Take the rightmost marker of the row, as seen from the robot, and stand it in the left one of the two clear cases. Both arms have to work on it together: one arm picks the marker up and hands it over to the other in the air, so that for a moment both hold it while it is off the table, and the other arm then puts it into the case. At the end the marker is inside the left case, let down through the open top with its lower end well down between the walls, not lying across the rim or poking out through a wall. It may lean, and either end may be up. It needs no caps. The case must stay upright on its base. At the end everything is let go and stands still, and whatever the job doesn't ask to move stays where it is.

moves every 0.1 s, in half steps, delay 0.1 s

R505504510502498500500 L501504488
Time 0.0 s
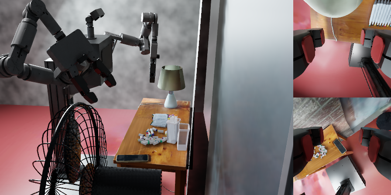C520 R450611574557582496442536427106e367573540 L509663803495600500495500400106e493598848

R512508521504494502500 L499510474
R514508525504494502500 L499510470498500498500e502492498
R514510525504494502500 L501510470e502488500
R510506517 L500508478
R510506517502496500500 L500508478
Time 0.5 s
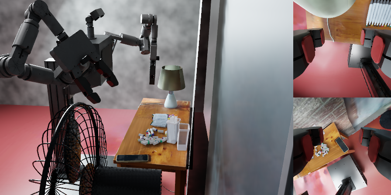C520 R453613578556583500444538427106e368573539 L509665798496600500495500400106e494597846

R512510523504494502500 L501508472500500500500
R514510525504494502500 L501510470500502498500
R514510523504494502500e496500500 L499512470
R514508525504494502500e496502500 L499510470
R514508525504494502500 L499510470
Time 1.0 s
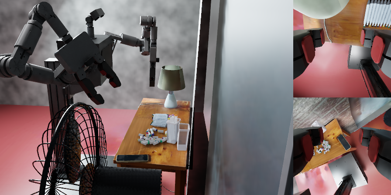C520 R456616583554584506446540426106e369573538 L509668792498600501493501400106e497598842

R512510525504494502500 L499510470498500498500
R512510523504494500500 L499510472
R512508523504494500500 L499510472
R512508523504494502500 L501510470498500500500
R514508523504494502500 L501510470
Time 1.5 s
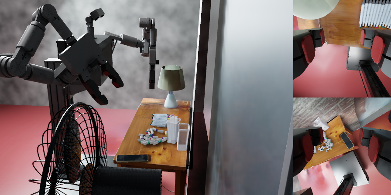C520 R459618589553584511449541424106e371573538 L509671785499600501492501400106e499600837

R514510523504494502500e496498502 L499510470498500498500
R514510525504494502500e496498502 L499510470
R514510525504494502500 L499510470
R512508525504494502500 L499510470500500500500
R510508523504494502500 L499510474
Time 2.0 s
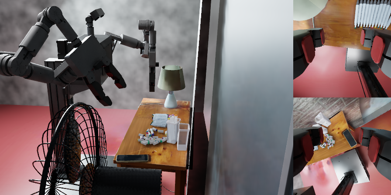C520 R462621594551585516452543423106e371572537 L509673778500600501491501400106e501601832

R512508523504494502500 L499510472498500498500
R514508523504494502500 L499510470
R514510523504494500500e496498502 L499510470498500500500e509522467
R514510525504494500500e494498503 L501512470e509524465
R514508525504494502500 L499512470500500500500
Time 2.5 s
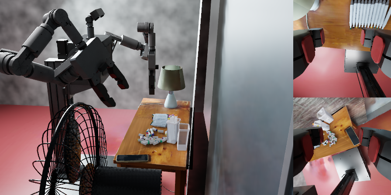C520 R466624599549585521455545423106e373571537 L509676771502600500490500401106e503604826

R512508525506494501500 L499510470
R512508523506494501500 L501510470498500498500
R512508521504494502500 L501510474
R512508523504494502500e499488506 L502512476500500498500e503522472
R512510523504494502500e497486506 L505512473500500496500e503524470
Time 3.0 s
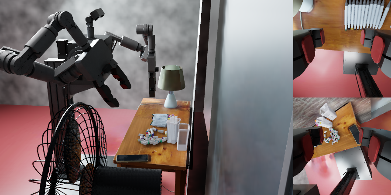C520 R469626604546585527459547422106e374570537 L510679765504600500489501401106e505607820

R514510523 L507512471498500496500
R514508525504496502500 L509512473498500496500
R514508525504494502500 L507514473498500496500
R514508525504492500500 L507514473498500496500
R512510525504494502500 L507514473500500496500e499526470
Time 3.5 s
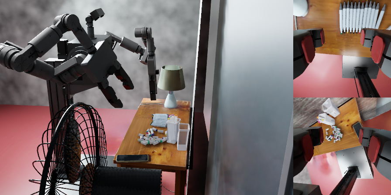C520 R472629610543585531461549422106e376567537 L512682759508600500488501401106e505611814

R510508521504496502500 L508512475500500496500e497526470
R512508521504494502500 L510512477497500494500
R514508523504494502500e503484506 L516512482497498492500
R512510525504494502500e501482508 L516514480497498492500
R514510523504494502500 L516514480497500492500
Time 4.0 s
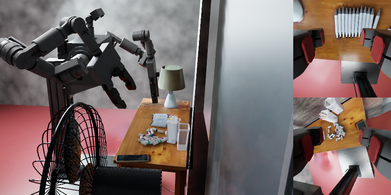C520 R475632615541584535464550422106e378564538 L516686754515599499487501401106e505616809

R514508525506494501500 L518514480497500492500e494528480
R512510525506496501500 L518514480497498492500e492532477
R512510523504496500500e507482507 L516514480497498492500
R512508521504494500500e505478510 L514512483499500494500
R514506521504494502500 L514514483499500494500
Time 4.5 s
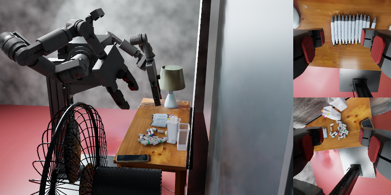C520 R478635620538583540467553422106e381560538 L521689750523597498487501401106e503621806

R512508523504494502500 L518514482497498492500
R512510523504496502500 L518514482497498492500e488532485
R512508525504496502500 L518514482497500492500e488536481
R512508525504494502500 L516516482497500492500
R514510523504494502500 L518516482497498490500
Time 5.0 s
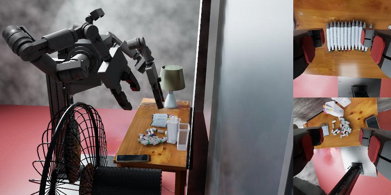C520 R481638626534583545469554422106e386556539 L526692745530595496486501401106e501627803

R514510523504494502500 L518516482497500490500e486532483
R512506521504494502500e515478511 L517512484497500492500e480546476
R512508523504496502500e515476513 L517514486497500492500
R514508525506496499500 L519516484497500490500
R514510525504494502500 L519514484497498490500e460562466
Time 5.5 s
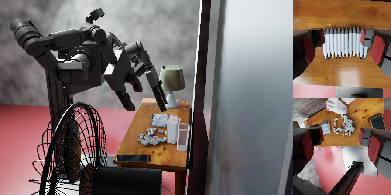C520 R485641631531582549472557423106e392551541 L531696741538592495486501401106e496636798

R514508525504494502500e529480507 L516516482497498492500
R512510523504494502500 L517516484499500492500
R514508523504494502500 L519514484499500490500e455554470
R512510525506494501500 L519516484497498492500
R512508521504496500500 L515514486497498494500
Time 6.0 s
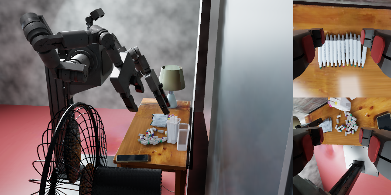C520 R487644637526581553475559423106e400547542 L535699737546589494486501401106e486649791

R512506521504496502500e523484510 L513512489499500492500e451542477
R514508523504496502500 L511512489497500490500e441548474
R514510525504496502500 L511512489497498490500
R514510525506494501500 L513512489499498490500
R512510525506494501500 L513512489499500490500
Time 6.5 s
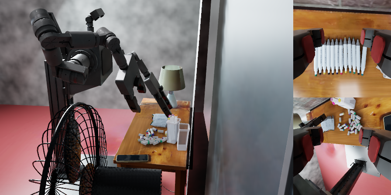C520 R491647642523579556477561424106e407545543 L539701734554584493486501401106e473659786

R514510525504494502500 L513512489497500492500
R514510525504494502500e537492510 L513512491497498492500
R510506517 L509508493499500494500e457522488
R510504519504496502500 L504508496499500494500e451522489
R514508523504496502500 L505506493497498490500
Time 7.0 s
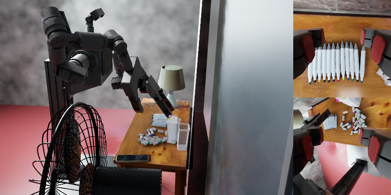C520 R494649646519578560480563425106e416545545 L542703731560580491485501401106e461666783

R514510525506496501500 L506506495497498490500
R514510525506494501500 L506508495499500490500
R514510525504494502500e539502510 L508508495499500490500
R514510525504494502500e537500512 L508508495499500490500
R514510525504494502500 L508506495499500490500
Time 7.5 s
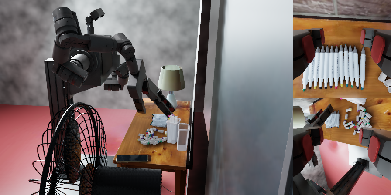C520 R497652652514576563483565426106e426546546 L544704730567573490485501401106e447671783

R510506517 L504506498
R510506517504498500500 L500506496499500494500
R514508523506496501500 L500506496499500490500
R516510525504494502500 L500506498499500490500
R514510525504494502500 L498506496499500492500
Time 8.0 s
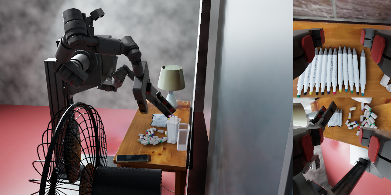C520 R501654658511574566485567428106e435548548 L544705729573568490485501401106e435674785

R514510525504496502500 L498506496499500490500
R514512525504496502500 L498506498499502490500
R514510525506494501500e538534496 L498506498501502490500
R510506517e525532491 L500504496501500494500e466500503
R510508515504498502500 L492504497501502494500
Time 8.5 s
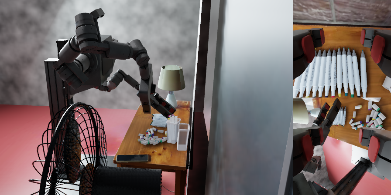C520 R504657663506572570488570429106e444553549 L543705728578561489484502401106e424675788

R514510521504496502500 L483504496501504492500
R514510523504494502500 L482504500503502492500
R516510523504494502500 L480506500503502492500e445494509
R516510525504496502500e534540503 L482504498503504492500
R516510525504496502500e532542499 L481502496503504492500
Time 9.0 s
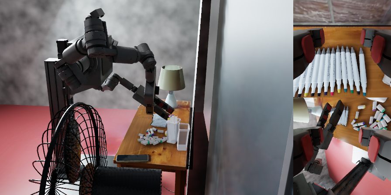C520 R507660669502569572490572431106e452559551 L539705727583555487482505402106e413674791

R514510523506496501500 L482504500503502492500e453492513
R512506515 L488504499501502494500e452490503
R509504513502498502500 L486504497502504496500
R510506515502496502500 L480506500504504496500
R510506517504496500500e520536502 L480504498504502496500e460488502
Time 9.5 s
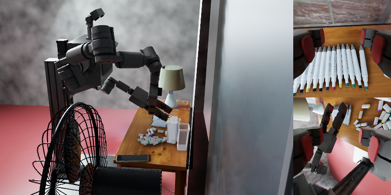C520 R510662673498568574491573432106e458566552 L536705728586550487480509402106e404673794

R511506513504498500500e516538496 L482504498504502496500e451484495
R511506511502498502500 L482504500
R507504511 L484504500504502498500
R507502511502498500500 L486504499
R509502509e510530499 L488504499502504498500e464484498
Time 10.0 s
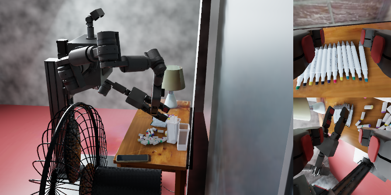C520 R511664676496566575492574433106e462572554 L532705728587547488479512403106e397670795

R507504509504498500500e510532497 L488504497e457480494
R507504507 L487506495502502498500
R505502508 L490506499
R507500507502500502500 L492504499502502498500
R507500507e508526501 L492504499e473486493
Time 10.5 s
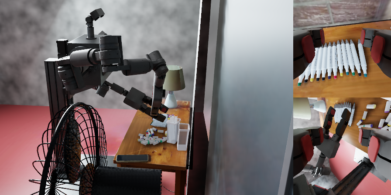C520 R512665678495565576492575435106e464576554 L529704728588545487478514403106e391668796

R505502506e506526497 L492504499e469482487
R507500505502498500500 L492506497502502500500
R506502503 L492504497
R504502504 L494504499
R505500506 L494506499
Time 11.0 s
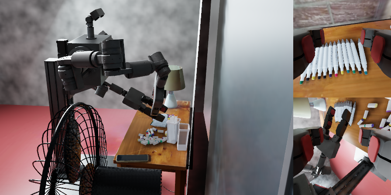C520 R512666679492565576493575435106e466580555 L528704729588545487478516404106e387666795

R505500506e502520498 L494504497502502500500e481488494
R505500506e504524498 L492504497e479486494
R506502501 L492504497
R506500503502498500500 L494506497500500498500
R507500505 L494506497
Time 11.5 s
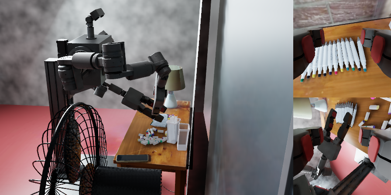C520 R513666680492564576493576435106e467583555 L527704728589544487478516404106e385664795

R504500504 L494504499502502500500e486490499
R504500504 L494504499e484490498
R504500504e500514498 L494506497
R504498502e500514496 L498504496
R504498500 L498506498
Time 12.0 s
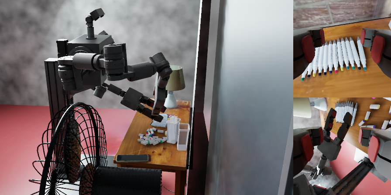C520 R514666681492564576494576436106e467584556 L526704728589544487477517404106e383663795

L498506498
hold
hold
hold
hold
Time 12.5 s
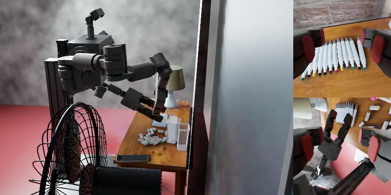C520 R514666680492564577494576436106e467585556 L526705728589544486477517404106e383663795

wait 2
L500502502
L500504502
hold
L500504502
L500504504
L500504504
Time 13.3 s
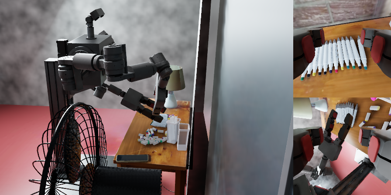C520 R514666680492564577494576436106e467585555 L526706729589544487477518404106e383663795

L500504502e492494497
L500504504e490494497
L500504504
L500504502
L500504502
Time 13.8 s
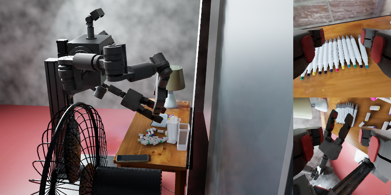C520 R514666680492564577494576436106e467585555 L526707729589544486477517404106e382663796

L500504504
L500502504
L500504502
L500504502
L500504502
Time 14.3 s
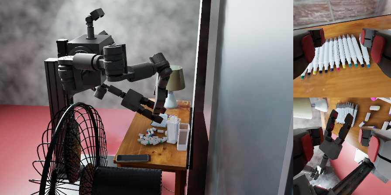C520 R514666680492564577494576436106e467585555 L526708730589544487477517404106e382663796

L500504502
L500504502
L500506502
L500506502
hold
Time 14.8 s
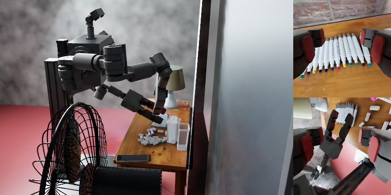C520 R514666680492564577494576436106e467585555 L526709731589544487477517404106e383663797

L500504500
L500504500
L500504500
L500504500
L500506500
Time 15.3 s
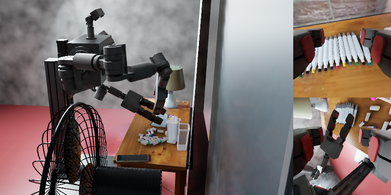C520 R514666680492564577494576436106e467585555 L526710731589544486477517404106e383663797

L502504500
L502504502
L500500500
L500500500
hold
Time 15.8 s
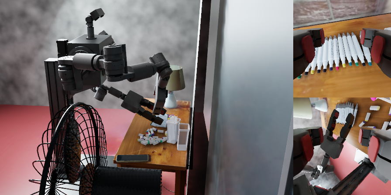C520 R514666680492564577494576436106e467585555 L526710730589544486477517404106e384664797

hold
L504502498
L507504493
L515504488
L519502486
L521502486
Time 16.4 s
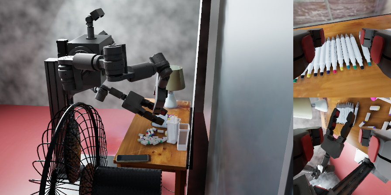C520 R514666680492564577494576436106e467585555 L529710728589543486477517404106e386665795

L521500486
L519500484
L519502484e529514493
L521502484e534516495
L523500486
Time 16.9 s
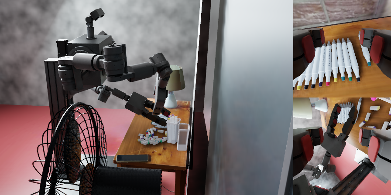C520 R514666680492564577494576436106e467585555 L534710723589543486477517404106e391667791

L521500486
L519500486
L513496485
L508492481e525510493
L502486482e523510494
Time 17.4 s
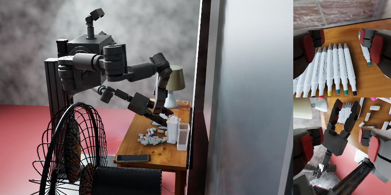C520 R514666680492564577494576436106e467585555 L538710720589544487477517404106e395668787

L502484484
L498488480498500500500
L494490480496500500500
L497496490
L495500490496500500500
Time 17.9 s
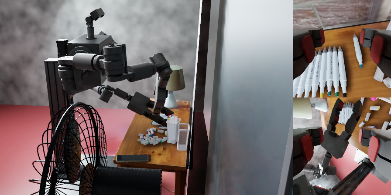C520 R514666680492564577494576436106e467585555 L537708715589544485476516404106e398669785

L491504487492498501500
L493504489494498501500e509506509
L493504489494500501500e509506511
L493502489494500499500
L493504491494500501500
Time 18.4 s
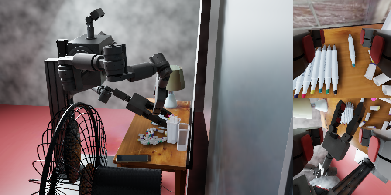C520 R514666680492564577494576436106e467585555 L535708712589543483477510403106e399669785

L495502492
L495502492496500500500
L495502492
L497502492496500498500
L497502494
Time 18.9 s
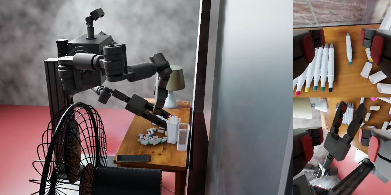C520 R514666680492564577494576436106e467585555 L534709710589543482477506403106e398669786

L497500494498500500500
L498502496496500500500
L498502498
L498500496e491494493
L498500496e491494493
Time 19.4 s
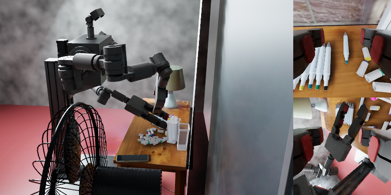C520 R514666680492564577494576436106e467585555 L533709708589542481477504403106e398669787

L497500494498500500500
L498502496
L498502496498500500500
L498500496
L498500498496500500500
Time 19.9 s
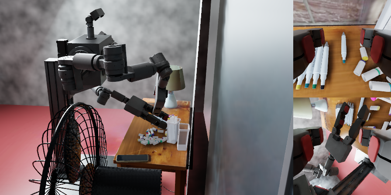C520 R514666680492564577494576436106e467585555 L532710707588542480477503403106e397669786

L498502498
L498502496
L498502496
L498500496498500500500
hold
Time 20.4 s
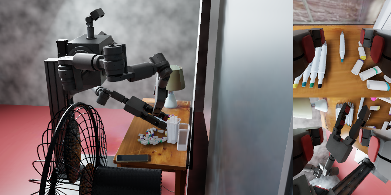C520 R514666680492564577494576436106e467585555 L532710706588542479477501403106e397669786

hold
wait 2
L502502502500498500460
L502504500500498500460
L502504500500498500487
L502504500500498500489
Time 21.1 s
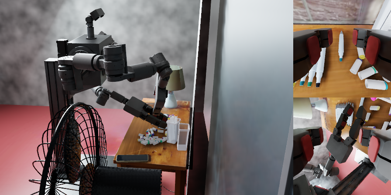C520 R514666680492564577494576436106e467585555 L531711705588542479477500403048e397669786

L502504500500500500506
L502504502
L500506500500498500506
L500506500
L502504500
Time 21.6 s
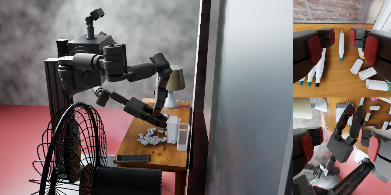C520 R514666680492564577494576436106e467585555 L531712705588542480478500403047e398669786

L502504500
L502502500500500500506
L502504500
L502504502
L500504502
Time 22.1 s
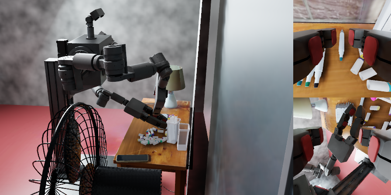C520 R514666680492564577494576436106e467585555 L532713706589542481478501402049e398669785

L500506500500500500505
L500504500
L500504500
L502504500500498500506
L500504500
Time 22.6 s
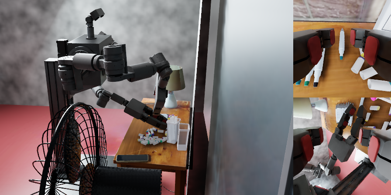C520 R514666680492564577494576436106e467585555 L532714705588542480478501402054e399669786

L500504500
L502504500
L500504500500500500506
L500504500
L500506502
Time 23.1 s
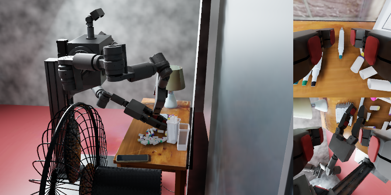C520 R514666680492564577494576436106e467585555 L532715705589542481479500402048e399670785

L500504500
L502504500500500500505
L502504502
L500504500
L500506500
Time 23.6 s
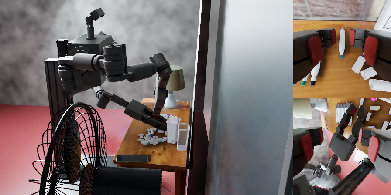C520 R514666680492564577494576436106e467585555 L532716706589542481479501402045e400670786

L500506500
L500504500
L500504502
L500506500
L500506500
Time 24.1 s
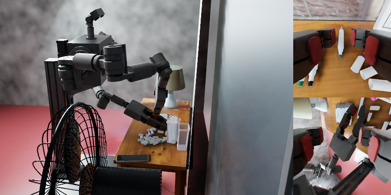C520 R514666680492564577494576436106e467585555 L532716705589541480478501402050e400670786

L500506500
L500508500
L500500500
L500500500500500500500
L500498498
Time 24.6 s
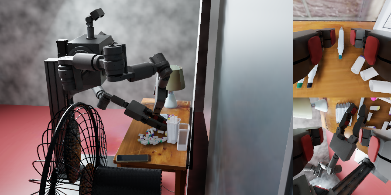C520 R514666680492564577494576436106e467585555 L533716705589541480478501403050e400670786

hold
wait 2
L500502500498498500460
L500502500496498502460
L502500500498498502494
hold
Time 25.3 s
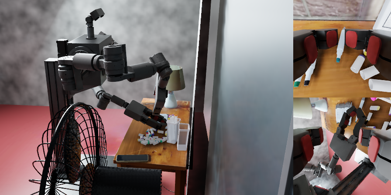C520 R514666680492564577494576436106e467585555 L533716705589541480478500402002e400670786

hold
hold
hold
hold
L490478503499500492498
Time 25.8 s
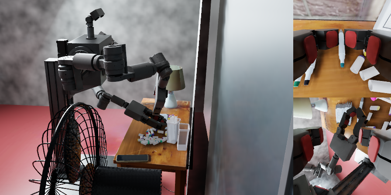C520 R514666680492564577494576436106e467585555 L533716705589542481479500402002e400670788

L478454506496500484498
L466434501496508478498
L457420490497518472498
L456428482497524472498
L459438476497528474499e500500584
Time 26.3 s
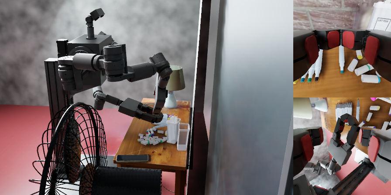C520 R514666680492564577494576436106e467585555 L523701704593523470469501405001e399671800

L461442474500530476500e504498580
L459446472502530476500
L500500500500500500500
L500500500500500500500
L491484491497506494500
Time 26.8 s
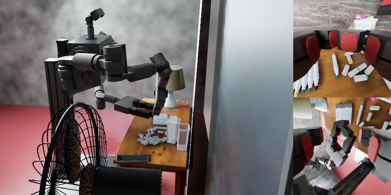C520 R514666680492564577494576436106e467585555 L518692701589511457456504410000e401671813

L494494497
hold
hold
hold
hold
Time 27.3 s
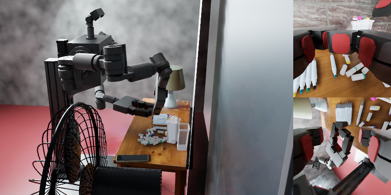C520 R514666680492564577494576436106e467585555 L517692700589510455455506411001e402671815

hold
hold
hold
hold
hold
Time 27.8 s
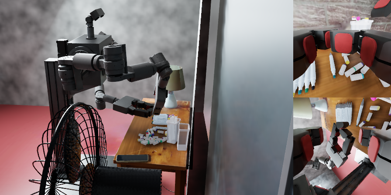C520 R514666680492564577494576436106e467585555 L517691700589510455454506411000e402672815

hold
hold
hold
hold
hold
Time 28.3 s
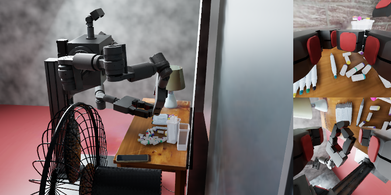C520 R514666680492564577494576436106e467585555 L517691699588510454454506412000e402672815

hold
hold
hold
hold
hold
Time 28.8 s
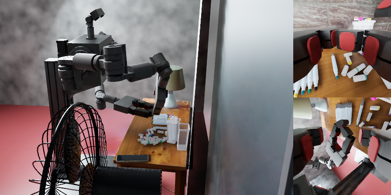C520 R514666680492564577494576436106e467585555 L517691699588510454454506411000e402672815

hold
hold
hold
hold
hold
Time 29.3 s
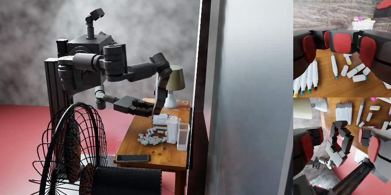C520 R514666680492564577494576436106e467585555 L517691700589510455454506411001e402672815

hold
hold
hold
hold
hold
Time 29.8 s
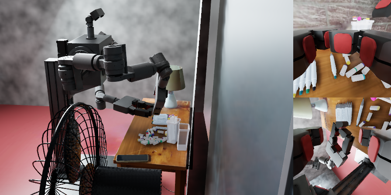C520 R514666680492564577494576436106e467585555 L518691701589510456455506411000e402672815

hold
hold
hold
hold
hold
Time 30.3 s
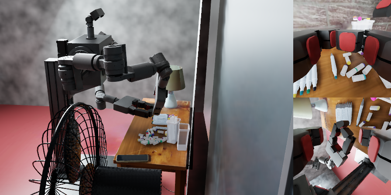C520 R514666680492564577494576436106e467585555 L517691699589510455454506411000e402672815

hold
hold
hold
hold
hold
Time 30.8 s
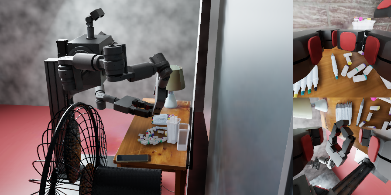C520 R514666680492564577494576436106e467585555 L517691699589510455454506411000e402672815

hold
hold
hold
L505506510504498504540
L510514519507492507540
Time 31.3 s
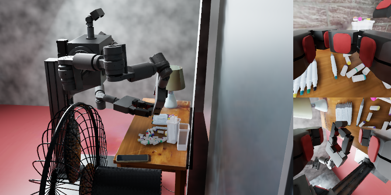C520 R514666680492564577494576436106e467585555 L518691701589511456455507411005e400671814

L510516517505492510540e447482469
L510512517505492510540e438478466
L508518523507492509540
L510516519507492509532
L512516519507490509519e457478456
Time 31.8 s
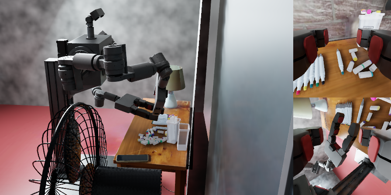C520 R514666680492564577494576436106e467585555 L520695705591521463461509408101e390667807

L512516521507490507505e459476456
L505512512503496506500
L505508510503496506500
L508512515507492507500
L510514517507492507500
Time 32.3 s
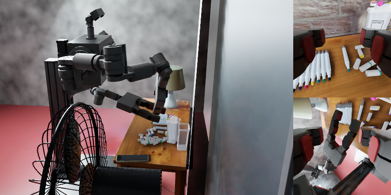C520 R514666680492564577494576436106e467585555 L523698709591528471466511406106e383663798

L510512517505494508500
L508512515505494508500
L507510513505494506500
L505508510502496504500e507504491
L505506508502496504500e510506497
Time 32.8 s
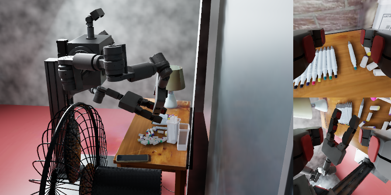C520 R514666680492564577494576436106e467585555 L525701714591534477471513405106e380660790

L505506510502496504500
L505506508502496504500
L505508506502496504500
L505506508
L503504506502498502500e512508501
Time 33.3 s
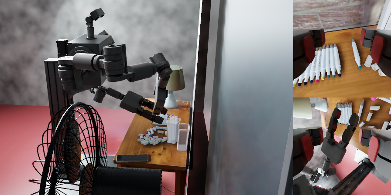C520 R514666680492564577494576436106e467585555 L527703716591537481474515405106e381660788

L502504504502498504500e514510499
L505504506502498504500
L502506504
L502502504500498502500
L502502504
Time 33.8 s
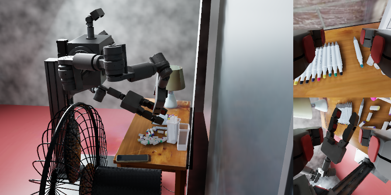C520 R514666680492564577494576436106e467585555 L527704717590540484475516404106e383661787

L502502504502498502500e514510503
L500502502e516512502
L502502504
L502504504500498502500
L502502502
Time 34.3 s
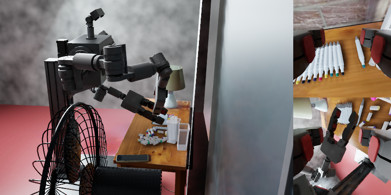C520 R514666680492564577494576436106e467585555 L528705718590542485477517404106e384662787

L502502502502498502500
L502504504
L502504504e513510505
L502502504500498502500e515510505
L501502506
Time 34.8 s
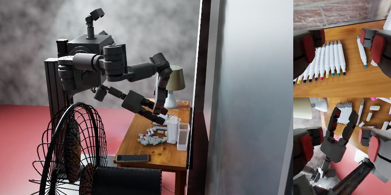C520 R514666680492564577494576436106e467585555 L528706720589543488478518404106e385663786

hold
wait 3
L502502500
L502504500
L502504500
hold
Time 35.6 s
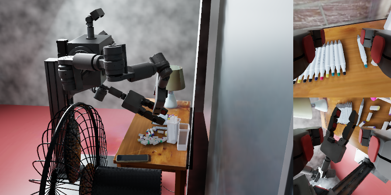C520 R514666680492564577494576436106e467585555 L528706719589543487478517404106e386663786

L502502500
L502504502500498500500
L502506502e514508503
L502504500e515510507
L504502502
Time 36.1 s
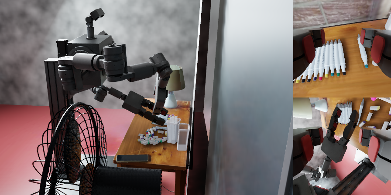C520 R514666680492564577494576436106e467585555 L529707721589543489480518404106e388664786

L502504500
L502504500
L502504500
L502504500
L502506502
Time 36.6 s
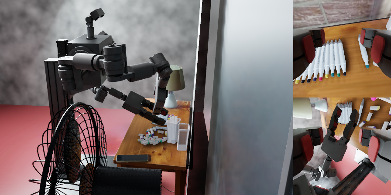C520 R514666680492564577494576436106e467585555 L529708720589543489479517404106e389665786

L500506500500498498500
L500504500
L502504500
L502504500
L500504502
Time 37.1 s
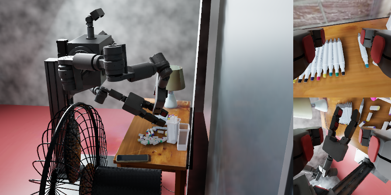C520 R514666680492564577494576436106e467585555 L529709719590543489480517404106e390665787

L500504502
L502504500
L502504500
L500504500
L500506500
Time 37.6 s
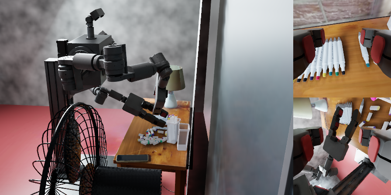C520 R514666680492564577494576436106e467585555 L529710720590543489480517403106e390666787

L502504500
L500504500
L500506500
L500500500
L500500500
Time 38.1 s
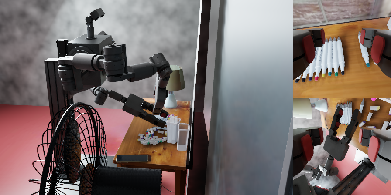C520 R514666680492564577494576436106e467585555 L530710719590542489480517403106e391666787

hold
hold
L506502501
L510504501
L516504500
L522504502
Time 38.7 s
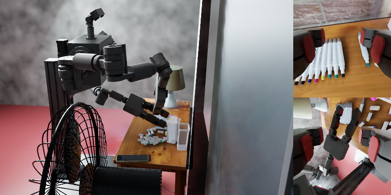C520 R514666680492564577494576436106e467585555 L532710719590542488480517403106e392667787

L524502504
L524502504e529514505
L524502504e533516509
L526502503
L524502504
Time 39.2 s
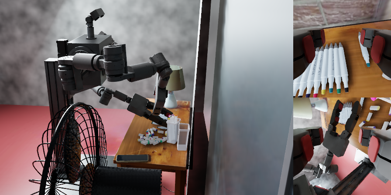C520 R514666680492564577494576436106e467585555 L539710720590542489480516403106e398669787

L524500504
L524502502
L524502502e535514509
L524500504e537516512
L527502505
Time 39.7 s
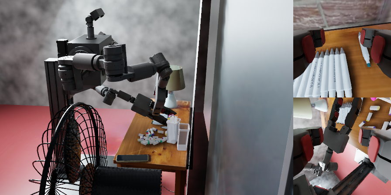C520 R514666680492564577494576436106e467585555 L545710720590542488480516403106e403671787

L520500498
L516494494
L507490487
L500486482e519504492
L498486482e520504496
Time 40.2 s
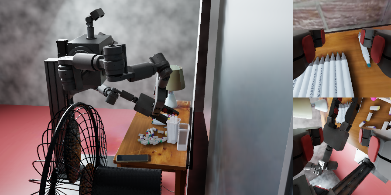C520 R514666680492564577494576436106e467585555 L548710719590543490481517403106e407672785

L498486482
L494494482494500501500
L492500485490500501500
L493504487492500501500
L493504489494500501500
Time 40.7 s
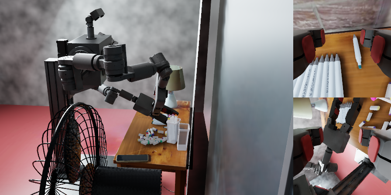C520 R514666680492564577494576436106e467585555 L547708715590543488480513403106e409672784

L495504488494500501500
L495504488
L495502490496500500500
L495502492494500501500
L495502492
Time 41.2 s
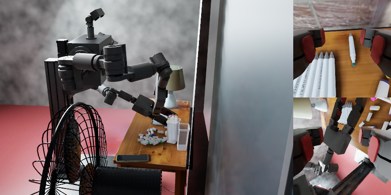C520 R514666680492564577494576436106e467585555 L545710712589543485480508402106e408672784

L495502492496500500500
L497502494
L497500494496500500500
L497500494
L498502496
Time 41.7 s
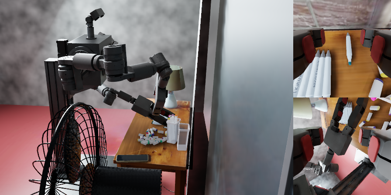C520 R514666680492564577494576436106e467585555 L544710711589542484480505402106e408672785

L498502498498500500500
L498500496
L498500496496500500500
L500500496
L498502496
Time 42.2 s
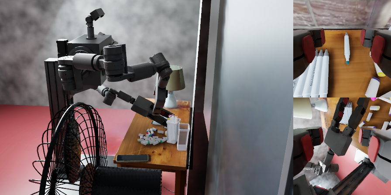C520 R514666680492564577494576436106e467585555 L543710710589542483480503402106e408672785

L498500496498498500500
L498500496
L498500496498500500500
L500502496
L498502496498500500500
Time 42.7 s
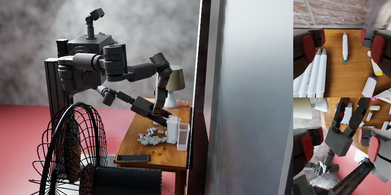C520 R514666680492564577494576436106e467585555 L543711709589542483480502402106e408672785

hold
hold
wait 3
L500502498498500500460
L500504496498500500460
L500504496500500500484
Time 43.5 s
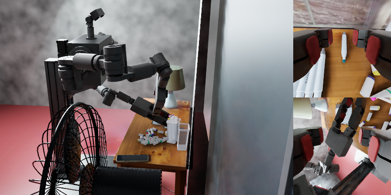C520 R514666680492564577494576436106e467585555 L542711708589542482480500402057e408672785

L500504498500500500492
L500504498500500500513
L500504498
L500504498
L500504498500498500506
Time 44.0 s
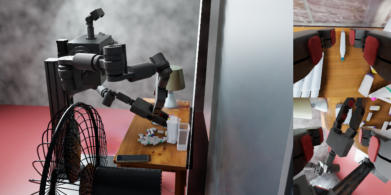C520 R514666680492564577494576436106e467585555 L541712707589542482480500402054e408672785

L500504498
L500504498
L500504498500500500505
hold
L500504500
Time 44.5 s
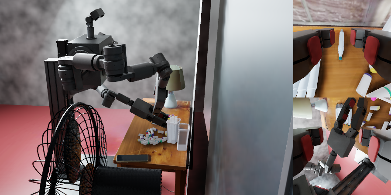C520 R514666680492564577494576436106e467585555 L541713706589542482480500402049e408672784

L500506500
L500504500498500500508
L500504500
L500506500
L500504500
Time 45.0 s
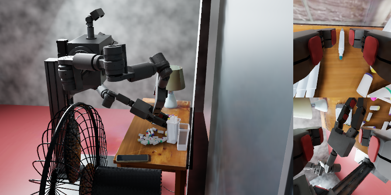C520 R514666680492564577494576436106e467585555 L541714706589542482481500402046e408672784

L500504500500500500505
L500504500
L500506500
L500506500
L500504500500500500505
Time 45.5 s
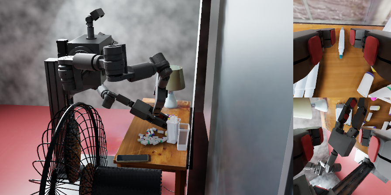C520 R514666680492564577494576436106e467585555 L541715706589542483481500402053e409672784

L502504500
L500504500
L500504500
L500506500
L500506500
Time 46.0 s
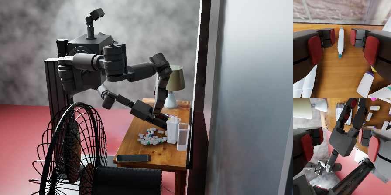C520 R514666680492564577494576436106e467585555 L542716706589542482480500402048e409672784

L500504500
L500506500
L500500500
L500500500
hold
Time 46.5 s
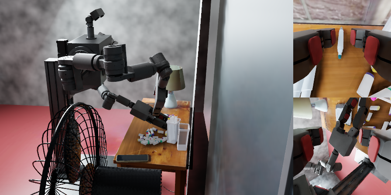C520 R514666680492564577494576436106e467585555 L542716705589542482480500402050e409672784

L498500500
L498498500
hold
hold
hold
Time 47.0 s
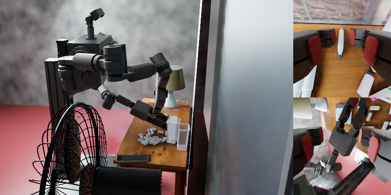C520 R514666680492564577494576436106e467585555 L542716705589542482480500402048e409672784

hold
L500502500502500500460
L500504500502500498460
L500504500500500498494
hold
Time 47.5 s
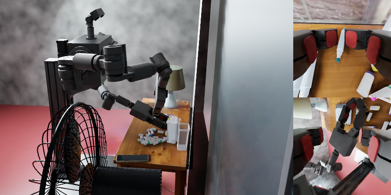C520 R514666680492564577494576436106e467585555 L541716705589541482480500402003e409672784

hold
hold
hold
hold
hold
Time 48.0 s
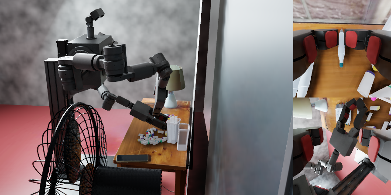C520 R514666680492564577494576436106e467585555 L541717706589541482480500402002e410672785

L502500500
L504500500
L504500500
L504500498
L506500497
L506502499
L504500500
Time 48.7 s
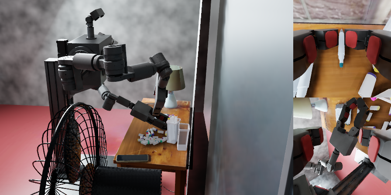C520 R514666680492564577494576436106e467585555 L543717705589541482480501402002e410673784

L504500500
L504502500
L506500499
L506500497
L506500497
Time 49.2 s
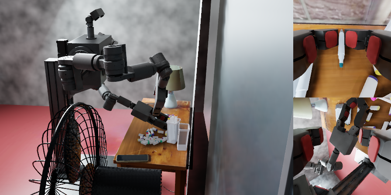C520 R514666680492564577494576436106e467585555 L544717705589541482480501402002e411673784

L504500500
L504502500
L504502498
L506500497
hold
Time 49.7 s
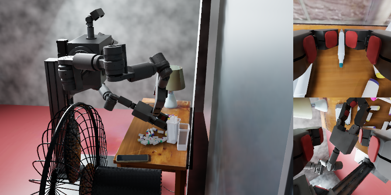C520 R514666680492564577494576436106e467585555 L545717705589541482481500402002e412673784

hold
L504502500
L506502499
L504502500
L504502498
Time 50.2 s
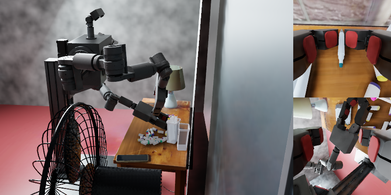C520 R514666680492564577494576436106e467585555 L546717705590541482480500402002e413673783

L504502500e515504505
L504500500e513504505
L502502500
L500504500
L500504500
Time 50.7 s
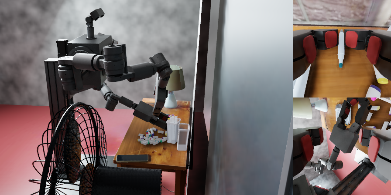C520 R514666680492564577494576436106e467585555 L547717704590541482480500402002e415673784

L500504500
hold
hold
hold
hold
L500500500500500500540
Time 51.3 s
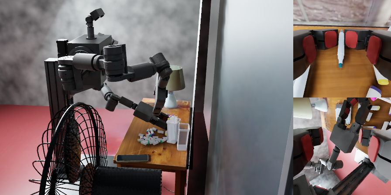C520 R514666680492564577494576436106e467585555 L547717704590541482480500402002e415673784

L500498500500500500540
L500488500499500494540
L500484502497500490513
L500490500499500494505
hold
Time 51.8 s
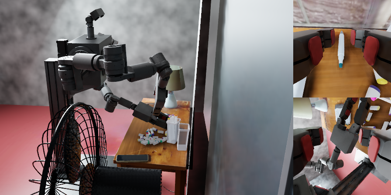C520 R514666680492564577494576436106e467585555 L547716705591537482480501402054e415674785

hold
hold
hold
hold
hold
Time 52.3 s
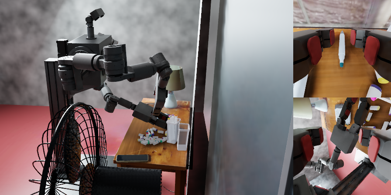C520 R514666680492564577494576436106e467585555 L547716705591537482480501402049e415674785

L500500500500500500507
hold
hold
hold
L500500500500500500505
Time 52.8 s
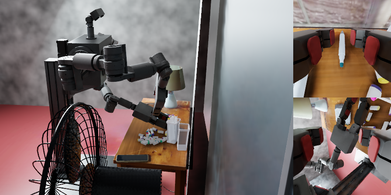C520 R514666680492564577494576436106e467585555 L547716705591537482480501402060e415674785

hold
hold
L500500500500500500507
hold
hold
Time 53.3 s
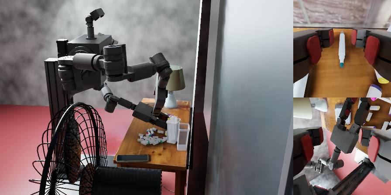C520 R514666680492564577494576436106e467585555 L547716705591537482480501402051e415674785

hold
L500500500500500500505
hold
hold
L500500500500500500505
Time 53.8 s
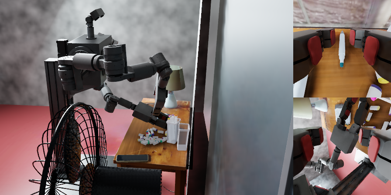C520 R514666680492564577494576436106e467585555 L547716705591537482480501402054e415674785

L500500500500500500506
hold
hold
hold
L500500500500500500505
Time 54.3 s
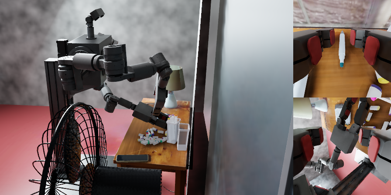C520 R514666680492564577494576436106e467585555 L547716705591537482480501402060e415674785

hold
hold
L500500500500500500506
hold
hold
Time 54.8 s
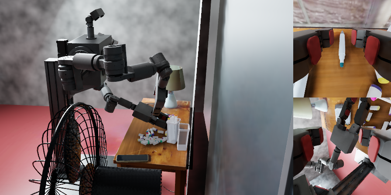C520 R514666680492564577494576436106e467585555 L547716705591537482480501402051e415674785

hold
L500500500500500500506
hold
hold
hold
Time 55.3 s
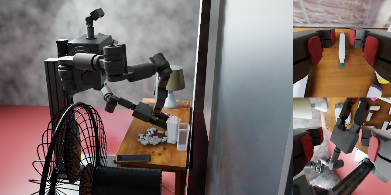C520 R514666680492564577494576436106e467585555 L547716705591537482480501402055e415674785

L498500500500500500505
hold
hold
hold
hold
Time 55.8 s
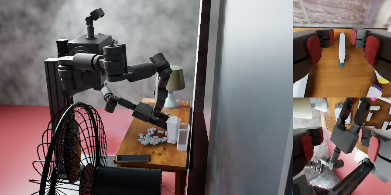C520 R514666680492564577494576436106e467585555 L547716705591537482480501402060e415674785

hold
hold
L500500500500500500506
hold
hold
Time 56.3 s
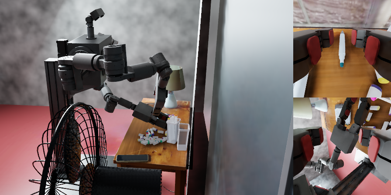C520 R514666680492564577494576436106e467585555 L547716705591537482480501402052e415674785

hold
L502500500500500500506
hold
hold
hold
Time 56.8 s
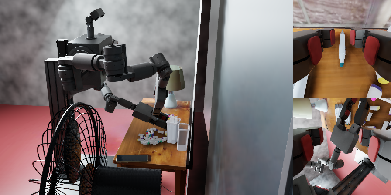C520 R514666680492564577494576436106e467585555 L547716705591537482480501402051e415674785

L500500500500500500506
hold
hold
hold
L500500500500500500505
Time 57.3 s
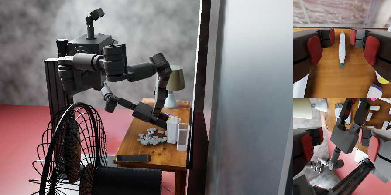C520 R514666680492564577494576436106e467585555 L547716705591537482481501402060e415674785

hold
hold
hold
L500500500500500500505
hold
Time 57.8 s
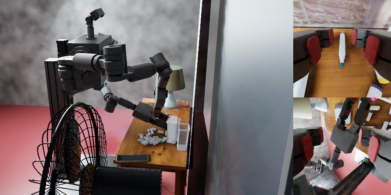C520 R514666680492564577494576436106e467585555 L547716705591537482481501402058e415674785

hold
L500500500500500500505
L500500500500500500506
L496500500500498500491
L492500501500496500494
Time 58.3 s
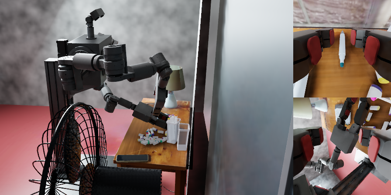C520 R514666680492564577494576436106e467585555 L547716705591537483481501402038e415673785

L492500501500494500508
L494500503
L494500503500496500500
hold
L498500500500498500505
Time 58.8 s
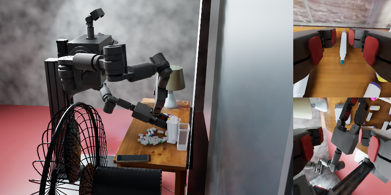C520 R514666680492564577494576436106e467585555 L545716706592537487486502401053e414673782

L496502500
L496502500500496500500
L494502501500496500505
L494500501498496500500
L496502502
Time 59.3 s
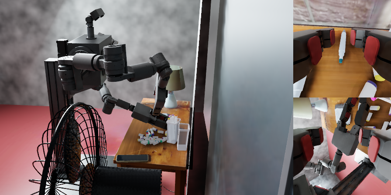C520 R514666680492564577494576436106e467585555 L544716706592537489488501401046e414672780

L498500502
L498502500
L498506500
L500504500
L500504500
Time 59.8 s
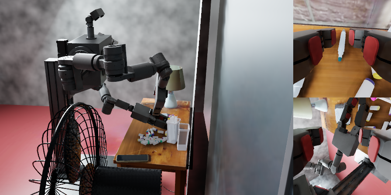C520 R514666680492564577494576436106e467585555 L544716705592537489488501401051e414672780

L500506500
L500506500
hold
hold
hold
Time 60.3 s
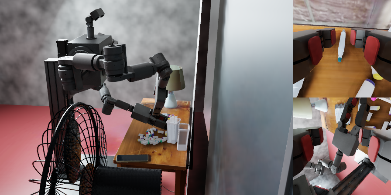C520 R514666680492564577494576436106e467585555 L544716705593536489488501401051e414672779

hold
hold
L500502500500498502460
L498504500500498502460
L498504502500500500494
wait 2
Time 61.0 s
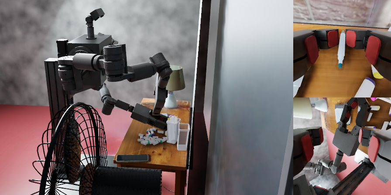C520 R514666680492564577494576436106e467585555 L544717705592537489488501401002e414672779

hold
hold
hold
hold
L498492500
L496486500
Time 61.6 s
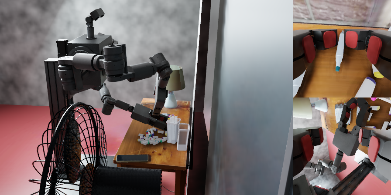C520 R514666680492564577494576436106e467585555 L543717706592537490489501401002e414672780

L492480501500500496498
L490474501
L480452498499504490498
L469434495498508484498
L460436486498516480498
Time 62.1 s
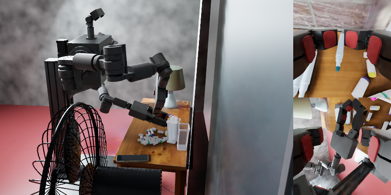C520 R514666680492564577494576436106e467585555 L539706706594530487486501401002e410672785

L456444478498522480498
L453452476498524480498e473504571
L455458476498524480498e475500569
L453454468498526480498
L455458474498526482498
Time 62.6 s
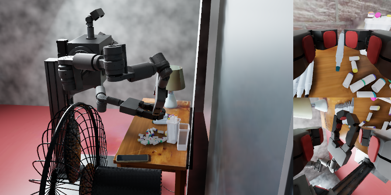C520 R514666680492564577494576436106e467585555 L527694700593512466466503406002e407674802

L457460476498524482498
L457456474498524480498e508496558
L457456476498526480498e508494558
L453452472498526480498
L455458474500524480498
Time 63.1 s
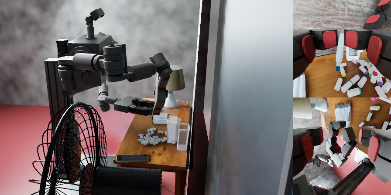C520 R514666680492564577494576436106e467585555 L516682693584496446446508416002e412673819

L459456474498524480498
L457456474498526480498e534492541
L455456476498526480498e530490537
L472474483499514488498
L493496495
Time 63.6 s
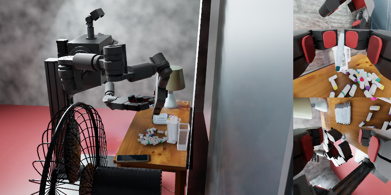C520 R514666680492564577494576436106e467585555 L506671687569482430432517428002e421672829

hold
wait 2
L502496500
L502492500
L504488498
L506484495e470498497
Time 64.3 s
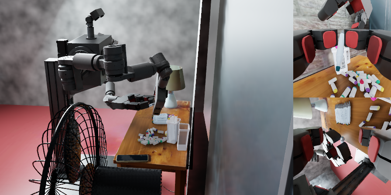C520 R514666680492564577494576436106e467585555 L506669686569481430432517428002e421672829

L504490498e470498497
hold
hold
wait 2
R500500502500500500460
R500500502500500500460
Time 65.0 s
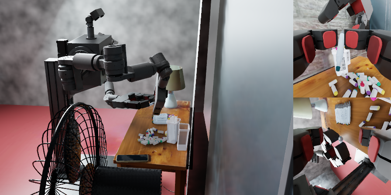C520 R514666680492564577494576436058e467585555 L507667686569481430432517428002e418672828

R500500500500500500460
R500500500500500500460
R500500500500500500487
R498500500500500500488
hold
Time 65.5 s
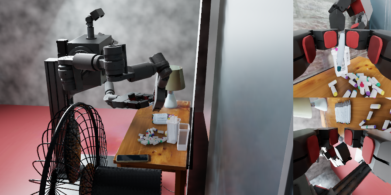C520 R513666681492564576493576436005e467585556 L506667686569481430432517428002e418672828

hold
hold
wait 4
L500502500500500500540
L500500500500500500540
L502500502500500500540
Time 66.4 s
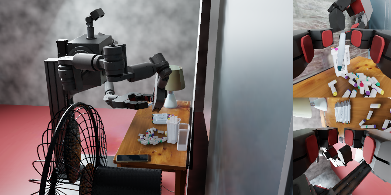C520 R513666681492564576493576436003e467585555 L506667686569481430432517429046e418672828

L500500500500500500540
L500500500500500500540
L500500500500500500527
L500500500500500500512
hold
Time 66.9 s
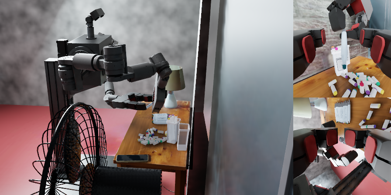C520 R513666681492564576493576436003e467585555 L506667686569481430432517429106e418672829

hold
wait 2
L497492508
L492486517
L490482521
L490480523
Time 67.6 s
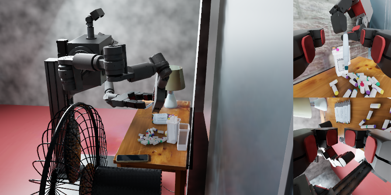C520 R513666681492564576493576436003e467585555 L505665689569481430432517428106e417671831

L493490515e481492514
L498498504e486496501
hold
hold
hold
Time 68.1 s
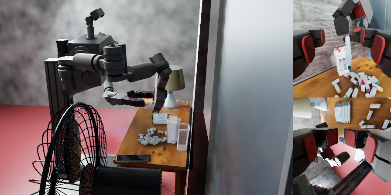C520 R513666681492564576493576436003e467583556 L504664691569482430432517428106e415669833

R507496493494506501498
R515490488488510499498
R522482482482516498498
R528478475476522498498
R530474475474522497498
R532474477474522497498
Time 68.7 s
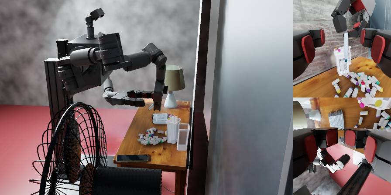C520 R519662675504577564482563425003e464570559 L504664691569482430432517428106e415669833

R530476477474522497498
R530476475474522497498
R530474477474522497498
R530476477474522499498
R528476477474522499498
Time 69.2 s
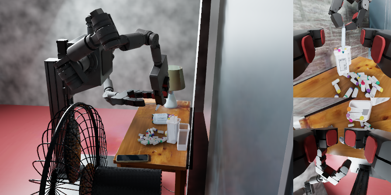C520 R527656669516590541466545417003e462552573 L504664691569482430432517428106e415669833

R528478475474522497498
R528478475474522497498
R528476477474522499498
R528476477474522499498
R526478475474522499498
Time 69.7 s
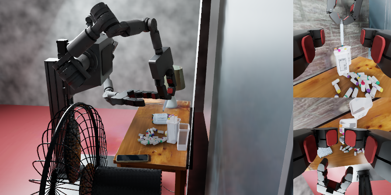C520 R535650663524596514448525418003e462543596 L504664691569482430432517428106e415669833

R526480475474522499498
R526480477474522499498
R526480477472522499498
R526480475472522499498
R511490487484512500498
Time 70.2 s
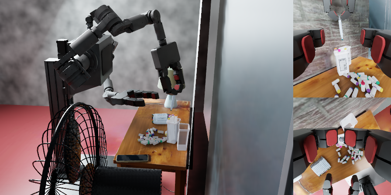C520 R544642656527595485432508427003e463547622 L504664691569482430432517428106e415669833

R504500496
R500502496
hold
hold
hold
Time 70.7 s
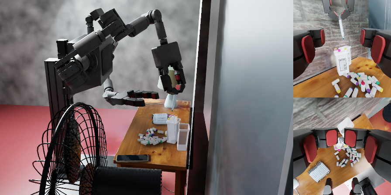C520 R543642655526595482431505428003e466554628 L504664691569482430432517428106e415669833

hold
R502512500502504498498
R504524500504506496498
R504526500504506496498
R502518500504504498498
R502520500504504498498
R504526500502506496498e518516474
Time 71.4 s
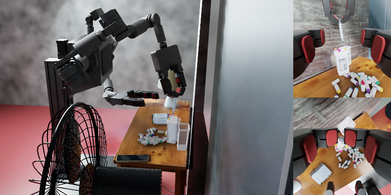C520 R544648655529594483428510432003e469554622 L504664691569482430432517428106e415669833

R502528500e520520478
R502528498502504498498
R502528500504506496498
R502526498504504496498
R502516500
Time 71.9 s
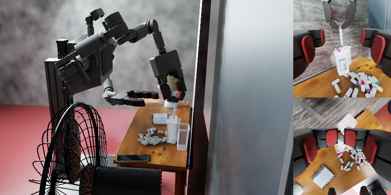C520 R544656655531594484425514435002e472557616 L504664691569482430432517428106e415669833

R502518500
R500524500
R500528500e514524497
R500528500e516526496
R502528500
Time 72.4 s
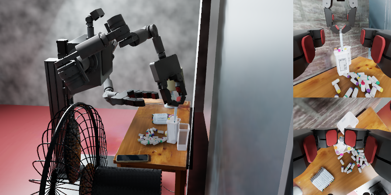C520 R545662655531594485426514435002e474560614 L504664691569482430432517428106e415669833

R500528500
R500518500
R500518500
R500524500
R500528500
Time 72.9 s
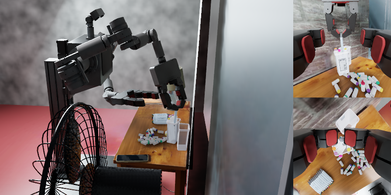C520 R545668655531594484425514435002e476563613 L504664691569482430432517428106e415669833

R500526500e512526499
R500524500e512526499
R502522502
R502520500
R500518500
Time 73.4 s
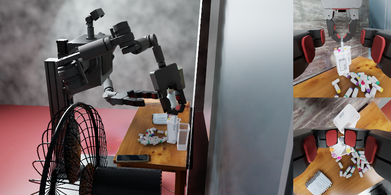C520 R545674655531594484425514435002e478567611 L504664691569482430432517428106e415669833

R500516500
R500514500
R500514500
R500512500e506520501
R500510500e508520501
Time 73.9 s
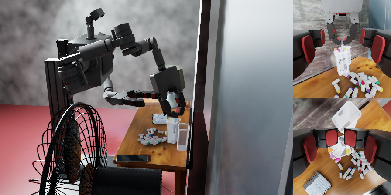C520 R545678655531594485426514435002e479570611 L504664691569482430432517428106e415669833

R502510500
R500510500
R500508500
R500506500
R500506502
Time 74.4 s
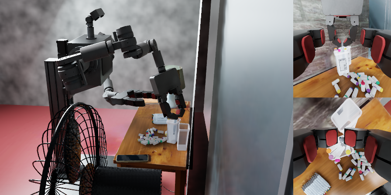C520 R545680655531594484425514435002e480573611 L504664691569482430432517428106e415669833

R500506502
R500506500e504516502
R502504500e504518502
R500504502
R500504500
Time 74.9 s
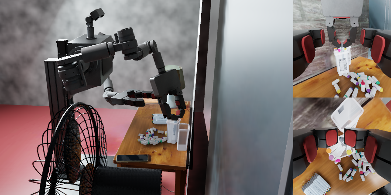C520 R545682655531594485426514435002e481575610 L504664691569482430432517428106e415669833

R500504500
R500504500
R500504500
R500504500
R502504500e504516502
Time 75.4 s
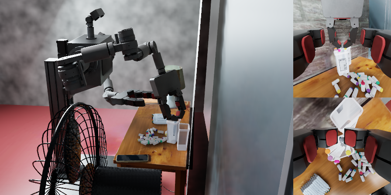C520 R545683655531594484425514435002e481576610 L504664691569482430432517428106e415669833

R500506500e504516502
R500504500
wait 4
R500502500
R500504500
R500504500
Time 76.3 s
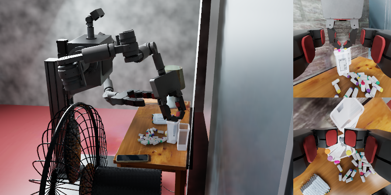C520 R545684655531594485426514435002e481578610 L504664691569482430432517428106e415669833

R500506500
hold
hold
hold
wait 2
R500452500500502500526
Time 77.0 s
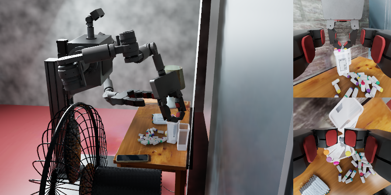C520 R545685655531594484425514435002e481576610 L504664691569482430432517428106e415669833

R498404500500502500526
R491402495500492500519
R485418491500484500509
R491456495500490500500
R498490498
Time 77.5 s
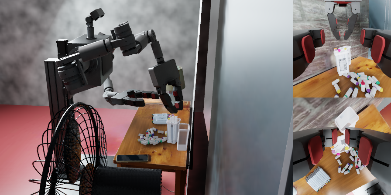C520 R542665654531594486429514431027e479568608 L504664691569482430432517428106e415669833

R500500498500500500506
R500500500500500500509
hold
hold
hold
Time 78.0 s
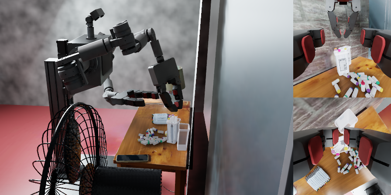C520 R543665654532594486429514431012e478567607 L504664691569482430432517428106e415669833

R500500500500500500510
R500500500500500500508
hold
R500500500500500500505
R500500500500500500511
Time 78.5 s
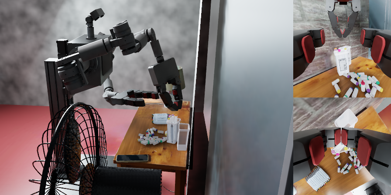C520 R543665654532594486429514431034e478567607 L504664691569482430432517428106e415669833

R500500500500500500507
hold
R500500500500500500506
R500500500500500500511
R500500500500500500506
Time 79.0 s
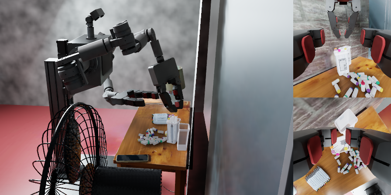C520 R543665654532594486429514431035e478567607 L504664691569482430432517428106e415669833

hold
R500500500500500500506
R500500500500500500510
hold
hold
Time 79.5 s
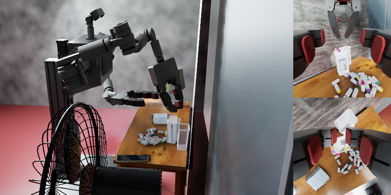C520 R543665654532594486429514431025e478567607 L504664691569482430432517428106e415669833

R500500498500500500505
R500500500500500500512
R500500500500500500509
hold
R477470492500492500540
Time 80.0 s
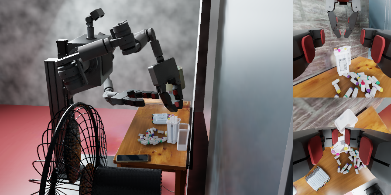C520 R543665654532594486429514431011e478566606 L504664691569482430432517428106e415669833

R454440484500484500540
R471458489500490500540
R496488496500498500540
R500502500500500500519
R498502500500500500526
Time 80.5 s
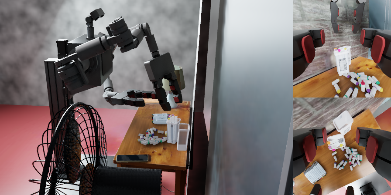C520 R537657652533594488434514426103e476562601 L504664691569482430432517428106e414669833

R500500500500500500505
hold
hold
L503508508502496502500
L508514517503492506500
L508516521503492506500
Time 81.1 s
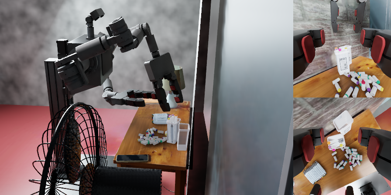C520 R537657652533594488434514426106e476562601 L505665693571483432434517427106e412669833

L508514517502494504500
L508514517503494506500
L508516519503492506500
L508516521503490506500
L510516521503492508500
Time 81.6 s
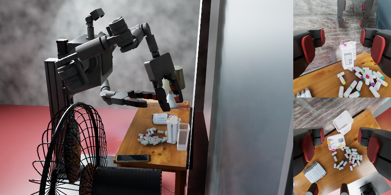C520 R537657652533594488434514426106e476562601 L507669698577489437438515423106e406668832

L510516521503492508500
L508518519503492506500
L506514516502494504500
L508512517503492506500e471492489
L508514519503492506500e464492485
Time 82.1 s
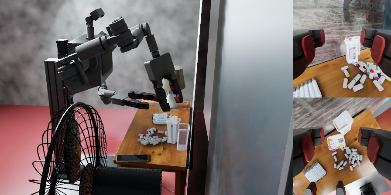C520 R537657652533594488434514426106e476562601 L510673703581494442443514419106e399666830

L508518519503492506500
L510518521503492506500
L508516521503492506500
L508516521503492506500
L508514515503492506500
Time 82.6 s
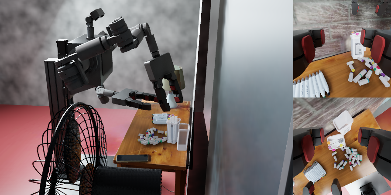C520 R537657652533594488434514426106e476562601 L512677708586500449449513415106e392664827

L508514517503492506500
L508516519503492506500
L510516521503492506500
L510516521503492506500
L508516521503492508500
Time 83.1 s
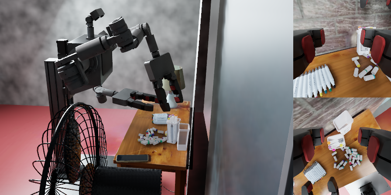C520 R537657652533594488434514426106e476562601 L515681714589506455455513412106e386662823

L508516519503492508500
L508514515500494504500
L508514517500494504500
L508514521503492506500
L508516521503490506500
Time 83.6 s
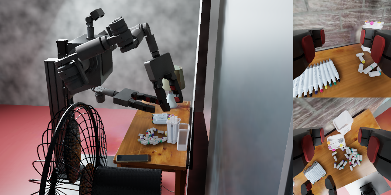C520 R537657652533594488434514426106e476562601 L517685719592511461460512409106e381660819

L510518519503490508500
L510516521503492508500
L508516521503492506500e490496485
L508514517502494504500
L508512517503494506500
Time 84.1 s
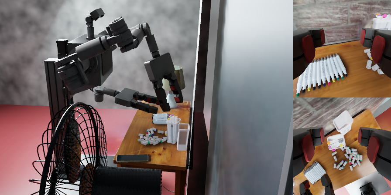C520 R537657652533594488434514426106e476562601 L520689724593518469467513406106e377658812

L508514519503492506500
L508518519503490506500
L510516521503490506500
L510516521503492506500
L508516521503492506500e501502486
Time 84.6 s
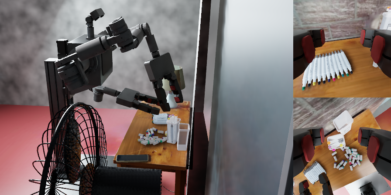C520 R537657652533594488434514426106e476562601 L522693729595523477473513405106e374656806

L508512517503494506500e505504491
L508514517503494506500
L508516519503492506500
L510516521503490506500
L510516521503492506500e506506483
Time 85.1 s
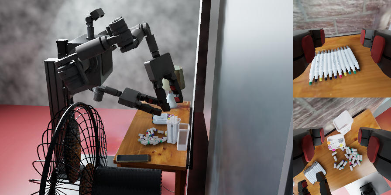C520 R537657652533594488434514426106e476562601 L524696734595528484479515403106e374656802

L508516521503492506500e511510493
L508514517501492506500
L508512517501492506500
L505508508
L503508508502498502500e515514507
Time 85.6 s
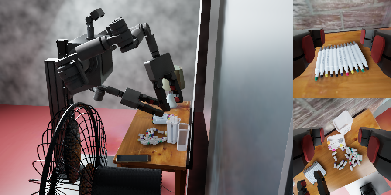C520 R537657652533594488434514426106e476562601 L527700739594533491486515402106e375657797

L505508512502496504500e519516508
L505508512500496504500
L505508512500496502500
L505508510502496502500
L505506510502496502500
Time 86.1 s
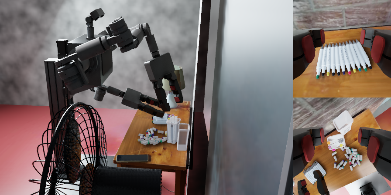C520 R537657652533594488434514426106e476562601 L527702741593536494488516402106e377659797

L503506508500496502500e514512501
L503506508500496504500e517514504
L503506508
L502506504
L503504506502498502500
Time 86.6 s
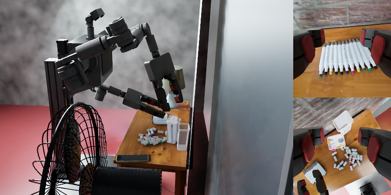C520 R537657652533594488434514426106e476562601 L528704744592538497490517402106e379660796

L502504504
L502502504e513510505
L500502504500498500500e515512507
L500504504
L502504504500498502500
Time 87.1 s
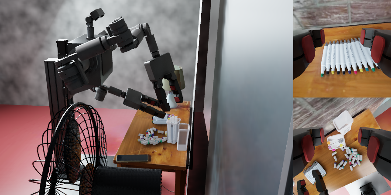C520 R537657652533594488434514426106e476562601 L529705745592539500492518402106e381662796

L502502502
L500502502
L502504504500498502500e510508503
L502504504e512510501
L502502504
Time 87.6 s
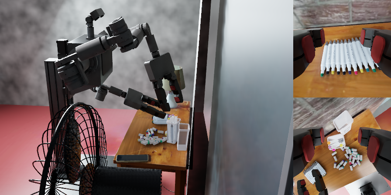C520 R537657652533594488434514426106e476562601 L529705746592540501493517402106e382662795

L500502504
L500502502502498502500
hold
Le506504503
Le507504507
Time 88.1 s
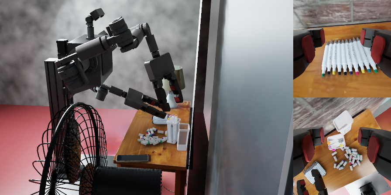C520 R537657652533594488434514426106e476562601 L529706747591541502494518402106e382662795

hold
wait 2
L500502502
L500504504
L500504504
hold
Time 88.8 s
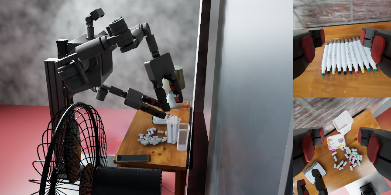C520 R537657652533594488434514426106e476562601 L529706747591541502494518402106e383663795

L500502502
L500502504
L500502504
L500504504
L500504502
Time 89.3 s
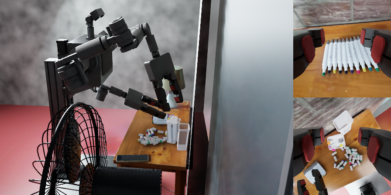C520 R537657652533594488434514426106e476562601 L529707748591541502494518402106e383663796

hold
L500502502e507506511
L500504504e507506513
L500504504
L500504502
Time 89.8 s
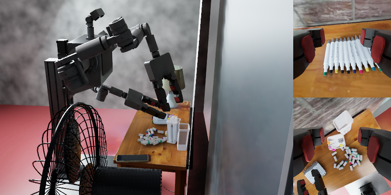C520 R537657652533594488434514426106e476562601 L529708749591541502494518402106e384664798

L500504504
hold
L500502502
L500504500
L500506500
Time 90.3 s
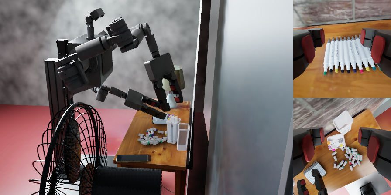C520 R537657652533594488434514426106e476562601 L529709749591541502494518402106e384664799

L502504502
L502504502
hold
L498504500
L500504500
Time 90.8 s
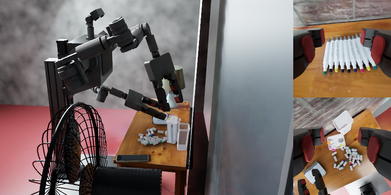C520 R537657652533594488434514426106e476562601 L529710749591541502494518402106e385664799

L500506500
L500504500
L500500500
hold
hold
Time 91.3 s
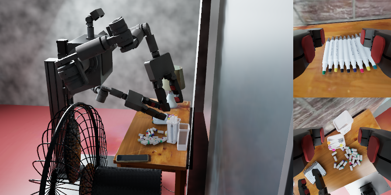C520 R537657652533594488434514426106e476562601 L530710749591541502494518402106e385665799

hold
L500504498
L500504496
L497502492
L497502492
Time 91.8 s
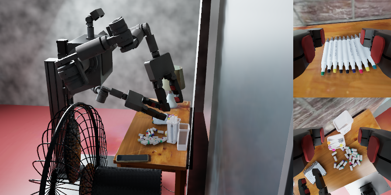C520 R537657652533594488434514426106e476562601 L530710748592540502494518402106e386665799

L497502490
L497500490
L499500490
L499500492
L498494496
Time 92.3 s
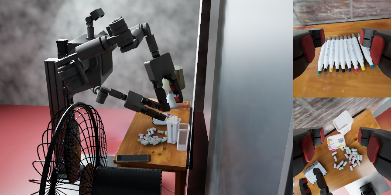C520 R537657652533594488434514426106e476562601 L529710746592540502494518402106e385665797

L498490498
L500476502
L500460500
L490438501
L480422502
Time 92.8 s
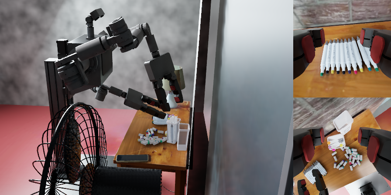C520 R537657652533594488434514426106e476562601 L528702746591541502493519402106e382662795

L472416503e471478489
L466414505e456464482
L480452504
L494490501
hold
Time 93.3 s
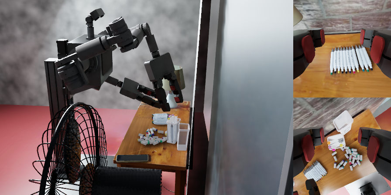C520 R537657652533594488434514426106e476562601 L522687746591541502494518402106e375657792

hold
hold
hold
hold
hold
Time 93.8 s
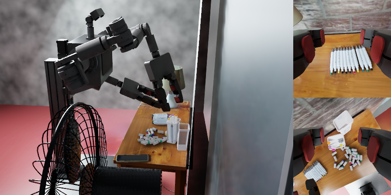C520 R537657652533594488434514426106e476562601 L522687746591541502494518402106e375657792

hold
hold
hold
hold
hold
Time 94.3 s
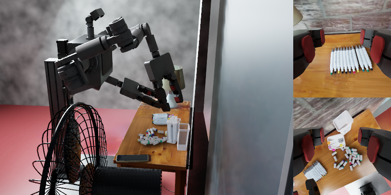C520 R537657652533594488434514426106e476562601 L522687746591541502494518402106e375657792

hold
hold
hold
hold
hold
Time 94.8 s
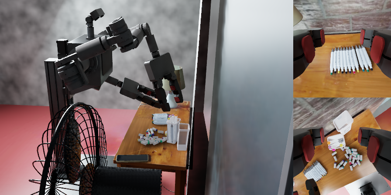C520 R537657652533594488434514426106e476562601 L522687746591541502494518402106e375657792

done
